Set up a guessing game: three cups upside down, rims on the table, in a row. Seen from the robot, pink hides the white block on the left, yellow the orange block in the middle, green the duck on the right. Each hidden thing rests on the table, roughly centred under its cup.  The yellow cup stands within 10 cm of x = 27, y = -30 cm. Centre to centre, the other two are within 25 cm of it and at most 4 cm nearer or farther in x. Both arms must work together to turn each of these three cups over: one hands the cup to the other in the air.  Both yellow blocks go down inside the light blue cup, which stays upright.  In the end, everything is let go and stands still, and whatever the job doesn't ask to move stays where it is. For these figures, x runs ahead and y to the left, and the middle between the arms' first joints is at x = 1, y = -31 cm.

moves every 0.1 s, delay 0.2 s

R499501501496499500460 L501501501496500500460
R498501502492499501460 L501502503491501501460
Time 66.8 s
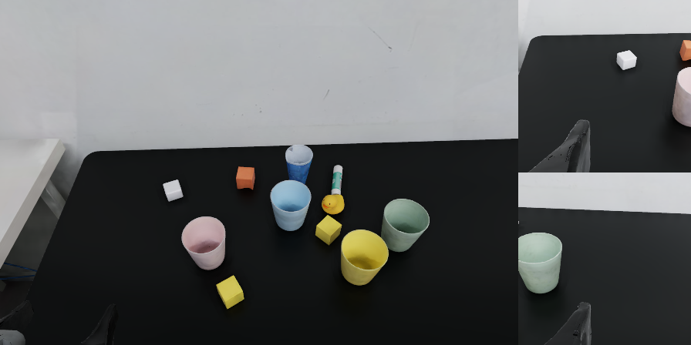C548 R592608294511538592599488493101 L440607293507536593600497494101

R495501505486496501472 L504503507483502501474
R492500507483494500491 L506502512477502501494
R485503513477491500500 L511504520472504502500
R481505517473488499500 L514507526469505502500
R475507523470485498500 L520510535468505502500
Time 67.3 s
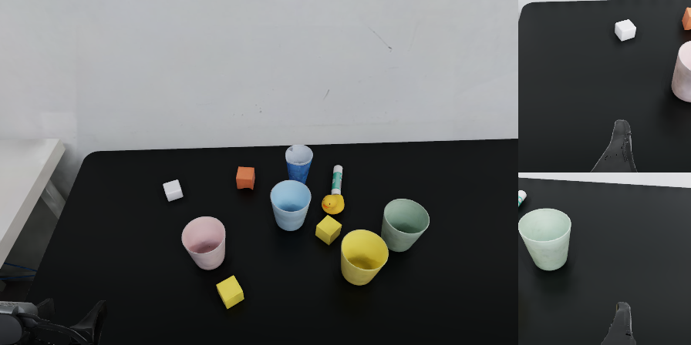C548 R590610295506554584599489500060 L441608295508554584600497493061

R470509526470483496500 L524513540468505503500
R463512531471480495500 L530516550470504502500
R458513534472480495500 L532518557472504503500
R452515540475479494500 L536519565476503503500
R447516543477479494500 L538521568478502502500
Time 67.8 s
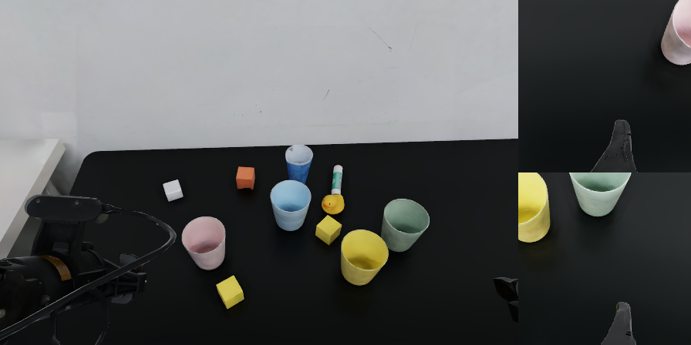C548 R579613305494584554596490527060 L449612311509586551599497487061

R445517545480480495500 L540520570483500501500
R444517546483481495500 L541520570486499500500
R443517546487483496500 L542520569490498499500
R443517545489484497500 L541519569493498499500
R444518545491485498500 L541520568496498498500
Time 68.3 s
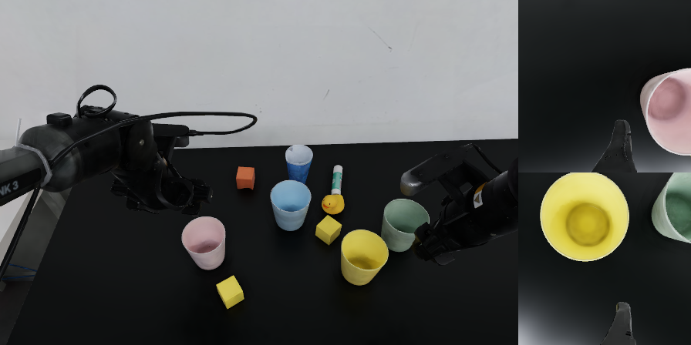C548 R558620324490597524584495554060 L464621342507596527599497486061

R444520545493486499500 L541520567498498497500
R450526539495488500500 L538526561500498496500
R457531533497490500500 L535531556501498496500
R472529519498494500500 L525530537501498497500
R484525510499496500500 L516528520
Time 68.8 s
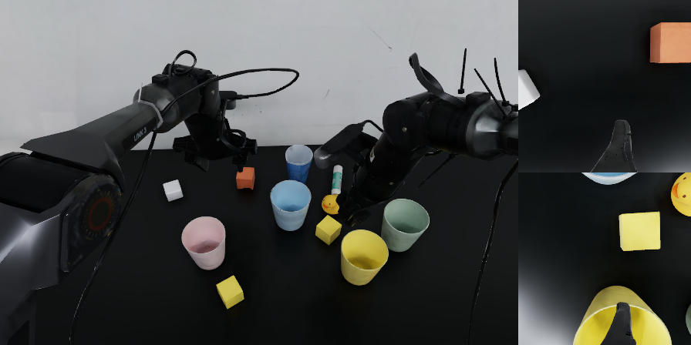C548 R537629344489599513572499570060 L479631372508597525599494488061

R492514504 L510516506
R494505503 L507506502
R494500503 L506499501
R495499503 L506497501
R495499503 L505498500
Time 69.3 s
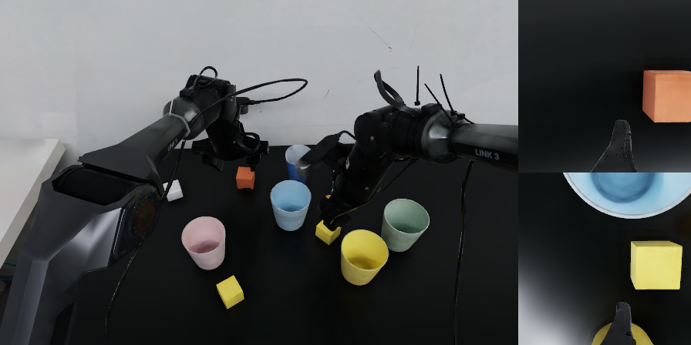C548 R532637347490599510569500572060 L483640379509596525599493489061

R495499502 L504500499
R496499502 L503501498
R497500501 L501501499
hold
hold
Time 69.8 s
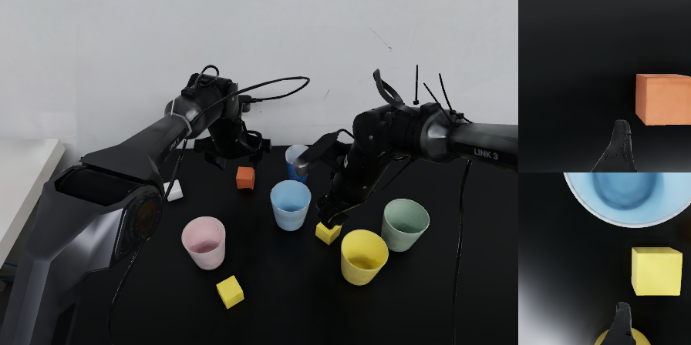C548 R531637347489599511569500573060 L485639379510596525599493490061

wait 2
R499507501 L501507502
R498514502500501500500 L502513503
R496524503 L504524506
R495532504499502501500 L505531510
R495531504 L506529511
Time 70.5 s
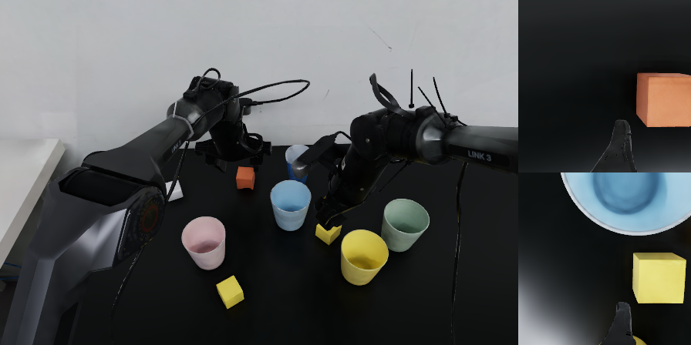C548 R530640348489599511568500573060 L485642379510597524599493490061

R496526503 L506524510502501499500
R497517503 L505515508503501499500
R498510503501501501500 L504508508503501499500
R498504502 L503503506503501499500
L503500505
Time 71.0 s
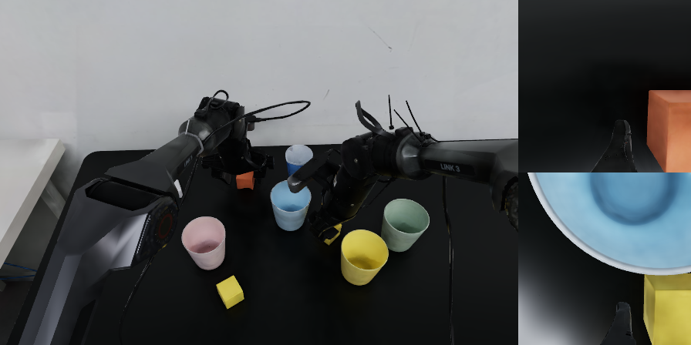C548 R529651349488599510569501572060 L486653381509597523599493490061

L502499504
L502499503
R501501498 L502499503
R501501499 L502499503
R501501498 L501499502
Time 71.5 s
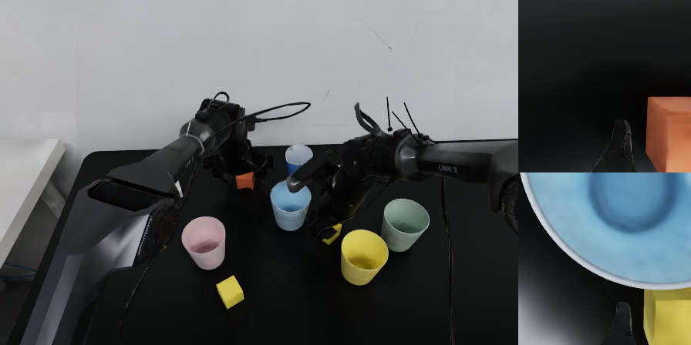C548 R528651350487599511570501572060 L486654382510597524599492490061

R501501498
R501501498
hold
hold
hold
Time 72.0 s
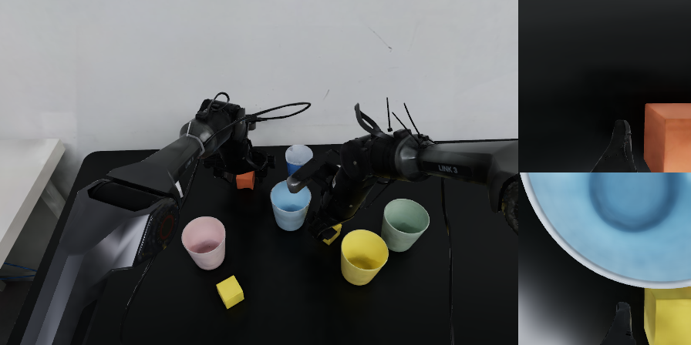C548 R528651349487599511570501572060 L487654382510596525599492489061

hold
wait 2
L500499501500500500460
L501499501500500500460
L500499501500500500460
L500499500500500500467
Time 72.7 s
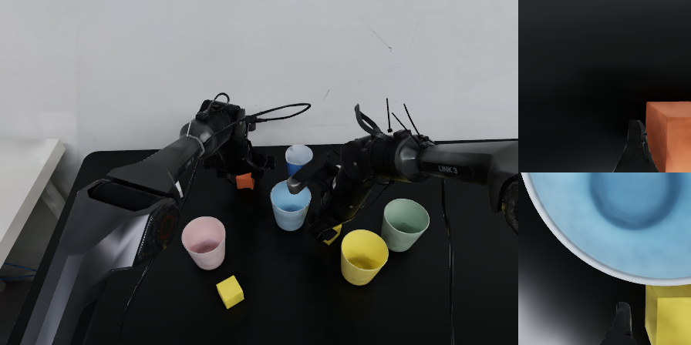C548 R529652349488599511570501572060 L487654382510596525599492489040

L500500500500500500467
L500500500500500500467
L499491497
L497482494499500500490
L495459484498501500490
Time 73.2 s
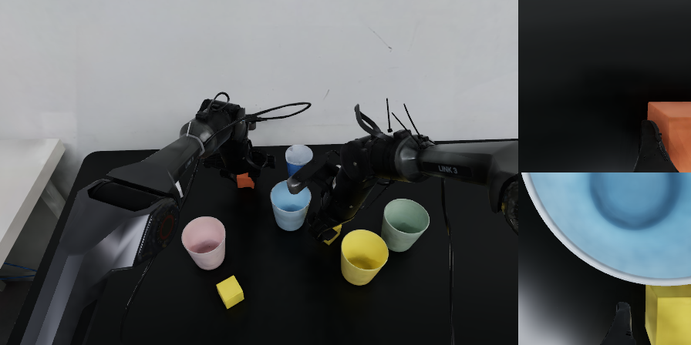C548 R529652349488599510570501572060 L487654382511596525599492489033

L494441475497501501490
L498438456496506501490
L504443441496510501490
L515470425496516501490
L523492417495520500490
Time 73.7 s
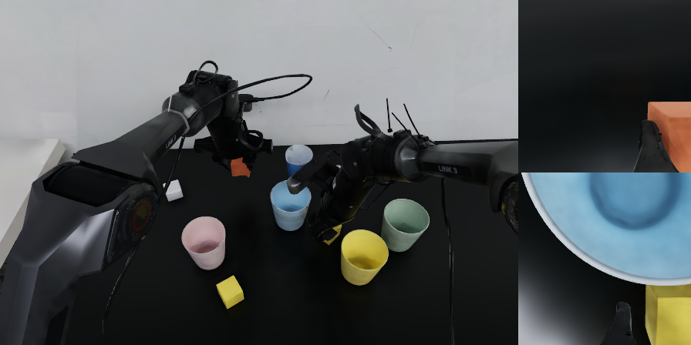C548 R529652349488599510570501572060 L486637376511596524599492487033

L529512416497523500490
L532522419499524499490
L532526421501525499490
L532526422502526498490
L532527422504527498490
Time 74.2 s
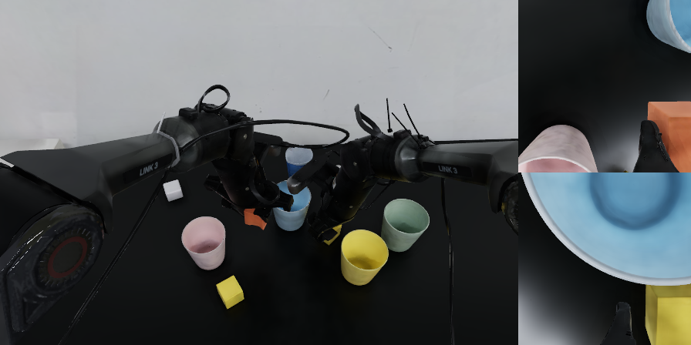C548 R529652349488599510570501572060 L495632339516598513590491458033

L531528422505528497490
L528531431505526497490
L524534441505523497490
L516532463504515498490
L509532479503509499490
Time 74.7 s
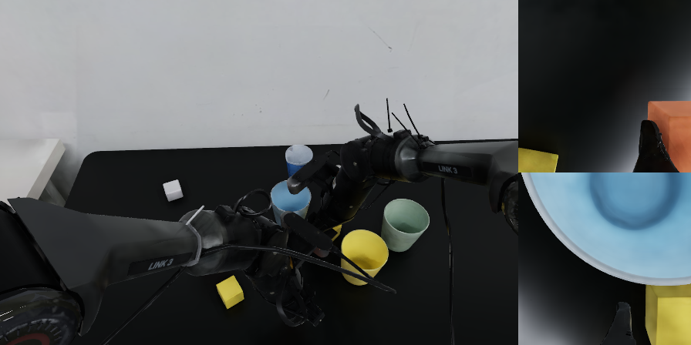C548 R529652349488599510570501572060 L508643307523597509567491426033

L502526492501503500490
L498520497
L497513498
L497508498
L497506498
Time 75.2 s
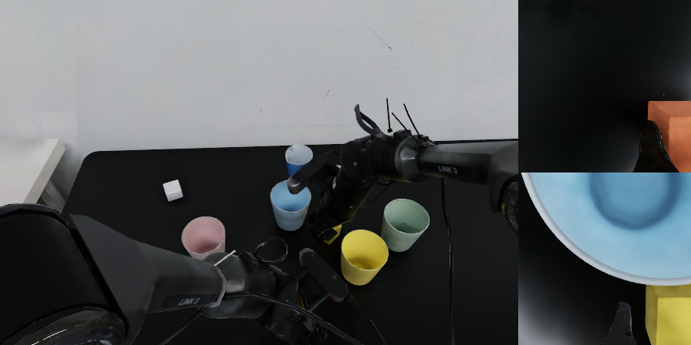C548 R529652349488599510570501572060 L512652300526596509558491419033

L497506498
L496506498
L496506498
L497504499
L498503499
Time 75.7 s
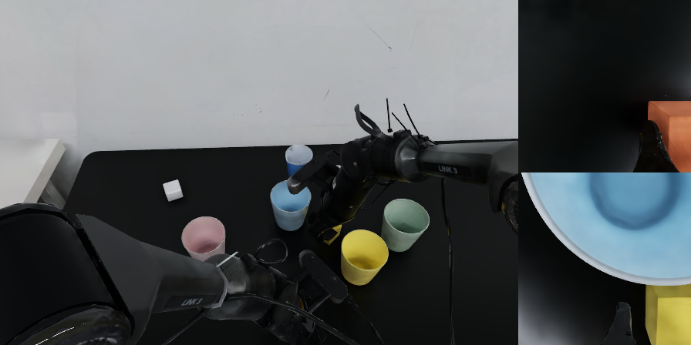C548 R529652349488599510570501572060 L512653300526596509558492419033

hold
hold
hold
hold
R500500500500500500460 L500500500500500500525
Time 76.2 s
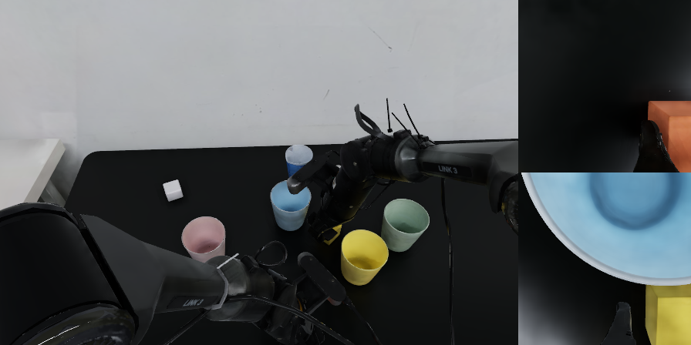C548 R529652349488599510570501572060 L511654299526596509558492419033

R500500500500500500460 L500500500500500500525
R500500500500500500460 L500500500500500500521
R500500500500500500470
R500500500500500500470
R500500500500500500470
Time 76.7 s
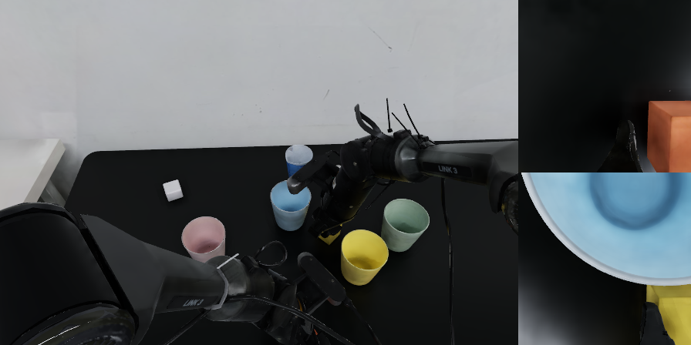C548 R529652349488599510570501572031 L511654299526596509558492419057

hold
L499491500
L497483499
L491461502499498500500
L485444504498496501500
R501494500 L470441520496487503500
R502489499 L460444536496479505500
R504473496 L450461552496470507500
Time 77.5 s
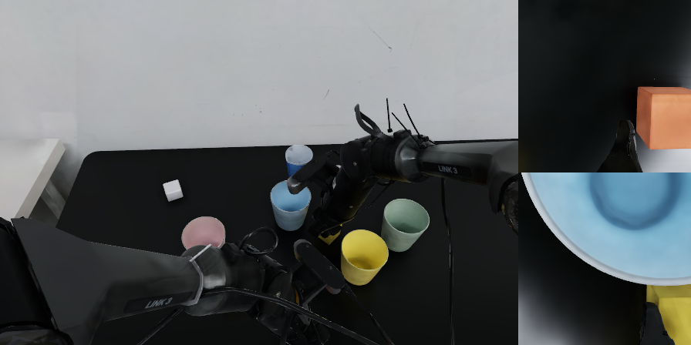C548 R529652349488599511570501572031 L509643300526596508561490421057

R507461493 L444474561495466508500
R506451492498502499490 L442487565495464507500
R506447493498503499490 L441495567495463507500
R494455502499510499490 L442501566496464506500
R482463510500517499490 L442501566496465506500
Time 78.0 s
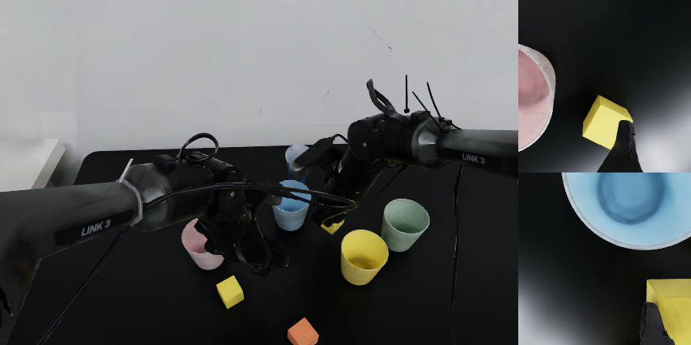C548 R529639348487599511571502571031 L490630322515598511589492454057

R471475518501524499490 L441500567498466505500
R466486521501528500490 L441499567499466505500
R469498520501528500490 L441500565501467505500
R472503519501526500490 L441501565502468505500
R482504514501520500490 L446509559503472504500
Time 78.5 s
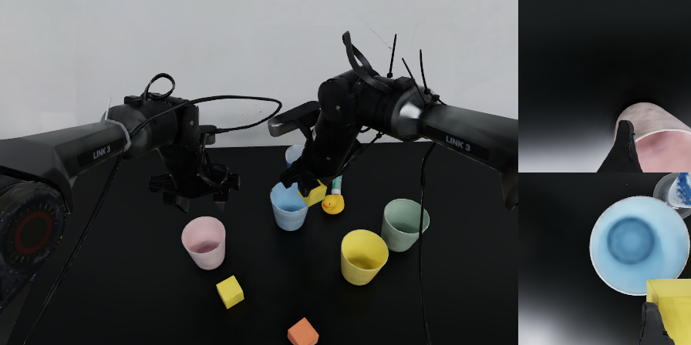C548 R518625353488598516587503549031 L468632350503599513600496502057

R489503510501514500490 L451515554504475503500
R497503506501507499490 L466520535503484503500
R501503505500503498490 L479520520502491502500
R503502503 L489511509501496502500
R504502502 L495502507
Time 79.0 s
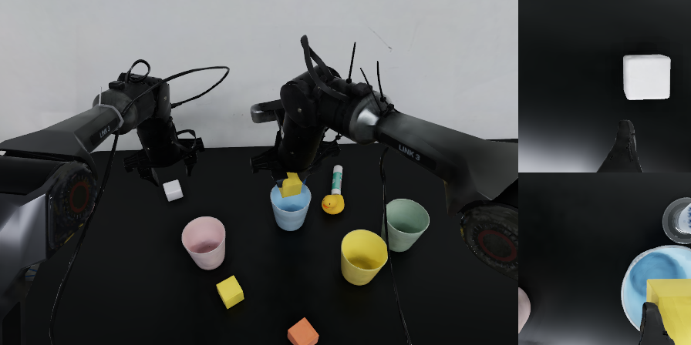C548 R510626357490597520596504527031 L451639371495599515594499535057

R504502502 L495495506
R504503502 L495493506
R504503502 L496493506
R503502501 L496493505
L496495504
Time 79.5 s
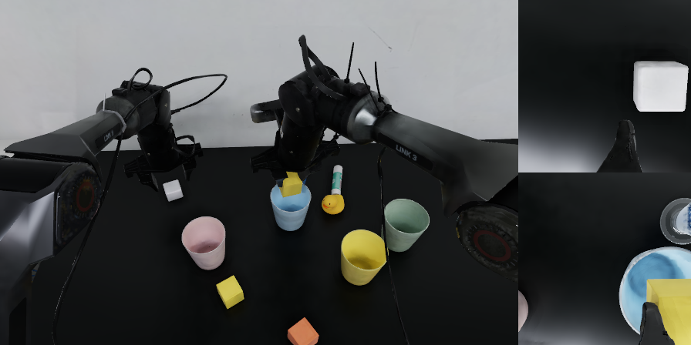C548 R510626357491598520596503527031 L450642372494599514593500536057

L497496502
L499497502
L500498501
hold
hold
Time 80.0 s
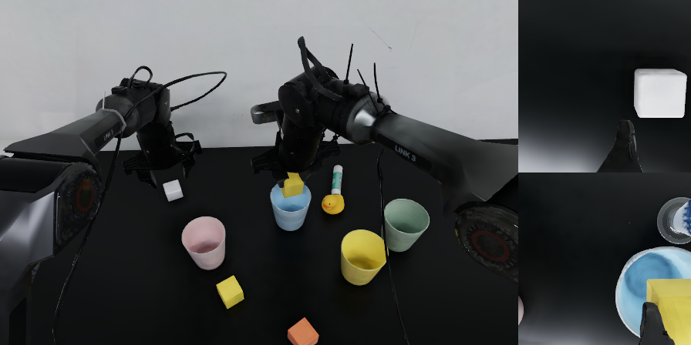C548 R511626357492598520596502527031 L449641373493598516593501536057

hold
R500508501 L499506501
R500517501499500499490 L498512503
R499532501497500499490 L496524505499501500500
R500544501496500498490 L495535506
R500543500497500499490 L495537505
R500537500497500500490 L496532504
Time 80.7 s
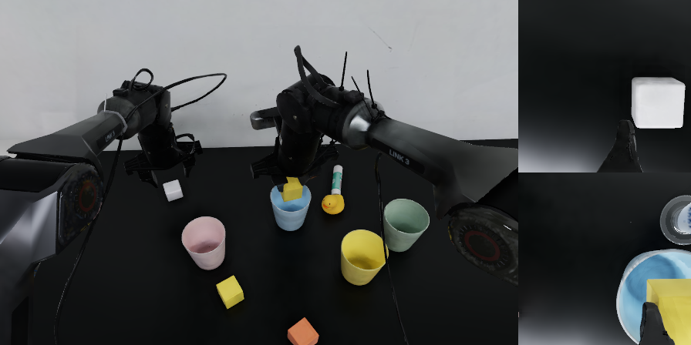C548 R510631358493598519596501527031 L449644374493598517593500537057

R500525501 L497523503
R500516501 L498516502
R500509500 L498510501
R499506499 L498507500
R499504499 L499506499
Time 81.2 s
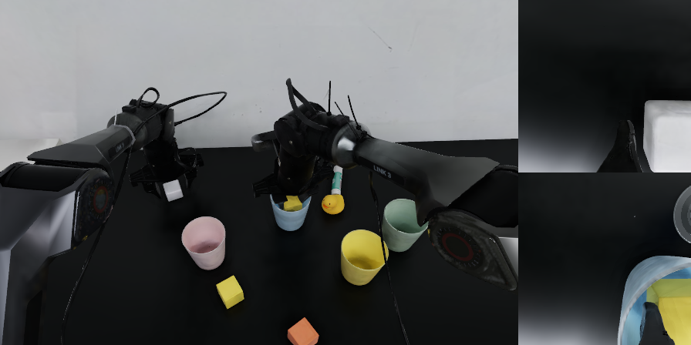C548 R511643358495599516596500527031 L448653376493598516593500537057

R500504499 L498505499
R500504499 L498506499
R500504499 L499505499
R500503499 L499503499
R500502499
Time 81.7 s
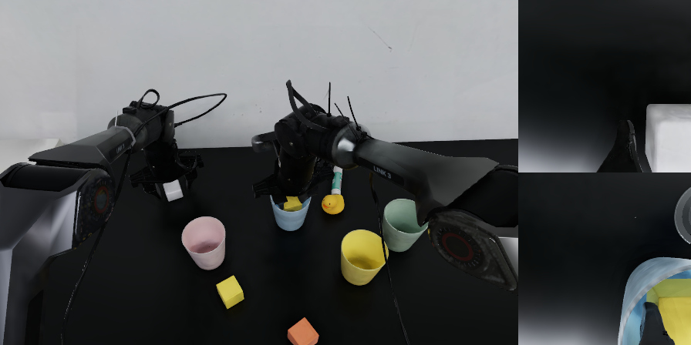C548 R511643358495599516596501527031 L448654376493599516593500536057

hold
hold
hold
hold
R500500500500500500514 L500500500500500500460
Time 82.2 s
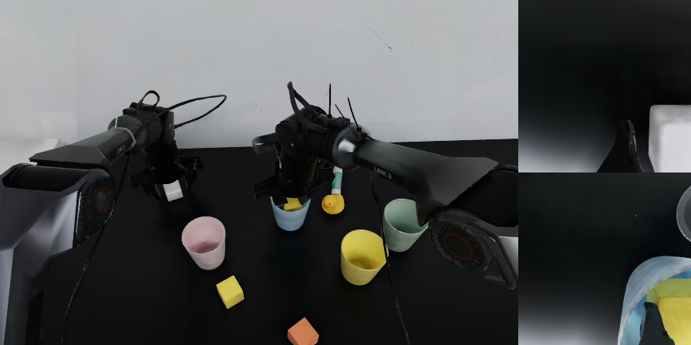C548 R511644357494599516596501527031 L448655376493599516593501536057

R500500500500500500507 L500500500500500500460
R500500500500500500505 L500500500500500500460
L500500500500500500468
L500500500500500500468
L500500500500500500468
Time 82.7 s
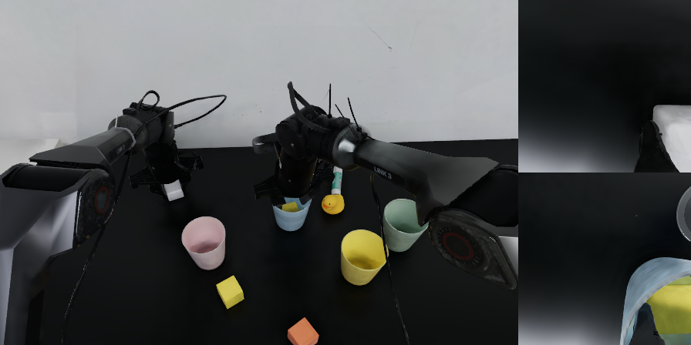C548 R511644357494599516596501527038 L448655376493599516593501536033

hold
R500494500 L501492498
R500488500 L501483496
R507474501500494499500 L504462488499501501490
R513460502500488499500 L507443479497502501490
R521454504501479499500 L514439460495508501490
R527455506502473500500 L522442445494513501490
R530463507503469500500 L530461430493520501490
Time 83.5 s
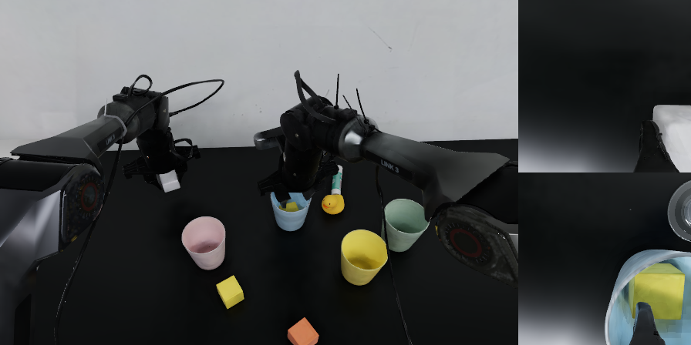C548 R513639357494599514594501535038 L448643373493598516594501535033

R532473504503468499500 L535476422492524501490
R530481502503468499500 L537490418493527500490
R527485502504467500500 L538497419496529499490
R522490503505467500500 L538499421499531498490
R519493504506466501500 L538500422501532497490
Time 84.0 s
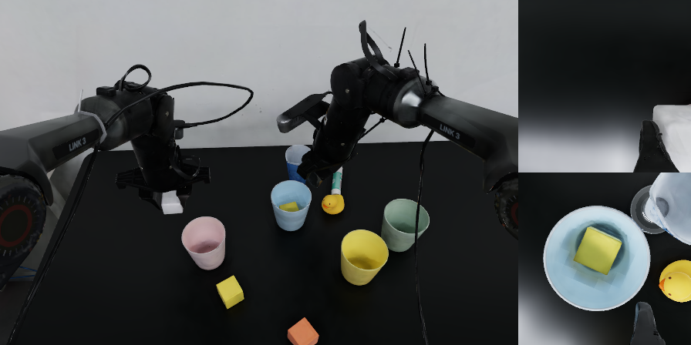C548 R526627361488599512571500570038 L458629345494599509600505505033

R515499504506466501500 L538506423502534496490
R512504503506465501500 L537512423504536496490
R508510502506465501500 L533529432505533496490
R505516502505465501500 L529543440505531496490
R502521501504468501500 L520551461503521496490
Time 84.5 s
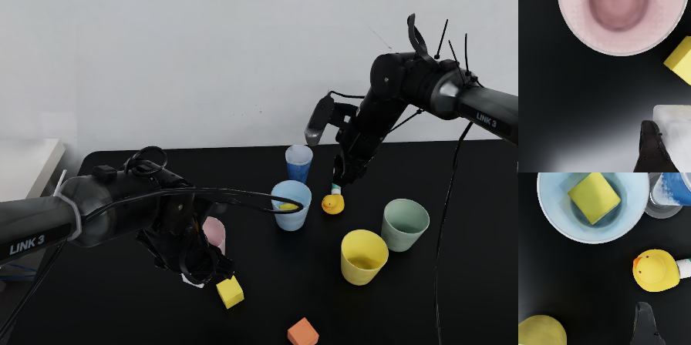C548 R534628363481598509531497595038 L472631313502599511591503458033

R500525500503470501500 L514553477502513497490
R499520500503478501500 L508544490501505498490
R498514500502485501500 L505536495
R498507500501492501500 L502524497
R498503499500497501500 L500517496
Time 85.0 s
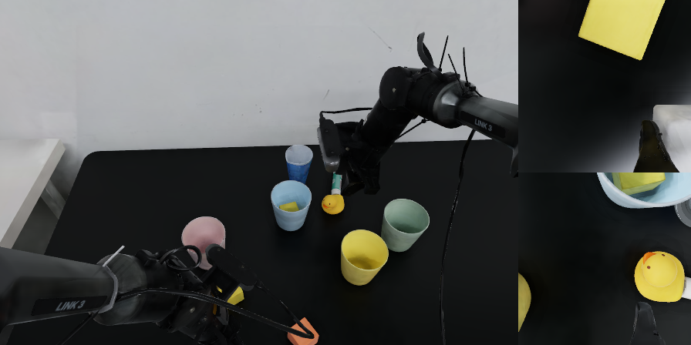C548 R535636364476597505490493599038 L478650300509599514578501437033

L499510495
L499506495
L499504495
L499503495
L499503495
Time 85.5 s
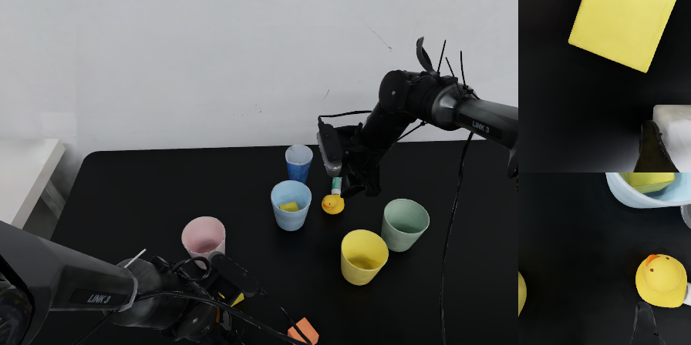C548 R534637364475597504486492599038 L479654301510598515578501438033

L499503495
L499502495
L499502497
L499501498
hold
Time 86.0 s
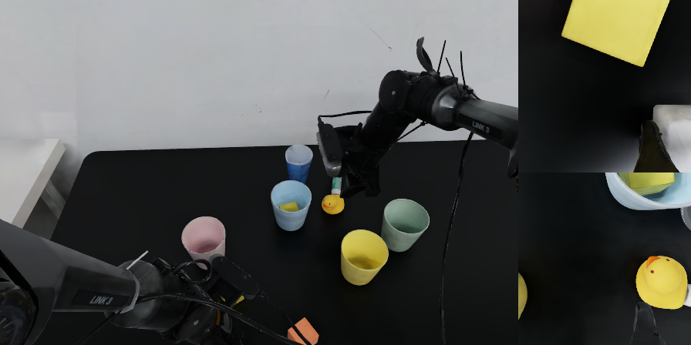C548 R534637363474597504486492599038 L479655300510599514578501438033

hold
R500500500500500500509 L499500500500500500526
R500500500500500500509 L499500500500500500526
R500500500500500500506 L499500500500500500522
hold
hold
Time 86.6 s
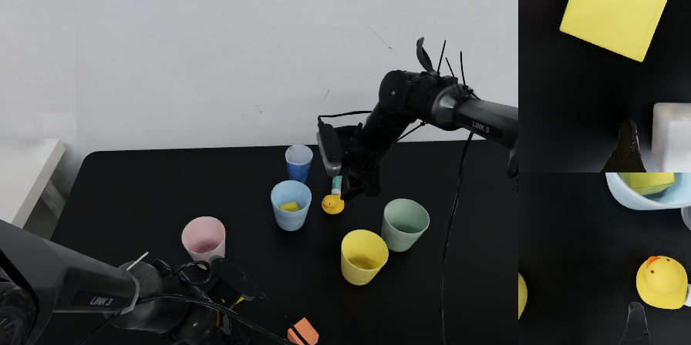C548 R534637363474597504486492599046 L478655299510599514578501438056

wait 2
R499504501 L500491501
R498508501 L500482500
R495517502500498500500 L501467505498490500500
R492525503 L501455509497479500500
R491526503 L503459514496467500500
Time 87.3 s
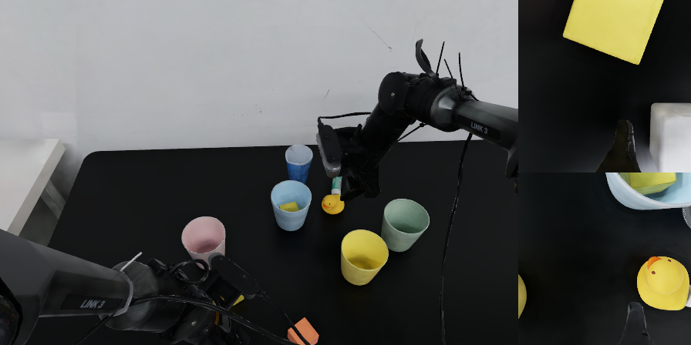C548 R534639364474597504486493599047 L479652300510598515578501437058

R491524504501498500500 L503468517495460500500
R490517503 L502479518496457501500
R490513504502498500500 L502484519498457501500
R491507504503498501500 L501490519499456501500
R493503504503498501500 L501493519499456502500
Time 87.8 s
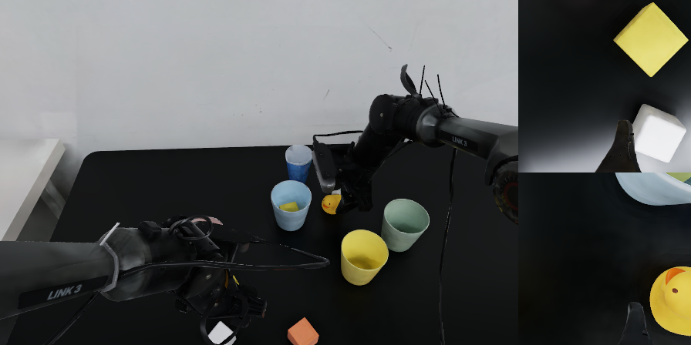C548 R533650364475597502485495599047 L481639306504599514598499479058

R494500503 L501495518500458502500
R495500501 L501496517501460502500
R496500501 L501497513502469502500
R496500500 L501498509502478502500
R496500500 L500498504501488502500
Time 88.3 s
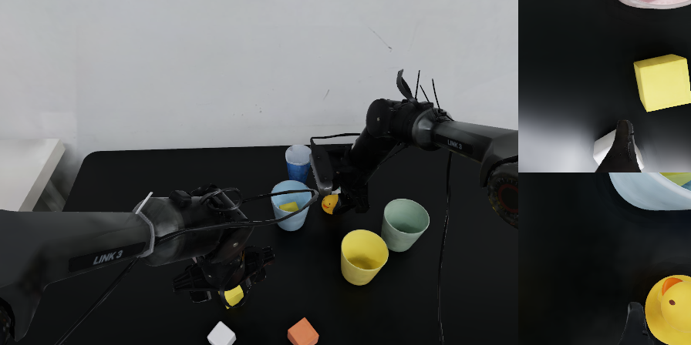C548 R532651365474597503484492598047 L482637314495599515593500537058

R496499500 L499498501500495502500
R496500500 L499498500
R497500501 L499498500
L500498500
L500497500
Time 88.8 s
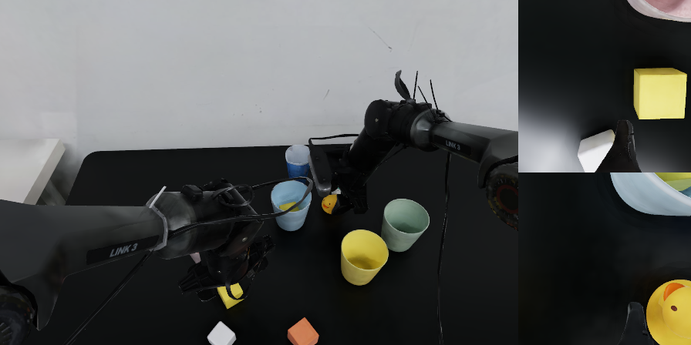C548 R531651364474597503483492598047 L483637315492599515587500549058

R500498501 L500498500
R500498501
hold
hold
hold
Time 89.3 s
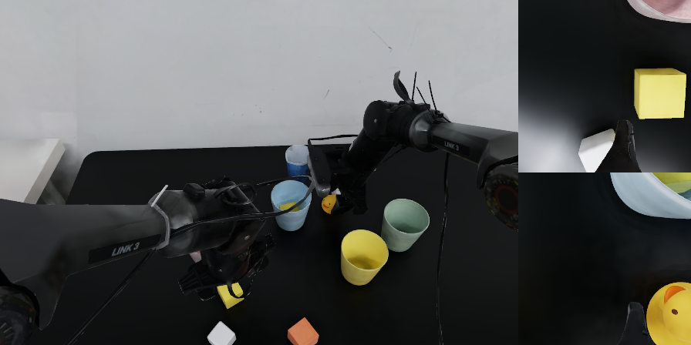C548 R531652364474597503483492598047 L483637315490598515587501550058

R500499500500500500460
R500499500500500500460
R500499500500500500468
R500499500500500500485
R500499500500500500485
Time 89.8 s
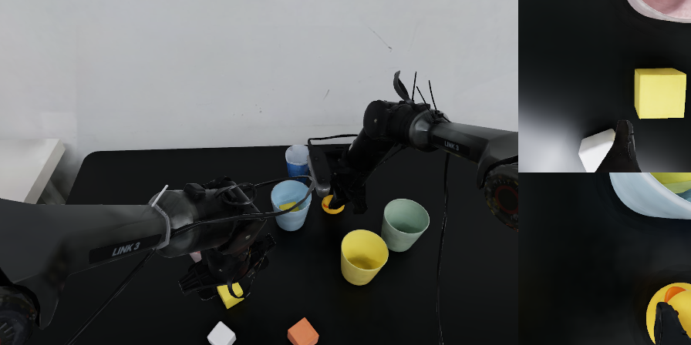C548 R531651364474597503483492598016 L483637315490598515587501549058

R500499500500500500485
R500492500500505499490 L499504500
R500485500500509499490 L499508501
R501467497501520499490 L498518503
R503453494502529498490 L498527505
R506450486501537498490 L498529505
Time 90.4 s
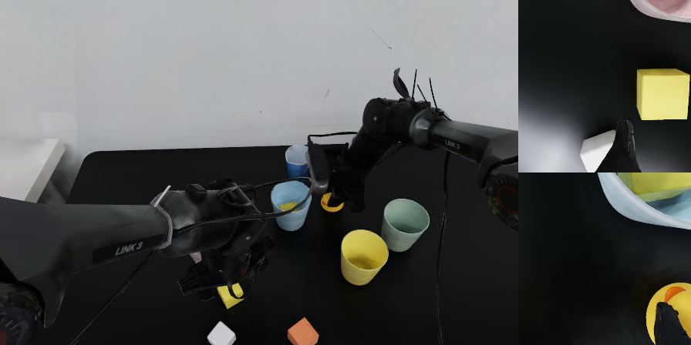C548 R530649365474597505489492599016 L482638315489598514587502549058

R508453480500540498490 L497527505
R510464469499541499490 L497521505
R512472462498541499490 L497518504
R513481453497540499490 L498513503
R514487447497539498490 L498510502
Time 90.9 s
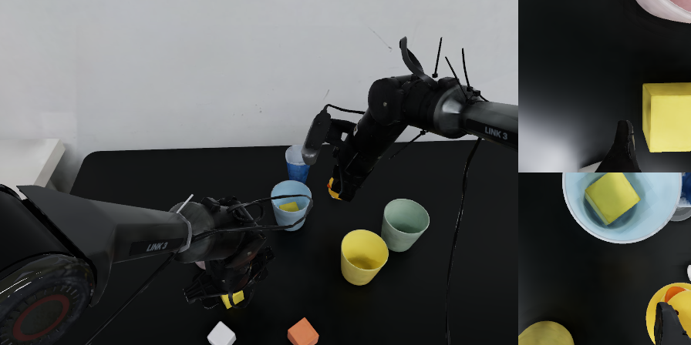C548 R532629356483597516538491592016 L482648317489598514587503549058

R516494440497537498490 L498506501
R517499435498535498490 L498503501
R517504434500532498490 L498502501
R516507435502530498490 L498502501
R515513441505525499490 L498502500
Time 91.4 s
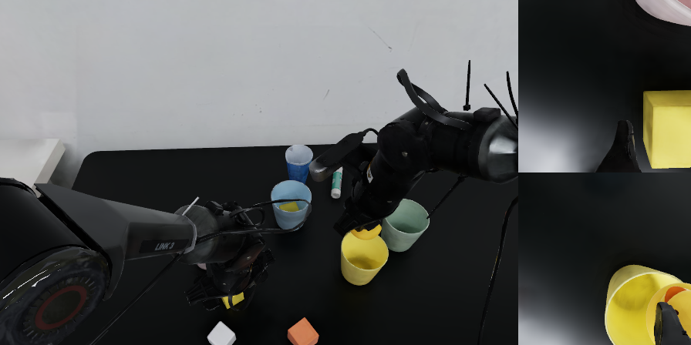C548 R537624331496598517579493561016 L482651317489598514587503549058

R514519446507521500490 L498501500
R513530455509515501490
R511538461509511501490
R507546474506507502490
R504549484503505503490
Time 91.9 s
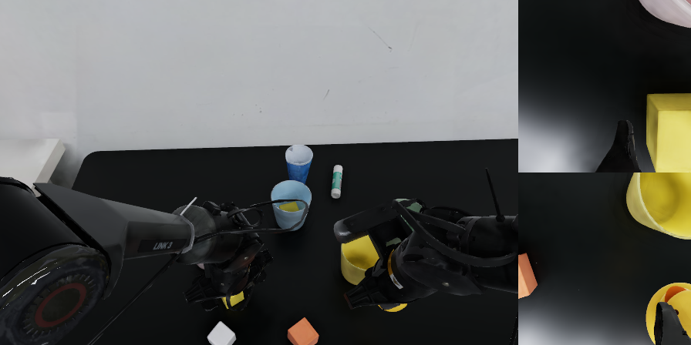C548 R543631306504597524594488533016 L481651317490598514587502549058

R502545492500503503490
R502539495498502502490
R502528497497501501490
R503521498
R505513498
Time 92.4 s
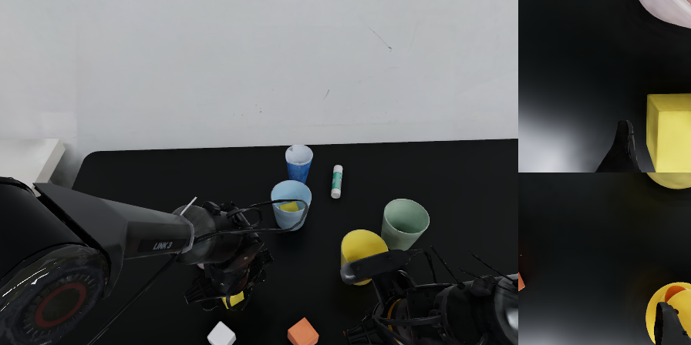C548 R543647301502596528596491526016 L481651317490598514587502549058

R507508498
R508506497
R508505497
R508505497
R508505497
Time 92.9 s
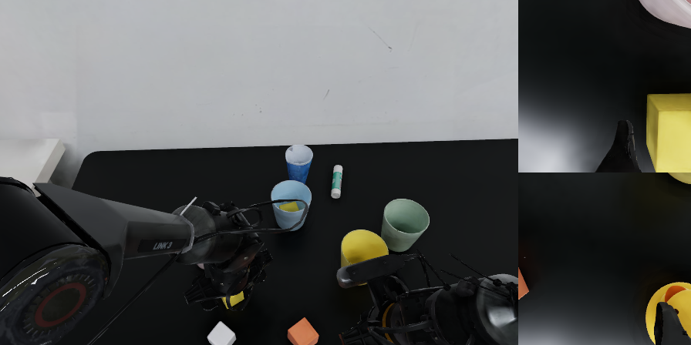C548 R542650301500596527596493526016 L481651317490598514587502549058

R506504498
R504503499
R502501500
R500501500
hold
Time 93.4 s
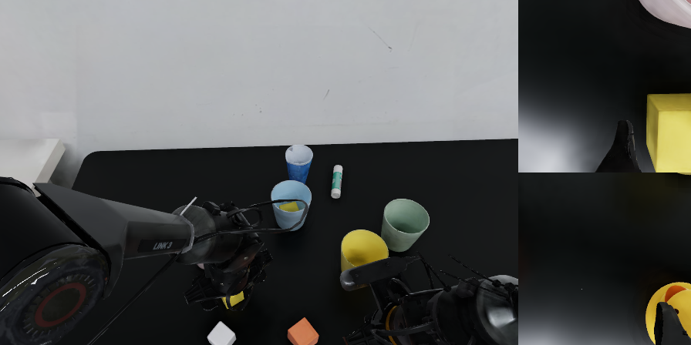C548 R544651300502597526596491526016 L481651317490598514587502549058

hold
R500500500500500501540 L500500500500499499460
R500500500500500501540 L500500500500499500460
R500500499500500501540 L500500500500499500460
R500500500500500500540 L501500500500500500469
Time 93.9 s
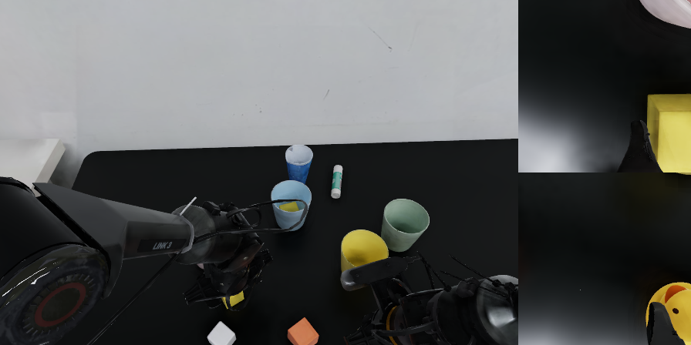C548 R544652300502597526596491526034 L481651317490598514587502549038

R500500500500500500536 L501500500500500499469
R500499500500500500522 L501500500500500500469
R500499500500500500507
hold
hold
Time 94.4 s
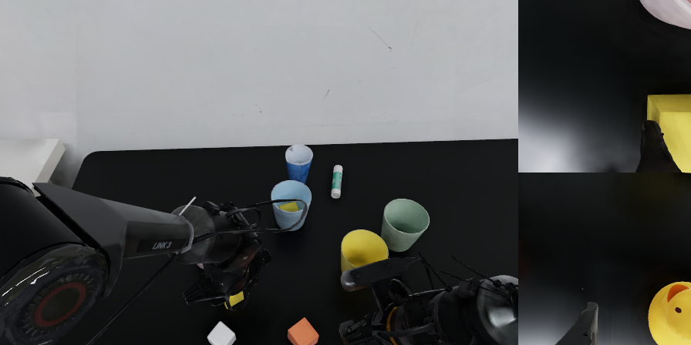C548 R544652300501597526596492526093 L481651317490598514587502549031

hold
R500495500 L500492501
R500491499 L500483501
R503480503502498501500 L509466513501508500490
R506470508504496503500 L517452523501516500490
R516466524510491508500 L527450537501527500490
R526467538514488511500 L533453545501534500490
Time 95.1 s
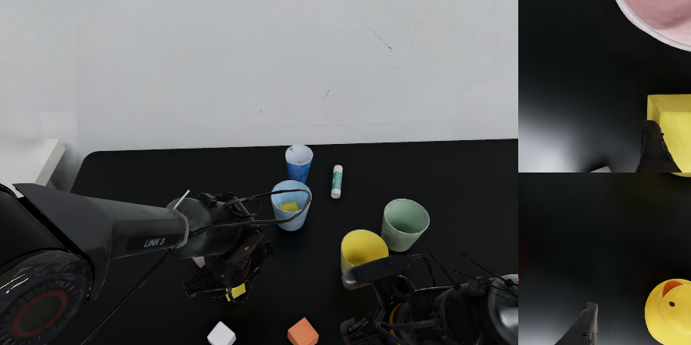C548 R544648301500596527596493528094 L483645320491598516589500546031

R530473548517485513500 L536461550501539501490
R527476553520481512500 L537469550502541502490
R526479555521480512500 L536475548503542502490
R526480554520480511500 L535478547504542502490
R523483548518479510500 L530487540503540503490
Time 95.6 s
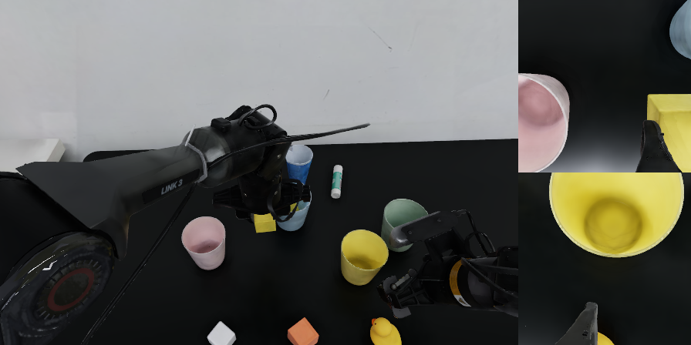C548 R556638317481589542592500540094 L498627342503597523600497499031

R520485545517479509500 L526496533502538504490
R513487534514483506500 L515508518499529505490
R507489525510486505500 L507515507497521505490
R502493513506491503500 L502512500497511503490
R498495507503494502500 L500507499498505502490
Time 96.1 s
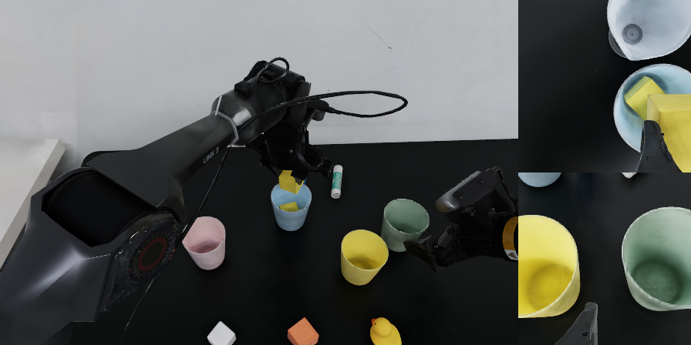C548 R567634336460575553581501559094 L509623357511597523587502450031

R497497503502497501500 L500502499
R497497503
R497497503
R497497504
R498497503
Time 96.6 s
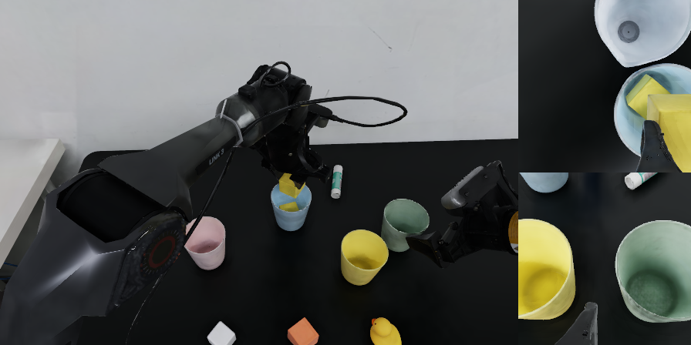C548 R567633337456573553577500564094 L509625357511597521583503445031

R499498503
hold
hold
hold
hold
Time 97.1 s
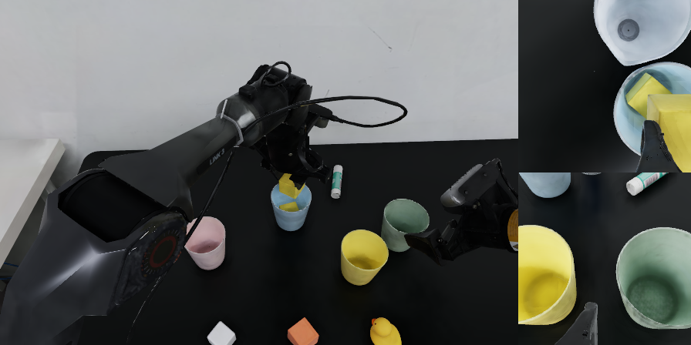C548 R566633338455572553576501565094 L509626357510597520583502445031

R497505504 L500507500
R494509508 L500513500499500501490
R489516514 L501525501498500501490
R485521518 L501534501497500502490
R486520517 L501532502
R489517515 L501527501498500501490
R493512510 L501519502
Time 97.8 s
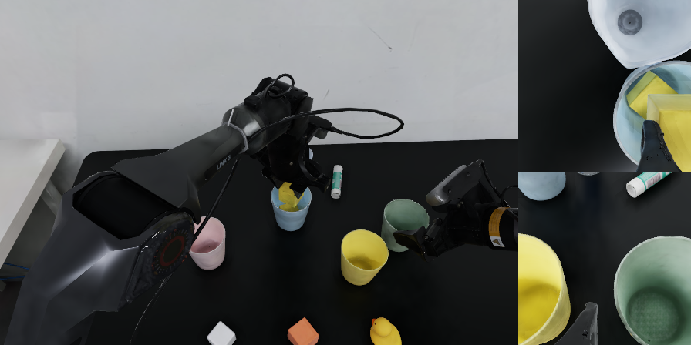C548 R563638343454571553577501564094 L509633356508598517583502445031

R495509507 L501513502
R497505503 L502506503
R497502501 L502503502
R498501500 L501502501
L501501501
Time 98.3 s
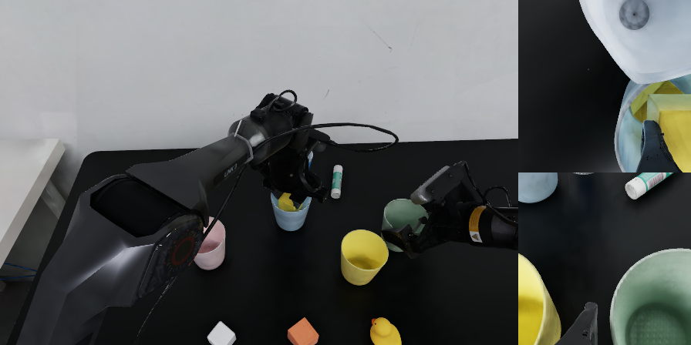C548 R561643346455571553577501564094 L509639356507599515583502445031

L501501501
hold
hold
hold
hold
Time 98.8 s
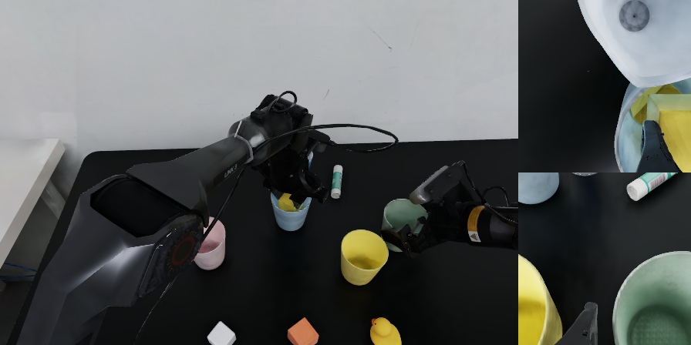C548 R560643346455571553577501564094 L509640357508599515583502444031

hold
hold
hold
R500500500500501500460 L500499500500500500514
R500500500500501500460 L500500500500500500507
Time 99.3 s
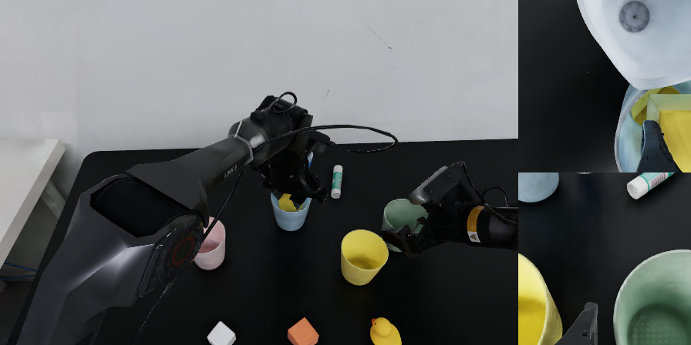C548 R560643346455572553577501564094 L509640357508599515583502444031

R500500500500500500460 L500500500500500500505
R500500499500500500460
R500500499500500500460
R500500499500500500460
hold
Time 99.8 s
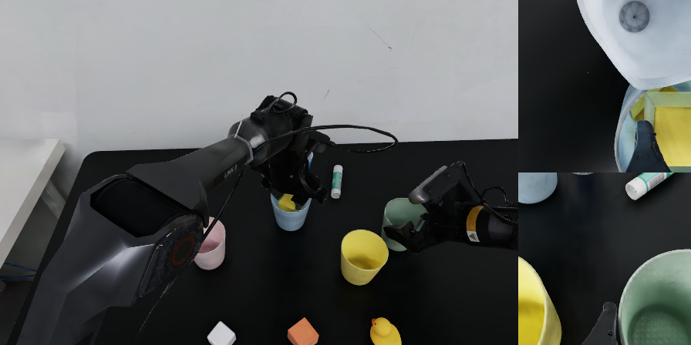C548 R560643347455572553577500564074 L509640357508599515583502444038

R500495499500503503490 L500494500502496498500
R500490499500506505490 L500489500504493496500
R500476499500514512490 L499476496509484491500
R499463500500520519490 L497466492513477486500
R497451500501524526490 L493461484515471479500
R496446500502526530490 L491460477515470476500
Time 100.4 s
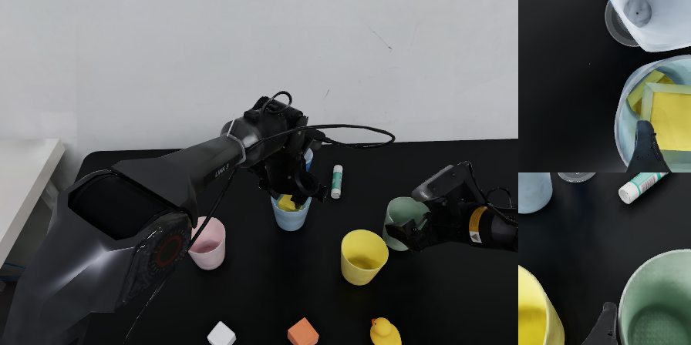C548 R561640346456570557582505557074 L508636355511597521589500454038

R488448494500525533490 L489463469514471472500
R481452489499523536490 L488465466512472469500
R472458482496519538490 L488467463510475466500
R467461477494516539490 L487467462508477464500
R462465473492513540490 L487468461506480462500
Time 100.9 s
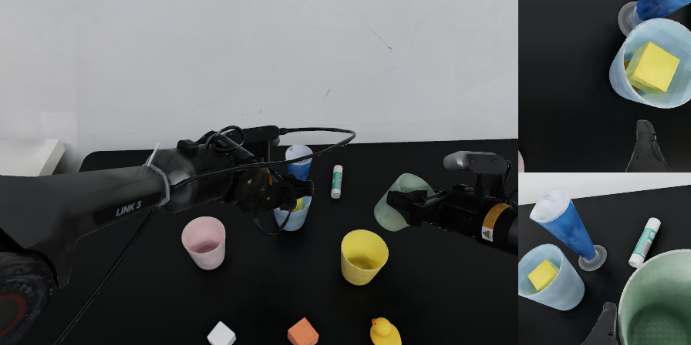C548 R557622343455553572588541525074 L502622342528584546596472493038

R458467470491510540490 L487469461505483461500
R456469468490508540490 L487470462503485459500
R455469467488506540490 L488470462501487458500
R455470466487504540490 L488470462499490458500
R455471466485502540490 L487470462498491458500
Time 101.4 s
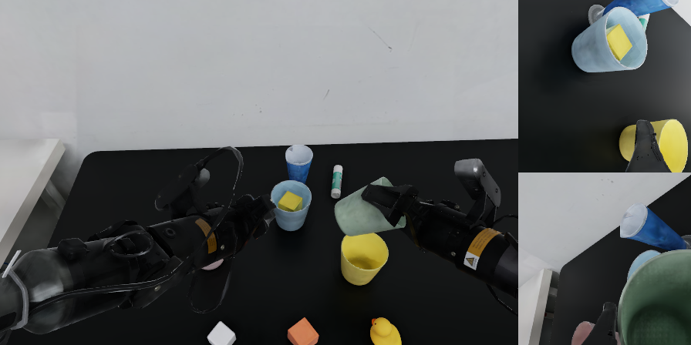C548 R539611331444537574558581503074 L495610325550559563567427515038

R457472468485501538490 L487471464497493459500
R460473470485501535490 L488473465496495460500
R471478477488501527490 L491478474497498469500
R481482485492501520490 L495483480498500478500
R491486493496500512490 L499489489500501488500
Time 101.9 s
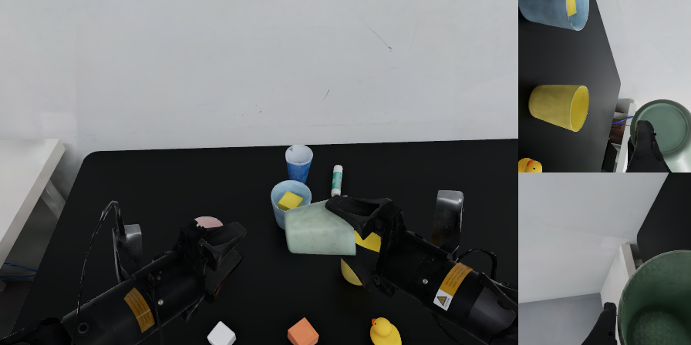C548 R519603317431523569514597481074 L489600310565528570515404525038

R496488498500500508490 L501495495500501495500
R498489500501500505490 L502498498
R498490500502500504490 L502499499
R498491500502500503490
R498491500502500503490
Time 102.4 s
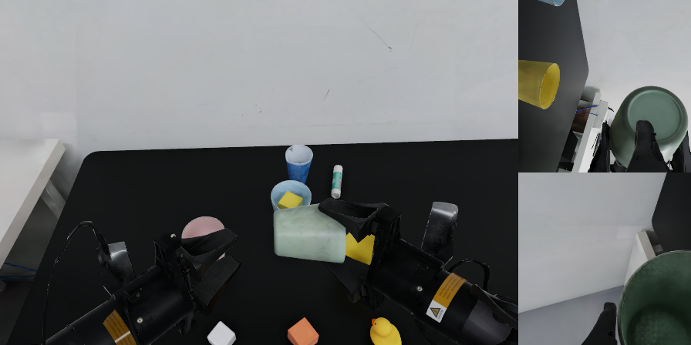C548 R516601314430520569502597475074 L488597307569519570501403526038

R499492500
R499494501
R500496501
R500498501
hold
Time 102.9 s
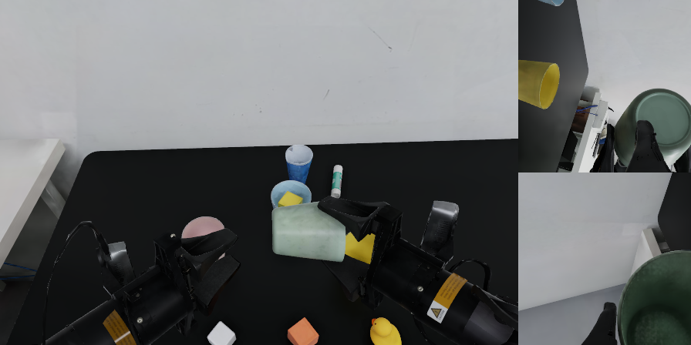C548 R516599314429517569501597476074 L488596307569519570501403526038

hold
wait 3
L505499503500500500540
L511499507500500499540
L528500515501500499540
L542501521501499500524
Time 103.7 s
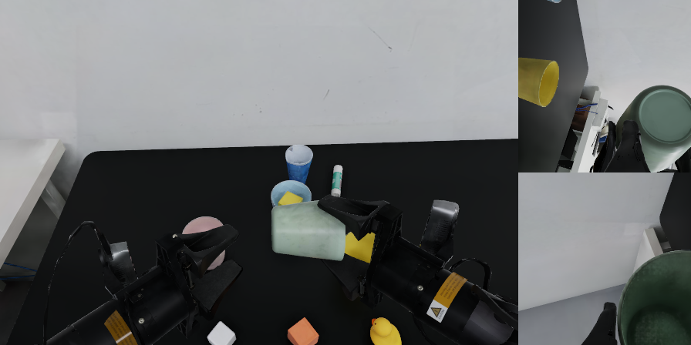C548 R516599314429517569500597476074 L489596307569519570501403526062

L540500521502498500511
L531501518502497500500
L517501510
L508501505
L502501502
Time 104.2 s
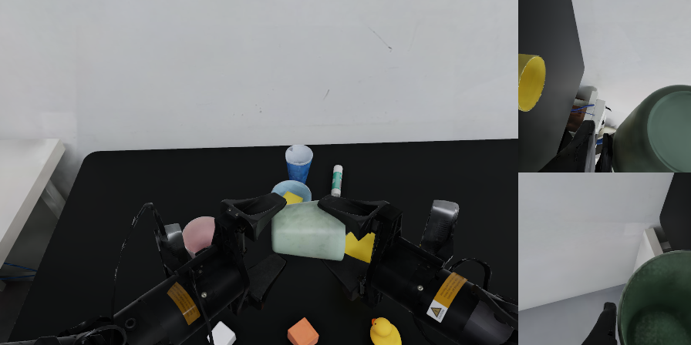C548 R516599314429517569500597476074 L503597313569518570500403525095

hold
hold
hold
hold
hold
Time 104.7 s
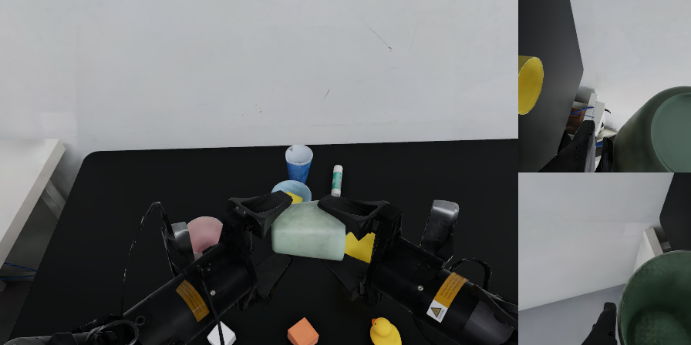C548 R516599314429517569500597476074 L504597314568518571500403525095

hold
hold
L501500501500500500460
L501502501500500500460
L501502501500500500460
L500501500500500500460
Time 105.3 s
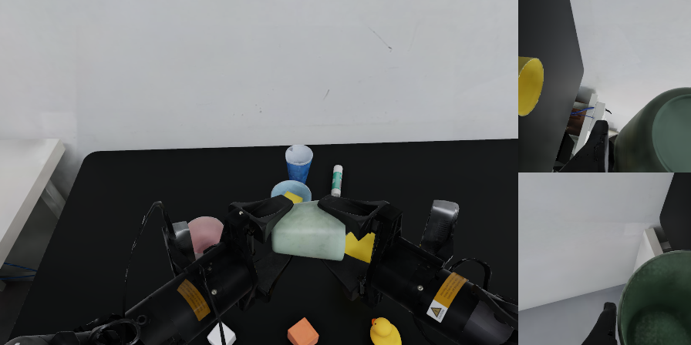C548 R516599314429517569500597476074 L505597314568518571500403525072

L500501500499500500460
L500501500499500500460
R500500500500500500523 L500501500499500500460
R500500500500500500523
R500500500500500500519
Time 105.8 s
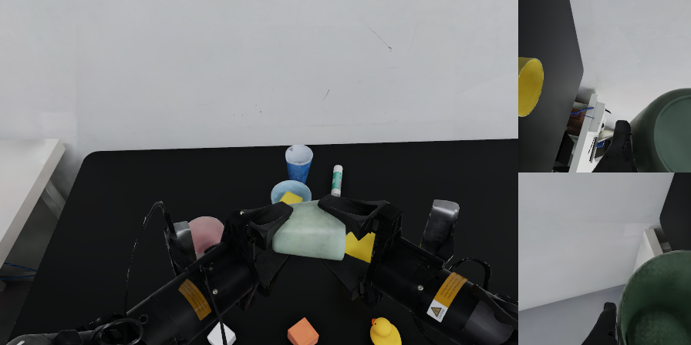C548 R516599314429517569500597476075 L505597314568518571500403524060

hold
hold
hold
hold
R505501499502500497500 L494500496501501502490
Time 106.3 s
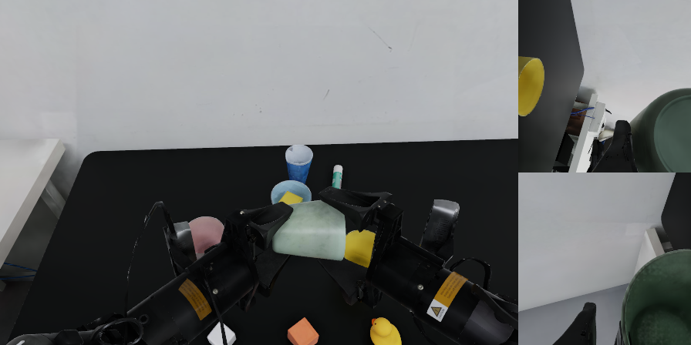C548 R516598314429517569500597476095 L505598314568518571500403525060

R510501499504500494500 L489500492503502504490
R524503499508502486500 L494504485508507513490
R537507499511503478500 L502509480513512522490
R548511499515504471500 L512515478517516530490
R553513499516504467500 L518518477519518533490
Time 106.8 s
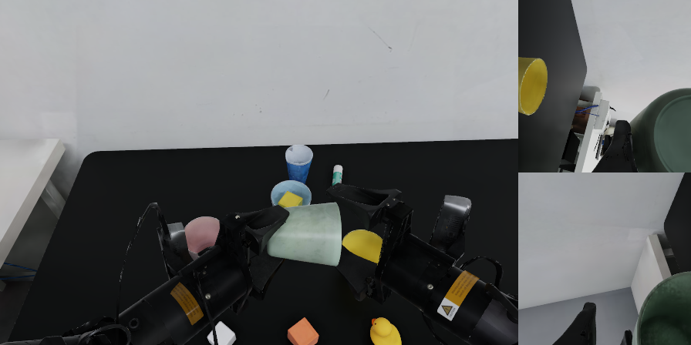C548 R520597315431516571505598483095 L504597312570519569506402521060

R555516497515504464500 L524515477522520532490
R555518496514505463500 L528512479523521531490
R555520496513505462500 L529513481523522530490
R555521496511506461500 L529516482523522530490
R554521496509506461500 L527517483523522529490
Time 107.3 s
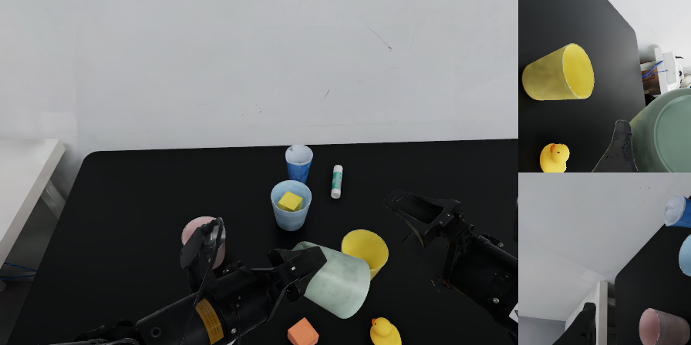C548 R543599316447525581545590502095 L512604304575534557549413487060

R554521496506506461500 L527518483523523528490
R554522496503507461500 L525519484523523528490
R553523495501507460500 L524520485523524527490
R554524495497507460500 L522522486522525527490
R555523495494507461500 L520523487522525527490
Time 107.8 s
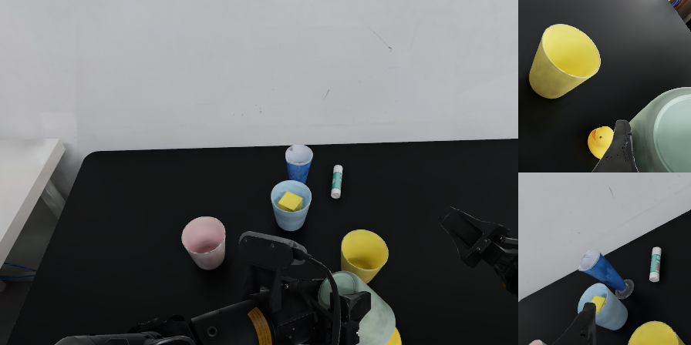C548 R566603316471534589583556505095 L523610297576548544565448445060

R551522495491506465500 L515526489521524526490
R546520495490504467500 L510528491519524526490
R533515497491503475500 L505523495514518520490
R523510498492501482500 L502518497509513515490
R512507499495500490500 L500510498505507508490
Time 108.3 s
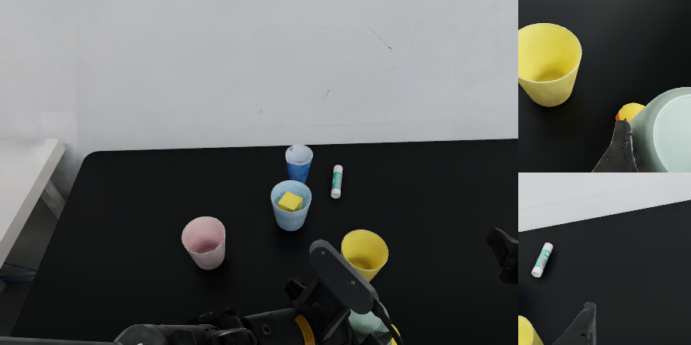C548 R588610315499547588599511495095 L529620294569564535552490415060

R507506499496501496500 L500505498502503503490
R503506499497500498500 L500502499
R501506499497500499500
R501505499497500499500
R501506499497500499500
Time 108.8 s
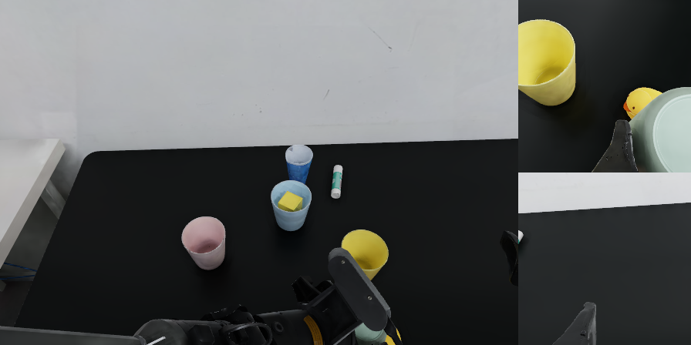C548 R592610315505549587600500494095 L530623293565568533545500411060

R500505499
R500503499
hold
hold
hold
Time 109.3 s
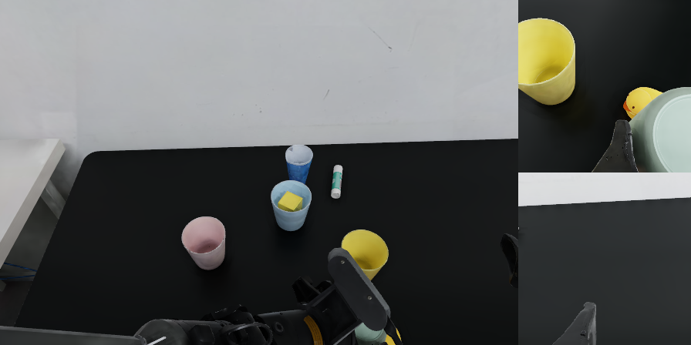C548 R592611314506551586600498494095 L530623293565568533545500411060

hold
L507501503
L514503506
L530511513
L542517519
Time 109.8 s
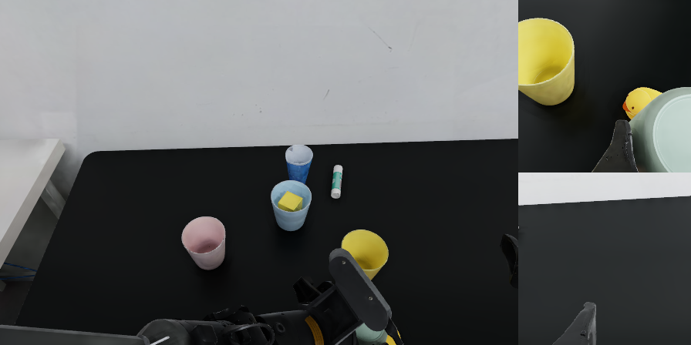C548 R592611314506551586600498494095 L530624293565568533545500411060

L539527517
L531533514
L517531508
L509525505
L505515503
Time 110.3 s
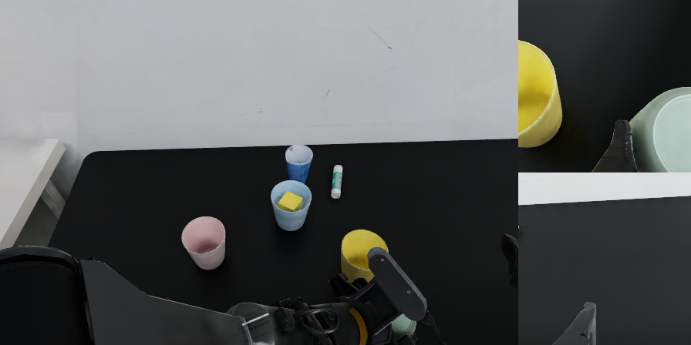C548 R592611314506551586600498494095 L543635299565569532545500411060

L504508502
L504502502
L502501502
hold
hold
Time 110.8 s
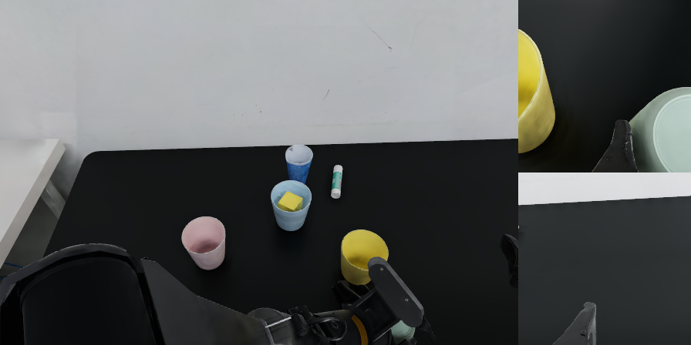C548 R592611314506551586600498494095 L545641300565568533545500411060

hold
L500500501500500500540
L500500500500500500540
L500500500500500500534
L500500501500500500514
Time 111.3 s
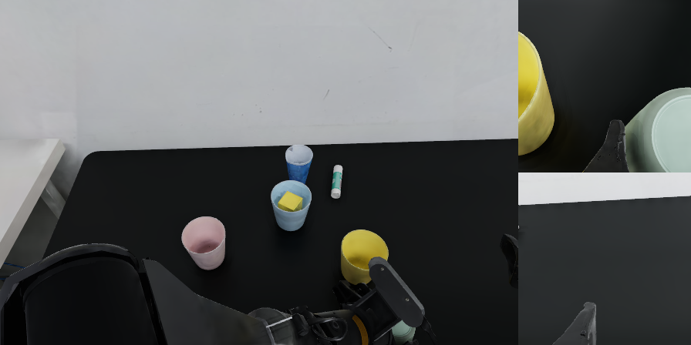C548 R592611314506551586600498494095 L545641300566568533545500411076

hold
hold
hold
hold
L496492499
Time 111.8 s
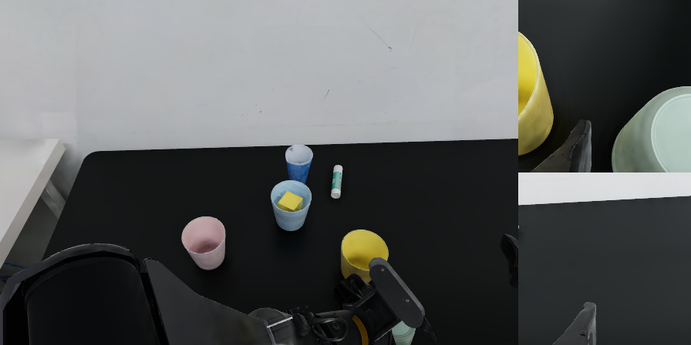C548 R592611314506551586600498494095 L545641300566568533545500410099

L493484497
L485472502
L476464507
L474471517500501501500
L474481525
L477494529500502502500
L479500530500502503500
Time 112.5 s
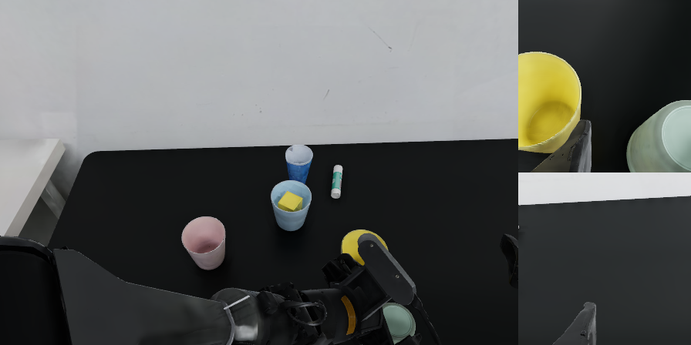C548 R592611314506551586600498494095 L541630302567566533544499410099

L483502531500502503500
L486503533500502502500
L488506532499503503500
L489507530499503503500
L492505522499503503500
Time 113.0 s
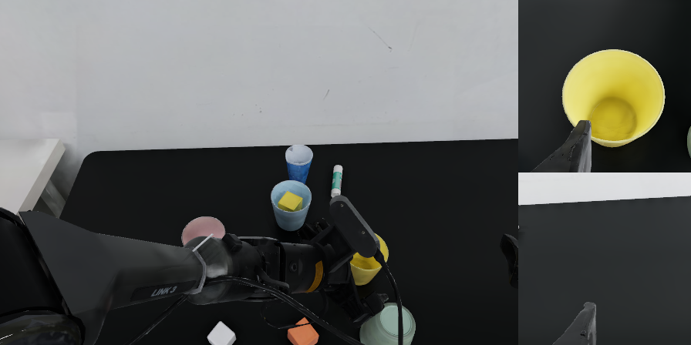C548 R592611314506551586600498494095 L532629317566568531542501409099

L495504515499503502500
L498503507
L499502502
hold
hold
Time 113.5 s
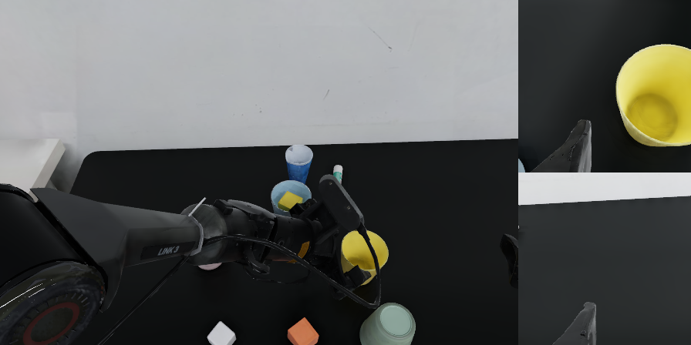C548 R592611314506551586600498494095 L530631325565571529539502408099

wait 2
L505504501
L509509504
L516516507
L522520509
L522519508
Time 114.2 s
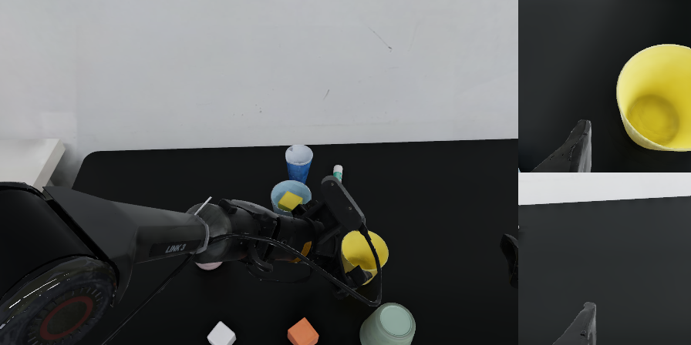C548 R592611314506551586600498494095 L531633326565571528539501408099

L518516507
L512511506
L508508505
L504504503
L501502502
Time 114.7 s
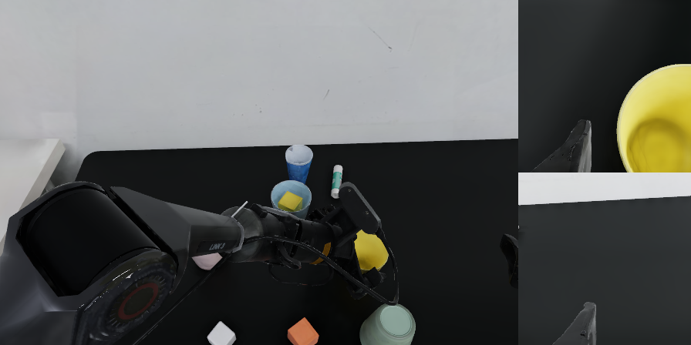C548 R592611314506551586600498494095 L539640329566570527538500408099

hold
hold
L500500501501499501460
L500500501501499501460
L500500501501499500460
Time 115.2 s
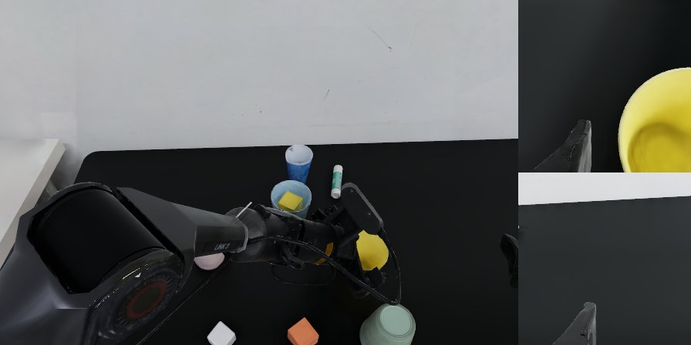C548 R592611314506551586600498494095 L539641329566570527538500408092

L500500500500499500460
L499500500500499500460
L499501499500500500460
L497498498497497498490
L495495497494495496490
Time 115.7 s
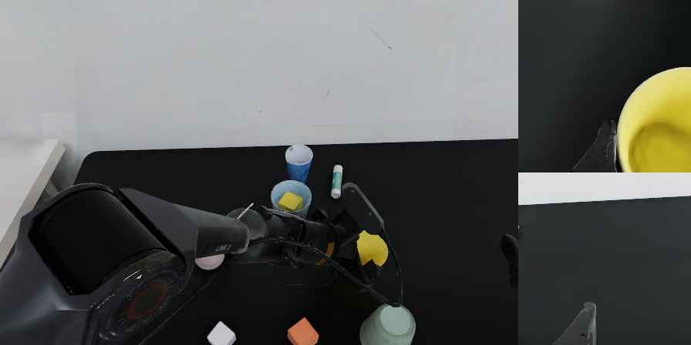C548 R592611314506551586600498494095 L539641330565570529539501408074

L489488494487488490490
L483481492482482485490
R494499500502499504500 L480474491478476480490
R488497500503499508500 L479468493476473478490
R473493500506497518500 L479466493476473476490
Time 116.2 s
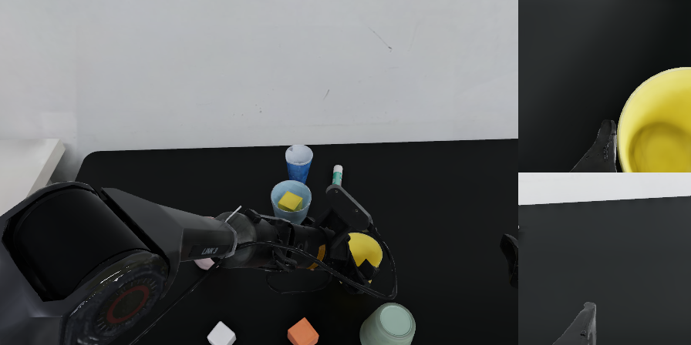C548 R592611314506551586600499494095 L535639327567569528551485415074

R459490500508495526500 L479465492476473474490
R449488499507493535500 L478464492477473473490
R444485499506492538500 L478463492478472472490
R443485498502493542500 L478462492479473471490
R441485498499491541500 L478461493480473470490
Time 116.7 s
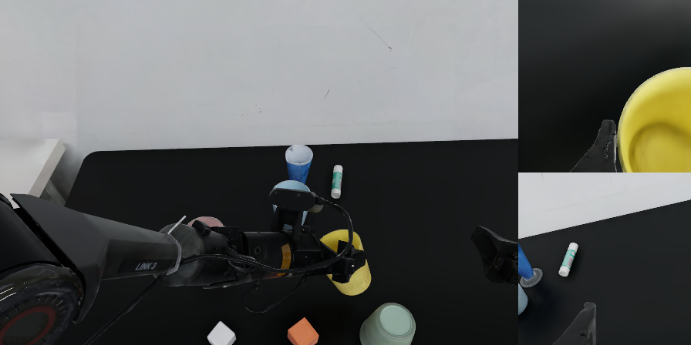C548 R578608315486544589596529500095 L526628322573558535568445452074

R443488498494492541500 L477459493481474469490
R442488499491492541500 L477458493481474468490
R441486501489492540500 L476457493483475467490
R442486501487493540500 L476456492484476466490
R442488501484494539500 L477457491486479466490
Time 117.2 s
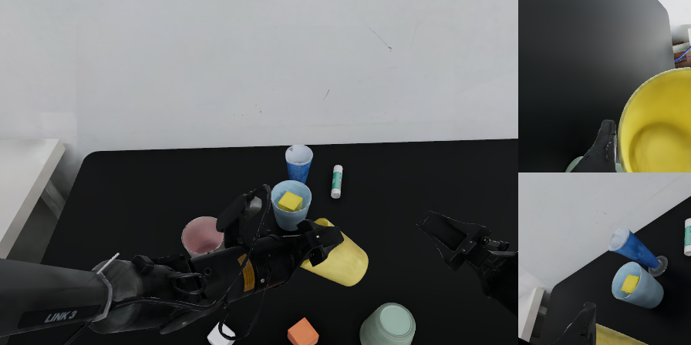C548 R552603314454531583565576507095 L516615318575542550550414497074

R442489500482494538500 L477458491488480466490
R444492500481495536500 L483466493492485473490
R447493500481495534500 L487473496495489479490
R460495501485497526500 L493482499498494488490
R472497501489498519500 L496488499500498493490
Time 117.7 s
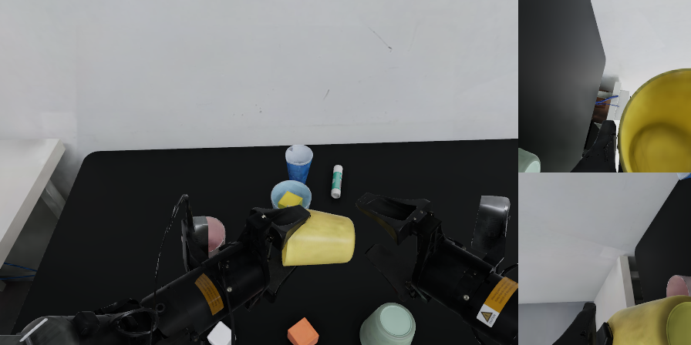C548 R527600314434522572519597488095 L509601314572524566510403524074

R486498500494499510500 L498491500502500496490
R494499500497500505500 L499494499502500497490
L499493500503500498490
L499494500503500498490
L500495500
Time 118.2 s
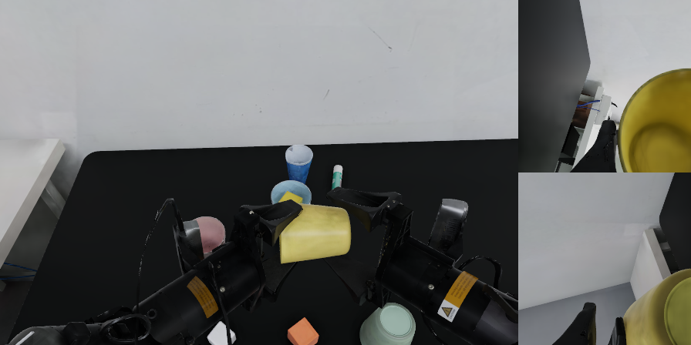C548 R518599314429517568500597476095 L507599314571520568502404527074

L500496500
L500498500
hold
hold
hold
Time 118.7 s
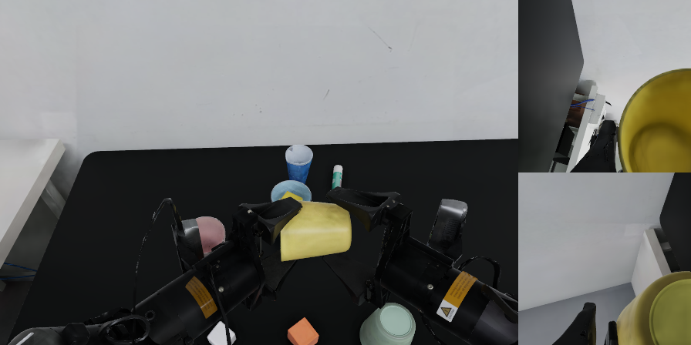C548 R518599314429517568500597476095 L507597314571518568500403525074

R500500500500500500460
R500501500500500500460
R500501500500500500460
R500500500500500500460
R500501500500500500460
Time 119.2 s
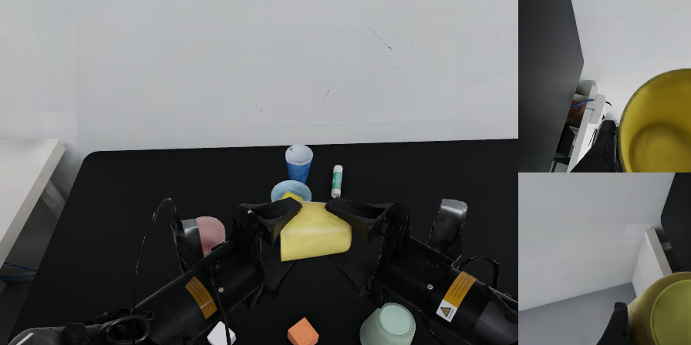C548 R518599314429516569499597476061 L507597314571518568500403525074

R500501500500500500460
R500500500500500500460
hold
hold
hold
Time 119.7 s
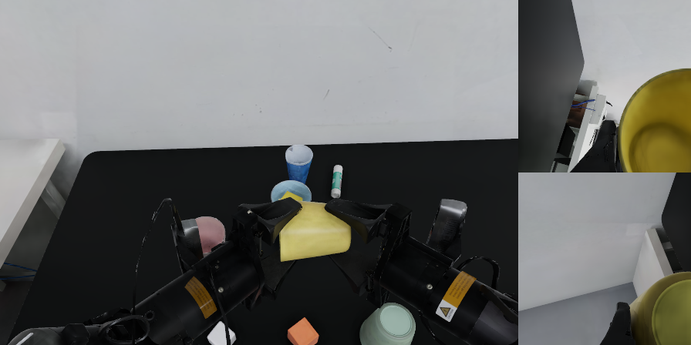C548 R518599314429516569499597476060 L507597314571518568501403525074

hold
L500500500500500500523
L500500500500500500523
L500500500499500500519
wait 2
L500502500
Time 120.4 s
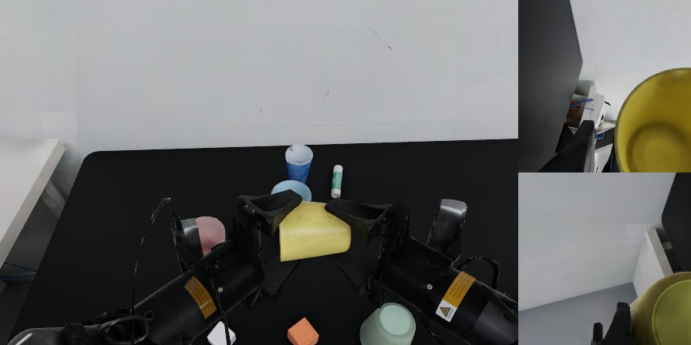C548 R518599314429516569499597476060 L507597314571517568500403524095

L500502500
R507502499501499498490 L496502500502500504500
R513503498502499497490 L492501501504499506500
R516509493506496487490 L481501501510498513500
R516513487511493478490 L470504501514497520500
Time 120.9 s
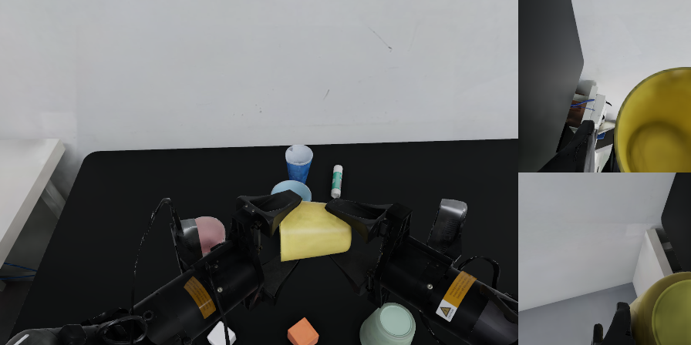C548 R519599315429517569500597476060 L507597314571518568501403524095

R512518483516490469490 L462509503517497527500
R508522481519488464490 L459512505518496531500
R504522481520485464490 L461518507516497534500
R502521480520483464490 L464522507515499536500
R500521480520482465490 L466526509512500537500
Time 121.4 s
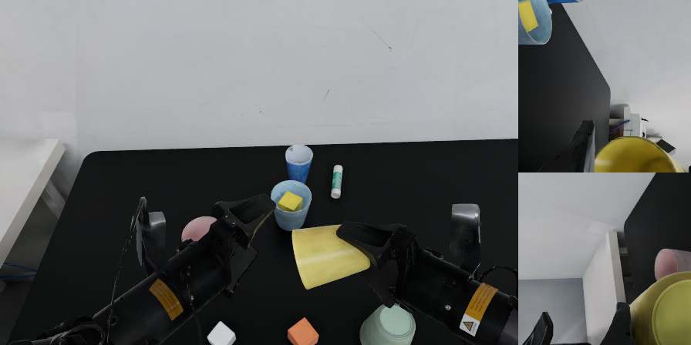C548 R524605310430529565533594493060 L495598315563523574530405504096

R499521479520480465490 L469529510510501538500
R499522480520479466490 L471532511507503539500
R500522480519479467490 L473535511505504539500
R500521481518478468490 L474539513502506539500
R500521481518477468490 L476539515501508539500
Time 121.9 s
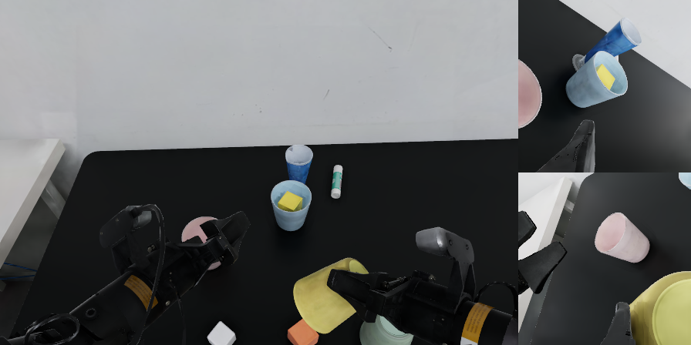C548 R524614303431547555569566530060 L482607319549539578572432489096

R500520482517475469490 L476540517499510538500
R498518483517474471490 L478541516498512537500
R497516485516474473490 L479539515497512534500
R497516486515474475490 L482537513496513531500
R498513489511480481490 L486528510496510523500
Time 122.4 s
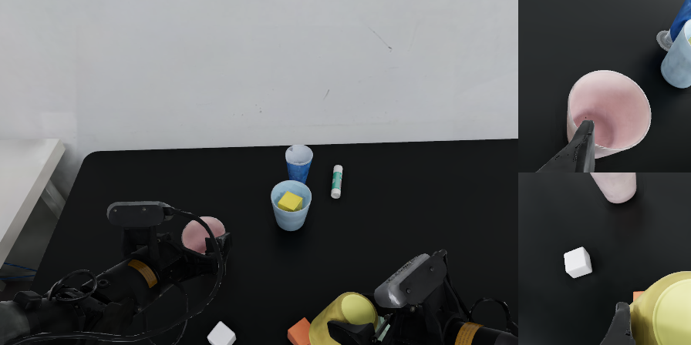C548 R525622296438564545572524565060 L472622325533560573594476477096

R498510492508485486490 L489521507496507516500
R499505496504492492490 L493513503497503509500
R499502499502496496490 L495508501498501504500
L497505501
L498504500
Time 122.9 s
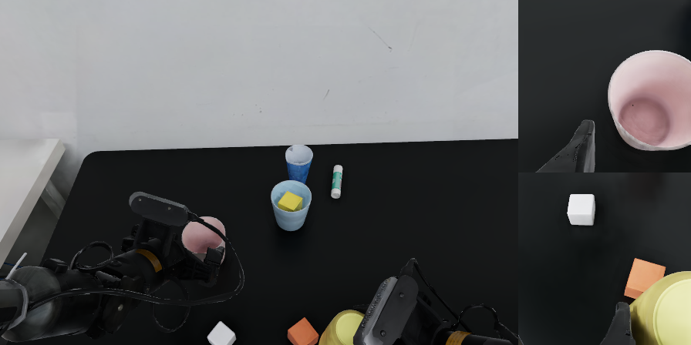C548 R525626292442572539557501582060 L468630329525570567594500465096

L498504500
L498504500
L499503500
hold
hold
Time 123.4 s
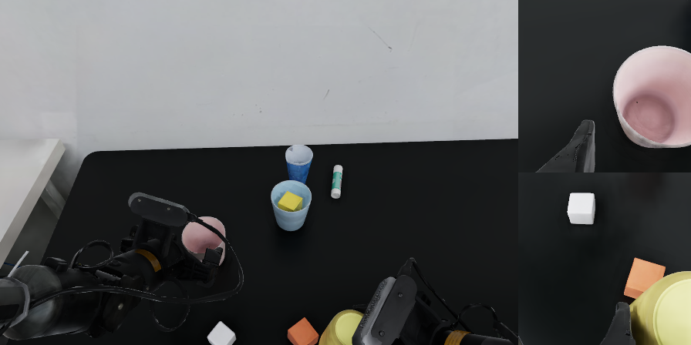C548 R525626292443572539557501582060 L467631329524570567594501465096

hold
R493502504 L501503503
R487503508 L502506506
R472509518 L504511513
R460513525501499502490 L507515519
R464521523502500504490 L507514521
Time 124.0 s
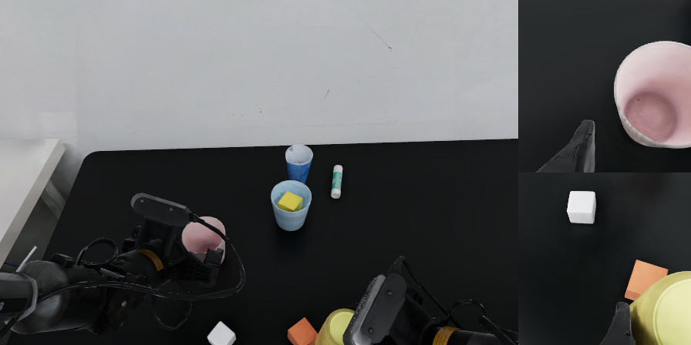C548 R522628294444574538556500583060 L467633329524572566594501465096

R473528517502500504490 L507513520
R486528508501500503490 L506509516
R493524504 L505507514503500499500
R496514502501500503490 L504504510
R497508502501500503490 L503502508
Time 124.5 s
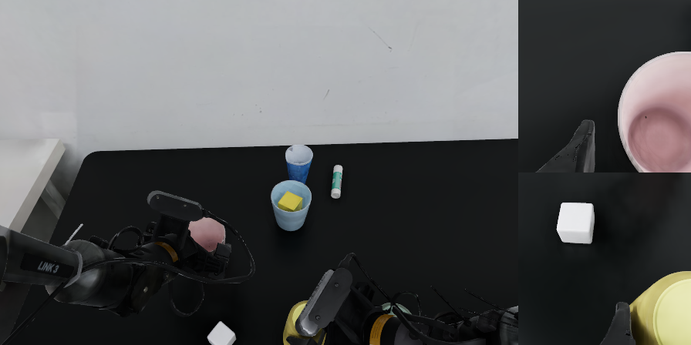C548 R512639300443573538555500583060 L469640336523572565594501465096

R498503501 L502499506
L502497504
L501497503
L501497503
L501496503
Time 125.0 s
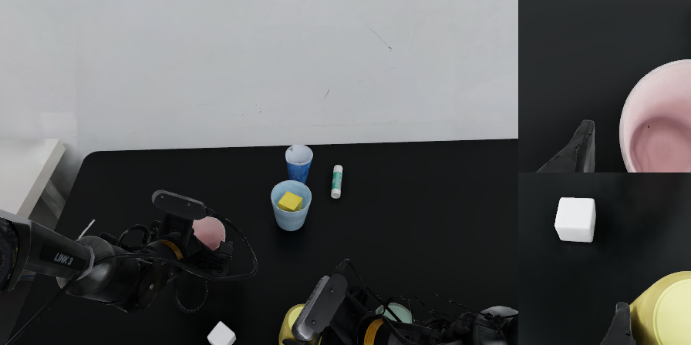C548 R511643301442572538555500583060 L470642338524572566594501465096

L501497502
L501498501
R502500499
R502501499
hold
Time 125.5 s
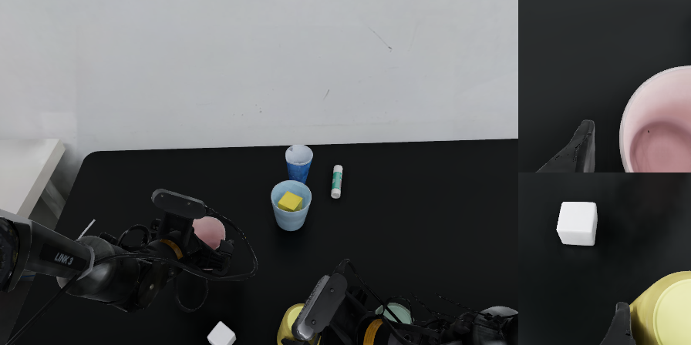C548 R510642301441571538555500583060 L470642338524571567594501465096

hold
hold
hold
R501500500500500500537 L500500500500499499460
R500500500500500500537 L499500500500499500460
R500500500500500500530 L499500500500500500460
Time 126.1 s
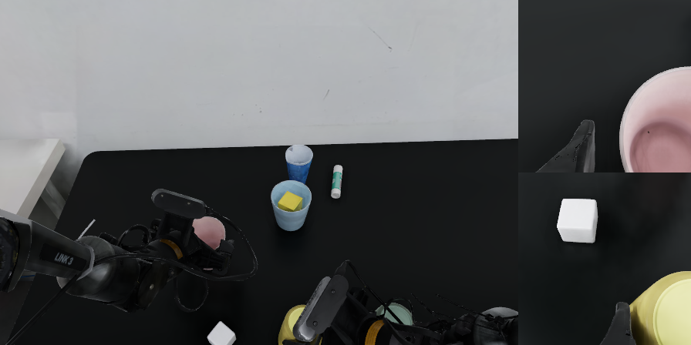C548 R511643301441571538555500584063 L470642338524570567594501465089

R500500500500500500511 L500500500500500500460
L500500500500500500460
L500500500500500500460
hold
R501490500499501500500 L498494494500500499490
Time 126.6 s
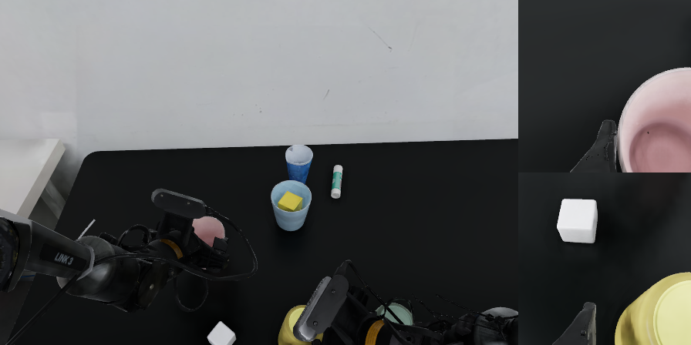C548 R511643301441571538555500584095 L470641338524570567594501465074

R501481500499502501500 L497488488
R506466501494511509500 L505474478500494488490
R510455502489519516500 L513464471499490479490
R514455502484525523500 L523461470498487469490
R517459503482528526500 L529462472497486464490
R517465504480529528500 L532465477495487461490
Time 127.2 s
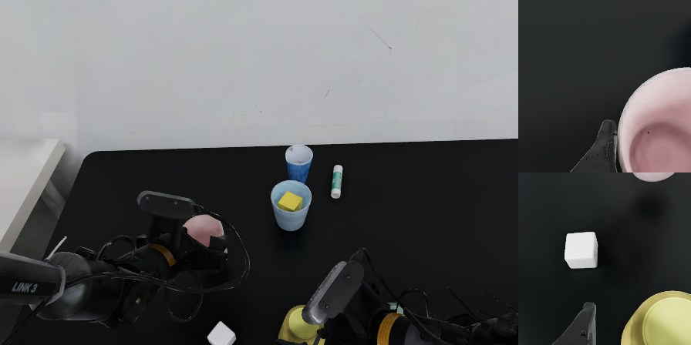C548 R512631301438567541563512576095 L472632333529565570595487472074

R517466504480528530500 L534464480495488459490
R516466505481527532500 L534465483494490458490
R516467505481526533500 L534466483493491458490
R515468506482525534500 L534466483490493458490
R515468507482524535500 L534466483489495459490
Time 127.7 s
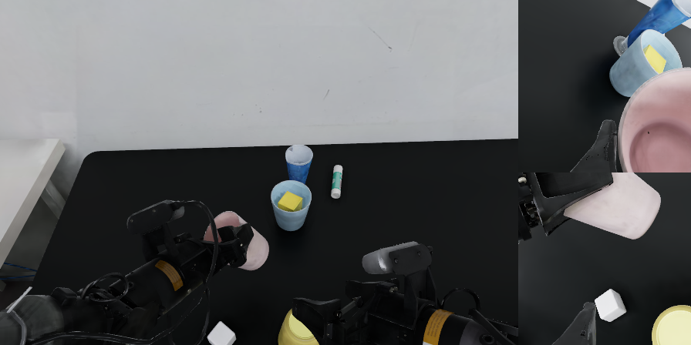C548 R518618301432553551573555539095 L485618324546549574578438493074

R514468508482522536500 L533467483487497459490
R514468508482521537500 L532467482486498460490
R512468510482519538500 L530468483485500462490
R510469512482518538500 L529469484485501464490
R501474521484515535500 L522476488489501473490
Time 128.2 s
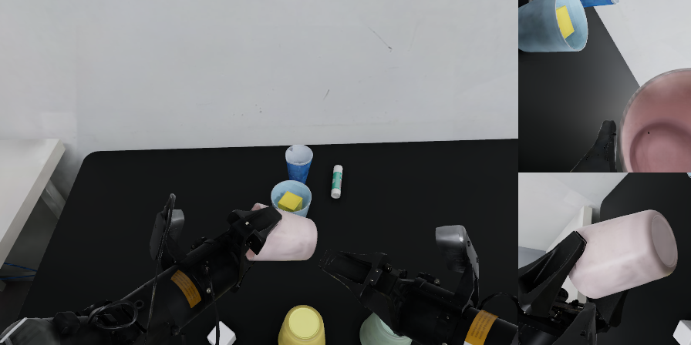C548 R522607303429535562544590500095 L499605318563530572532406512074

R492478527486513531500 L518480492492501480490
R485487529492508521500 L510486496497501489490
R480493526497504512500 L505491499499501494490
R486496517500501505500 L502494500500500497490
R491496509 L502495500
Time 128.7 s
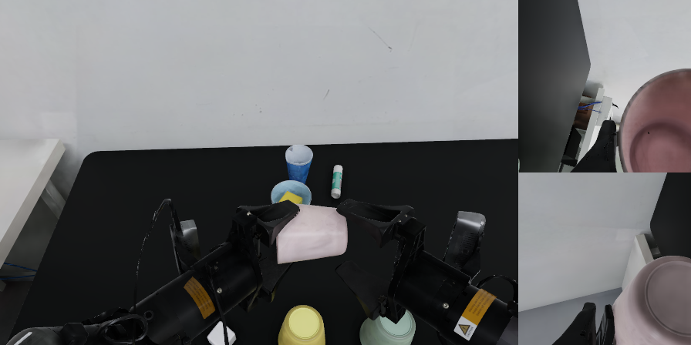C548 R520599311432520570503597476095 L506599314570520568502403526074

R496496504 L502495500
R497497502 L502495500
R497497502 L502495500
R497497502 L501497500
R497497502
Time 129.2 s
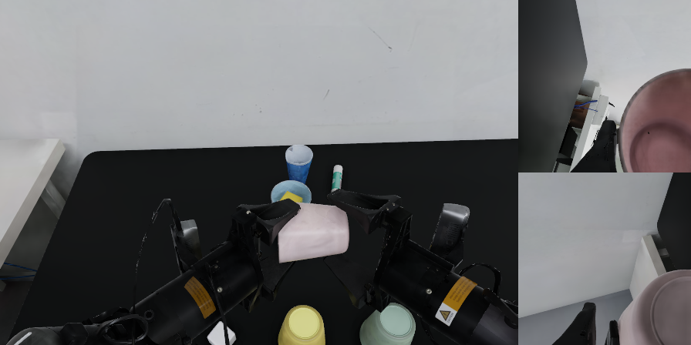C548 R518599314432518571500597475095 L507598314571519568501403526074

R498498501
hold
hold
hold
R500500500500500500460
R500500500500500500460
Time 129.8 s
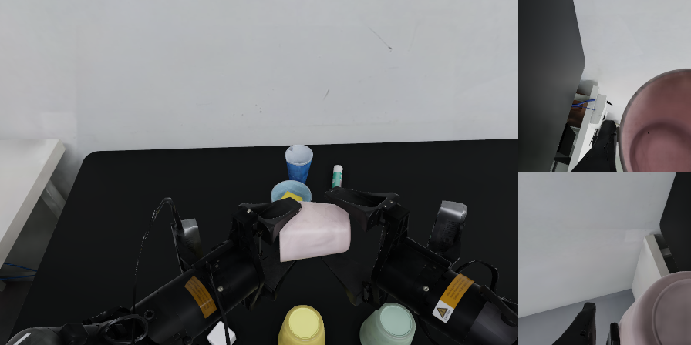C548 R518598314431517571500597476095 L507597314571518568500403526074

R500500500500500500460
R500500500500500500460
R500500500500500499460
R500500500500500499460
R500500500500500499460
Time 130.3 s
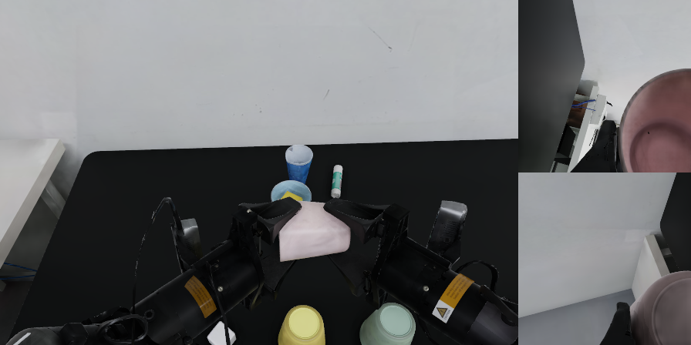C548 R518598314431517571500597476060 L507597314571518568501403525074

hold
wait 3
L500500500500501500523
L500500499500501500523
L500500500500500500519
R501498500
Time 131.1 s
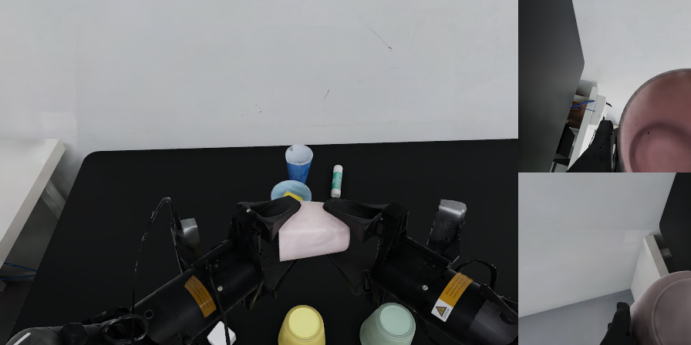C548 R517599315431518571501597476060 L507597314571518568500403525085

R501497500
R501497500
R501498500
R506499496501499500490 L495501500502499503500
R511499493502498498490 L490501500504499506500
R507505487507493487490 L477502500509497513500
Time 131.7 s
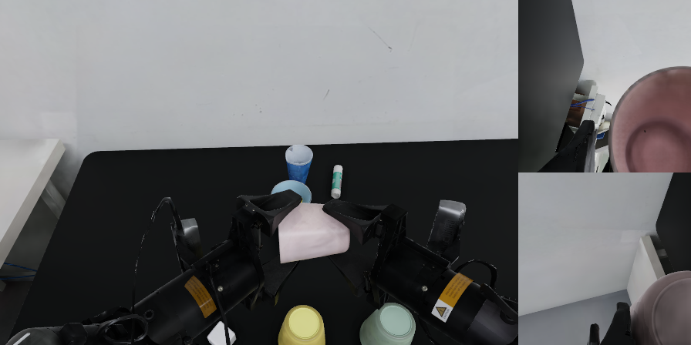C548 R518599314432519570502597476060 L507597314571518568500403525095

R499511482511489478490 L465506500511496520500
R490517480515484469490 L454511500514494527500
R485520480517482465490 L447514500515493531500
R480520480519479465490 L444516499515493534500
R476517481521478466490 L443517499514492535500
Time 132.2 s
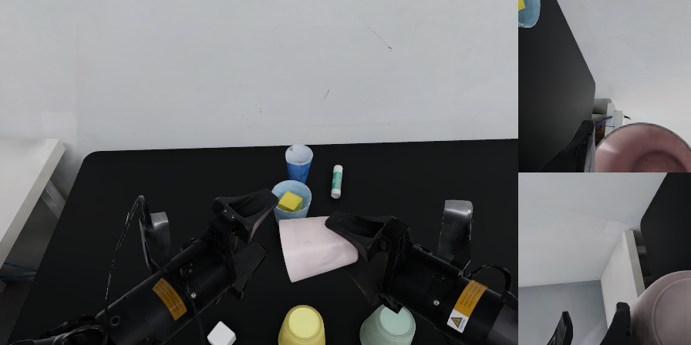C548 R519601310429525565524596489060 L496595314565519574520402508095

R474516482522477467490 L443519498512492536500
R474519483521476467490 L443520498511492536500
R475521484521476468490 L443521497508492537500
R475521484521475468490 L443521497506492537500
R475521483521473469490 L444521496503492537500
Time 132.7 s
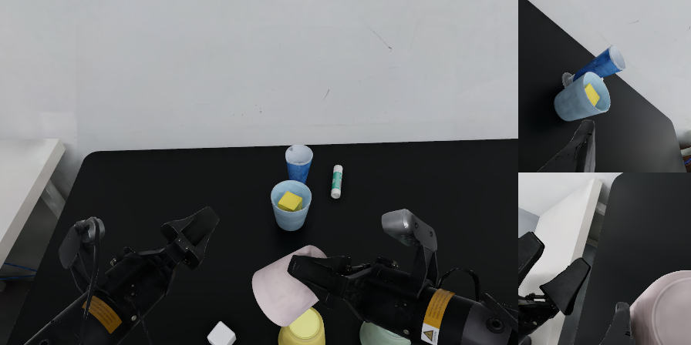C548 R511606304425541552560575527060 L473599315545527585562422492095

R475521483521473470490 L443522496501491537500
R476521483521472471490 L444523495497492538500
R476521483522471472490 L444523494494492538500
R477521485521472474490 L447522494491492534500
R479520485520472475490 L451520494490493531500
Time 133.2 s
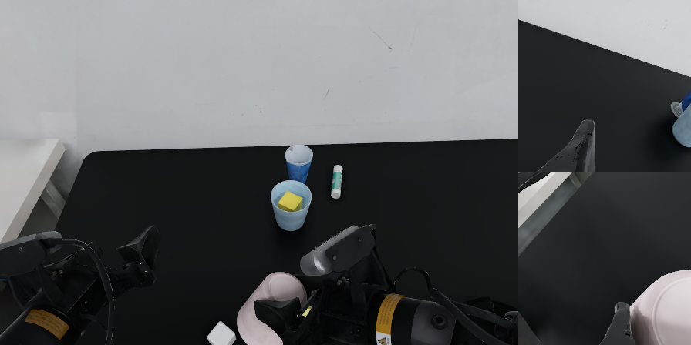C548 R501612298428557539565536567060 L449604314517537591593464497095

R484516488516478481490 L463516495491495522500
R489513490511483485490 L474511497492496515500
R494510494506490491490 L487507498495498507500
R497508496502495495490 L495504499496499503500
R499506498501497497490 L498504499
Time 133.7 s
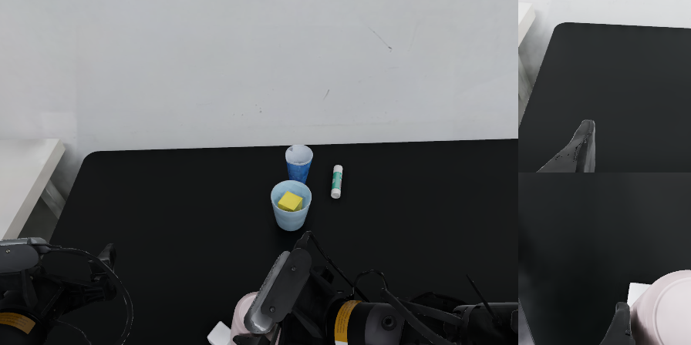C548 R494616294432567531545504589060 L433609313495547588600499506095

R499506498501498497490 L499504499497499499500
R500506498 L499505498
R500505498 L500504499
R500504499 L500504499
R500503499 L500503499
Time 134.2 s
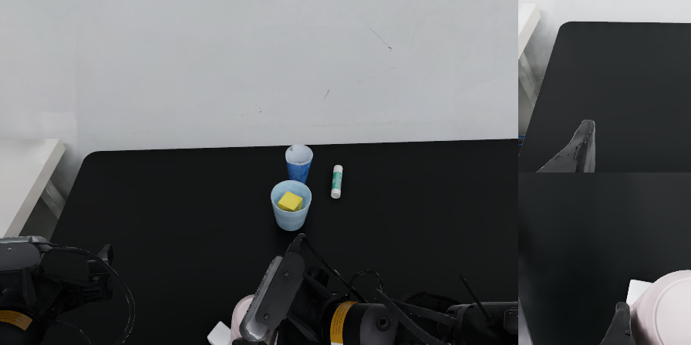C548 R494617294433568531542500591060 L432609313494548587600501507095

L500502499
hold
hold
hold
hold
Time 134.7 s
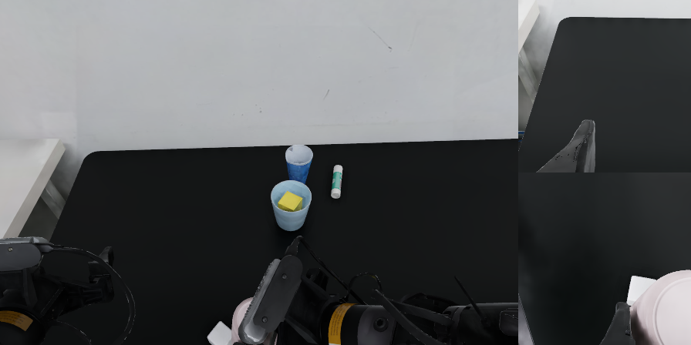C548 R494618294434569530542500591060 L432610313494549587600501506095

R491502504
R483504508
R468517515
R457529520499500501490
R462542518
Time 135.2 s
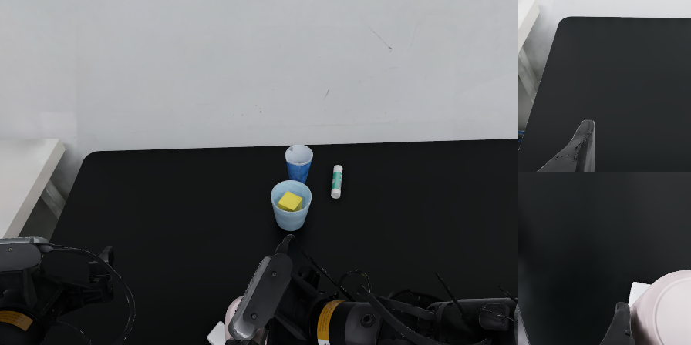C548 R490619295434569530542500591060 L432610313494549587600501506095

R472549513
R485542508
R492533506
R495518505502500503490
R496509504502500503490
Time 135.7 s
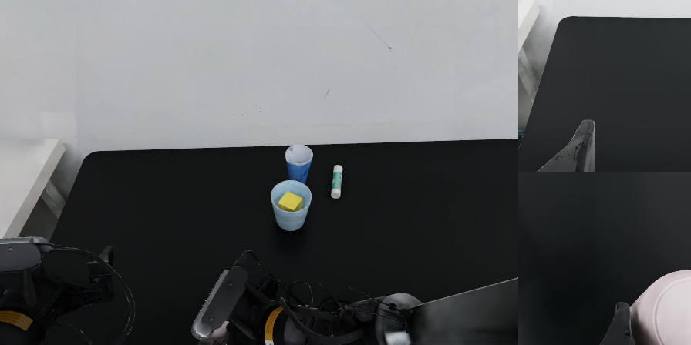C548 R479639300436571529542502591060 L432610313494549587600501507095

R497502504502500503490
R499499503
R500499503
R501499502
R501499502
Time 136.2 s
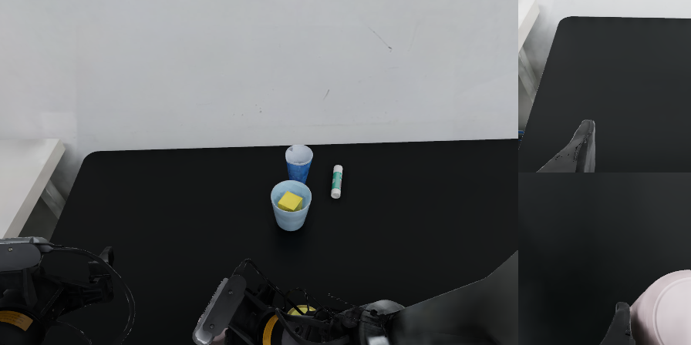C548 R478643300434569529542502591060 L432610313494549587600501507095

R501499502
hold
hold
hold
hold
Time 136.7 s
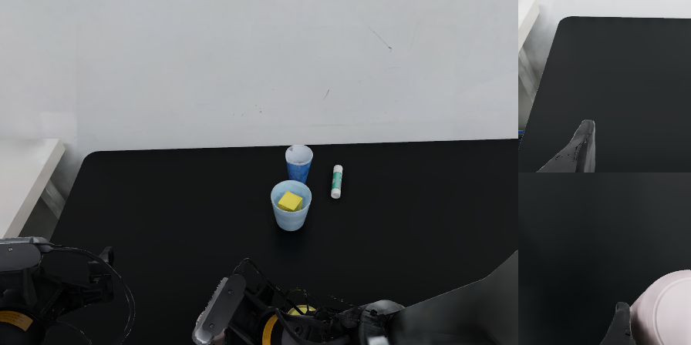C548 R478642300433568529542501591060 L432610313494549587600501507095

hold
hold
hold
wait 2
R500499500500500500526
R500499500500500500526
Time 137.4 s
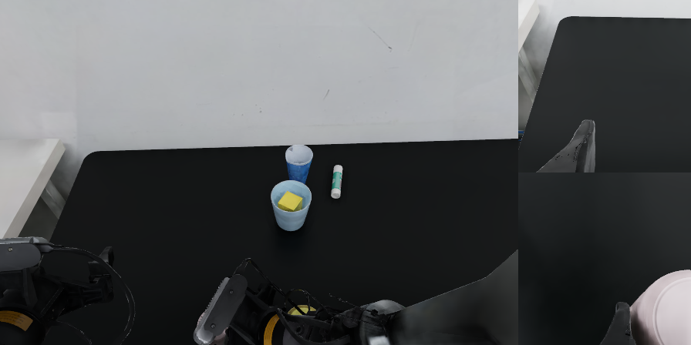C548 R478643300433568530542501591060 L432610313494549587600501507095

R500500500500500500521
hold
hold
hold
hold
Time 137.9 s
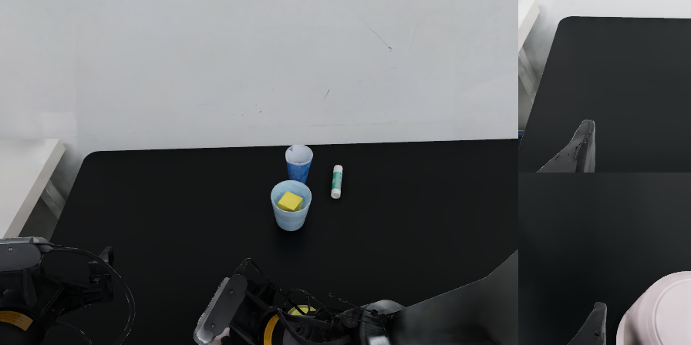C548 R478643300433568530542501591084 L432610313494549587600501507095

R504492499
R508484497
R529472498499503498500
R547463500499505498500
R567466504499509498500
R577471508499512498500
R582477510499515499500
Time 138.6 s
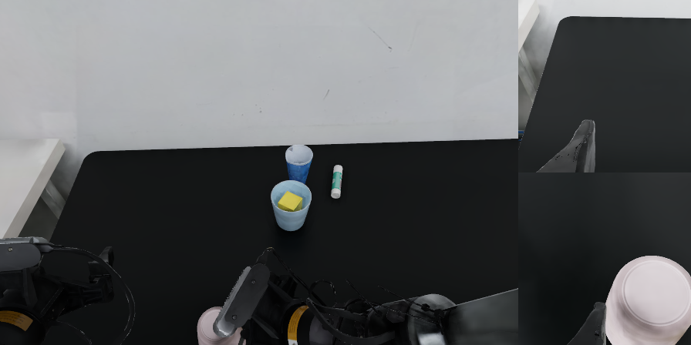C548 R488633300435569532545501589084 L432610313494549587600501507095

R584479511500517501500
R584480512502519503500
R584480512503521504500
R584480512505524505500
R584480511507526506500
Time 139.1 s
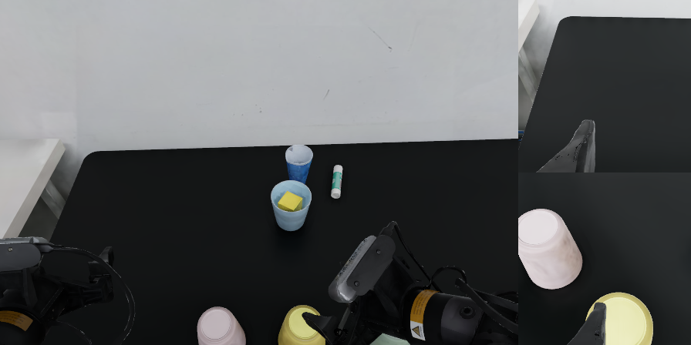C548 R523622305443567548565501576084 L432610313494549587600501507095

R581481510509528506500
R578481510510529505500
R559486508508523503500
R542490506505517502500
R522495502502509501500
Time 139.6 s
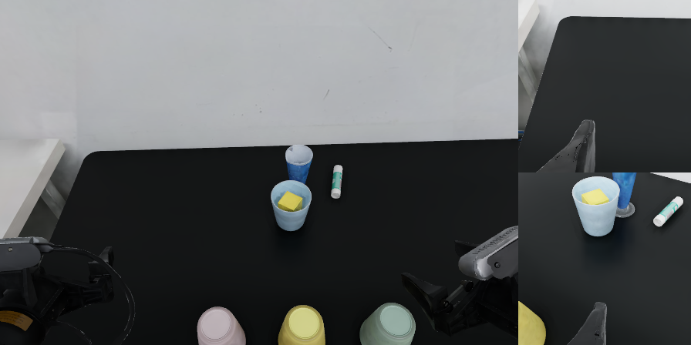C548 R557613310462555575589500546084 L432610313494549587600501507095

R509498500500504501500
R502501499
R501502499
R500502499
hold
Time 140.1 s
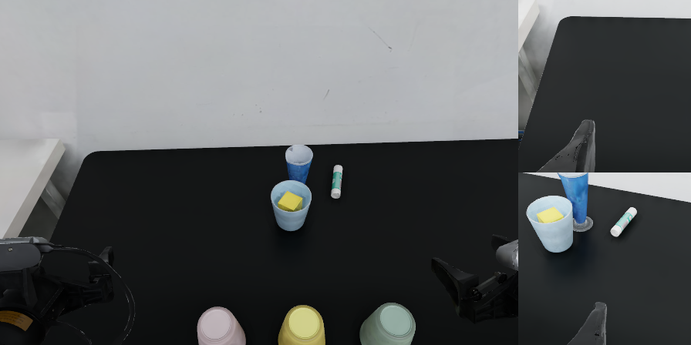C548 R565611312470551581594500535084 L432610313494549587600501507095

hold
hold
hold
hold
hold
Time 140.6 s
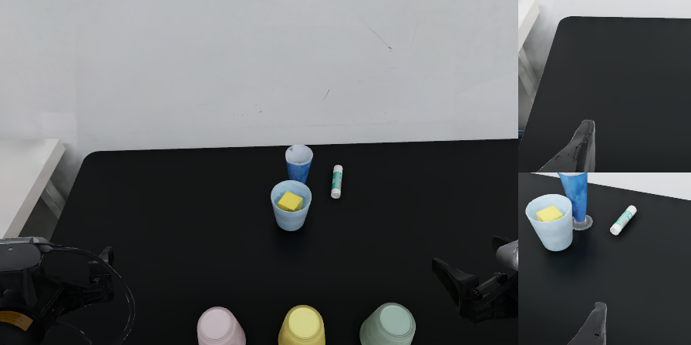C548 R565611311470552580594500535084 L432610313494549587600501507095

hold
hold
hold
hold
hold
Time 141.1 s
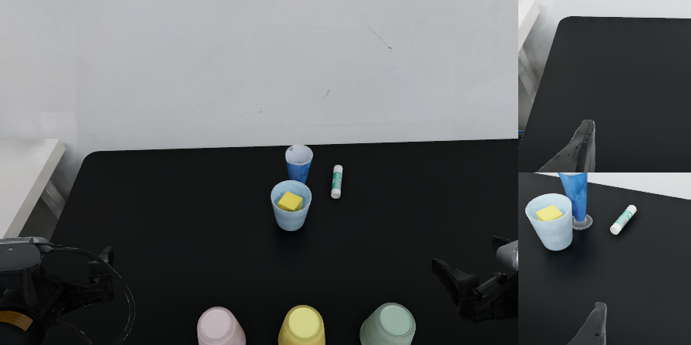C548 R565611311470552580594500535084 L432610313494549587600501507095

hold
hold
hold
hold
hold
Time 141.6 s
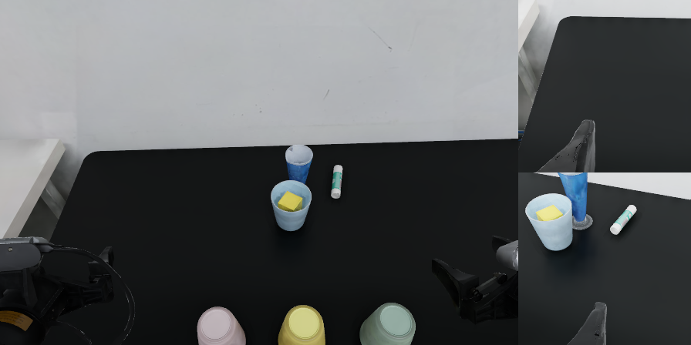C548 R565611311470552580594500535084 L432610313494549587600501507095

hold
hold
hold
hold
hold
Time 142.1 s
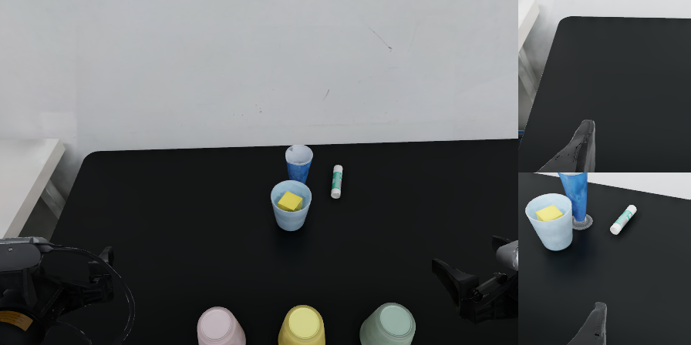C548 R565611311470552580594500535084 L432610313494549587600501507095

done
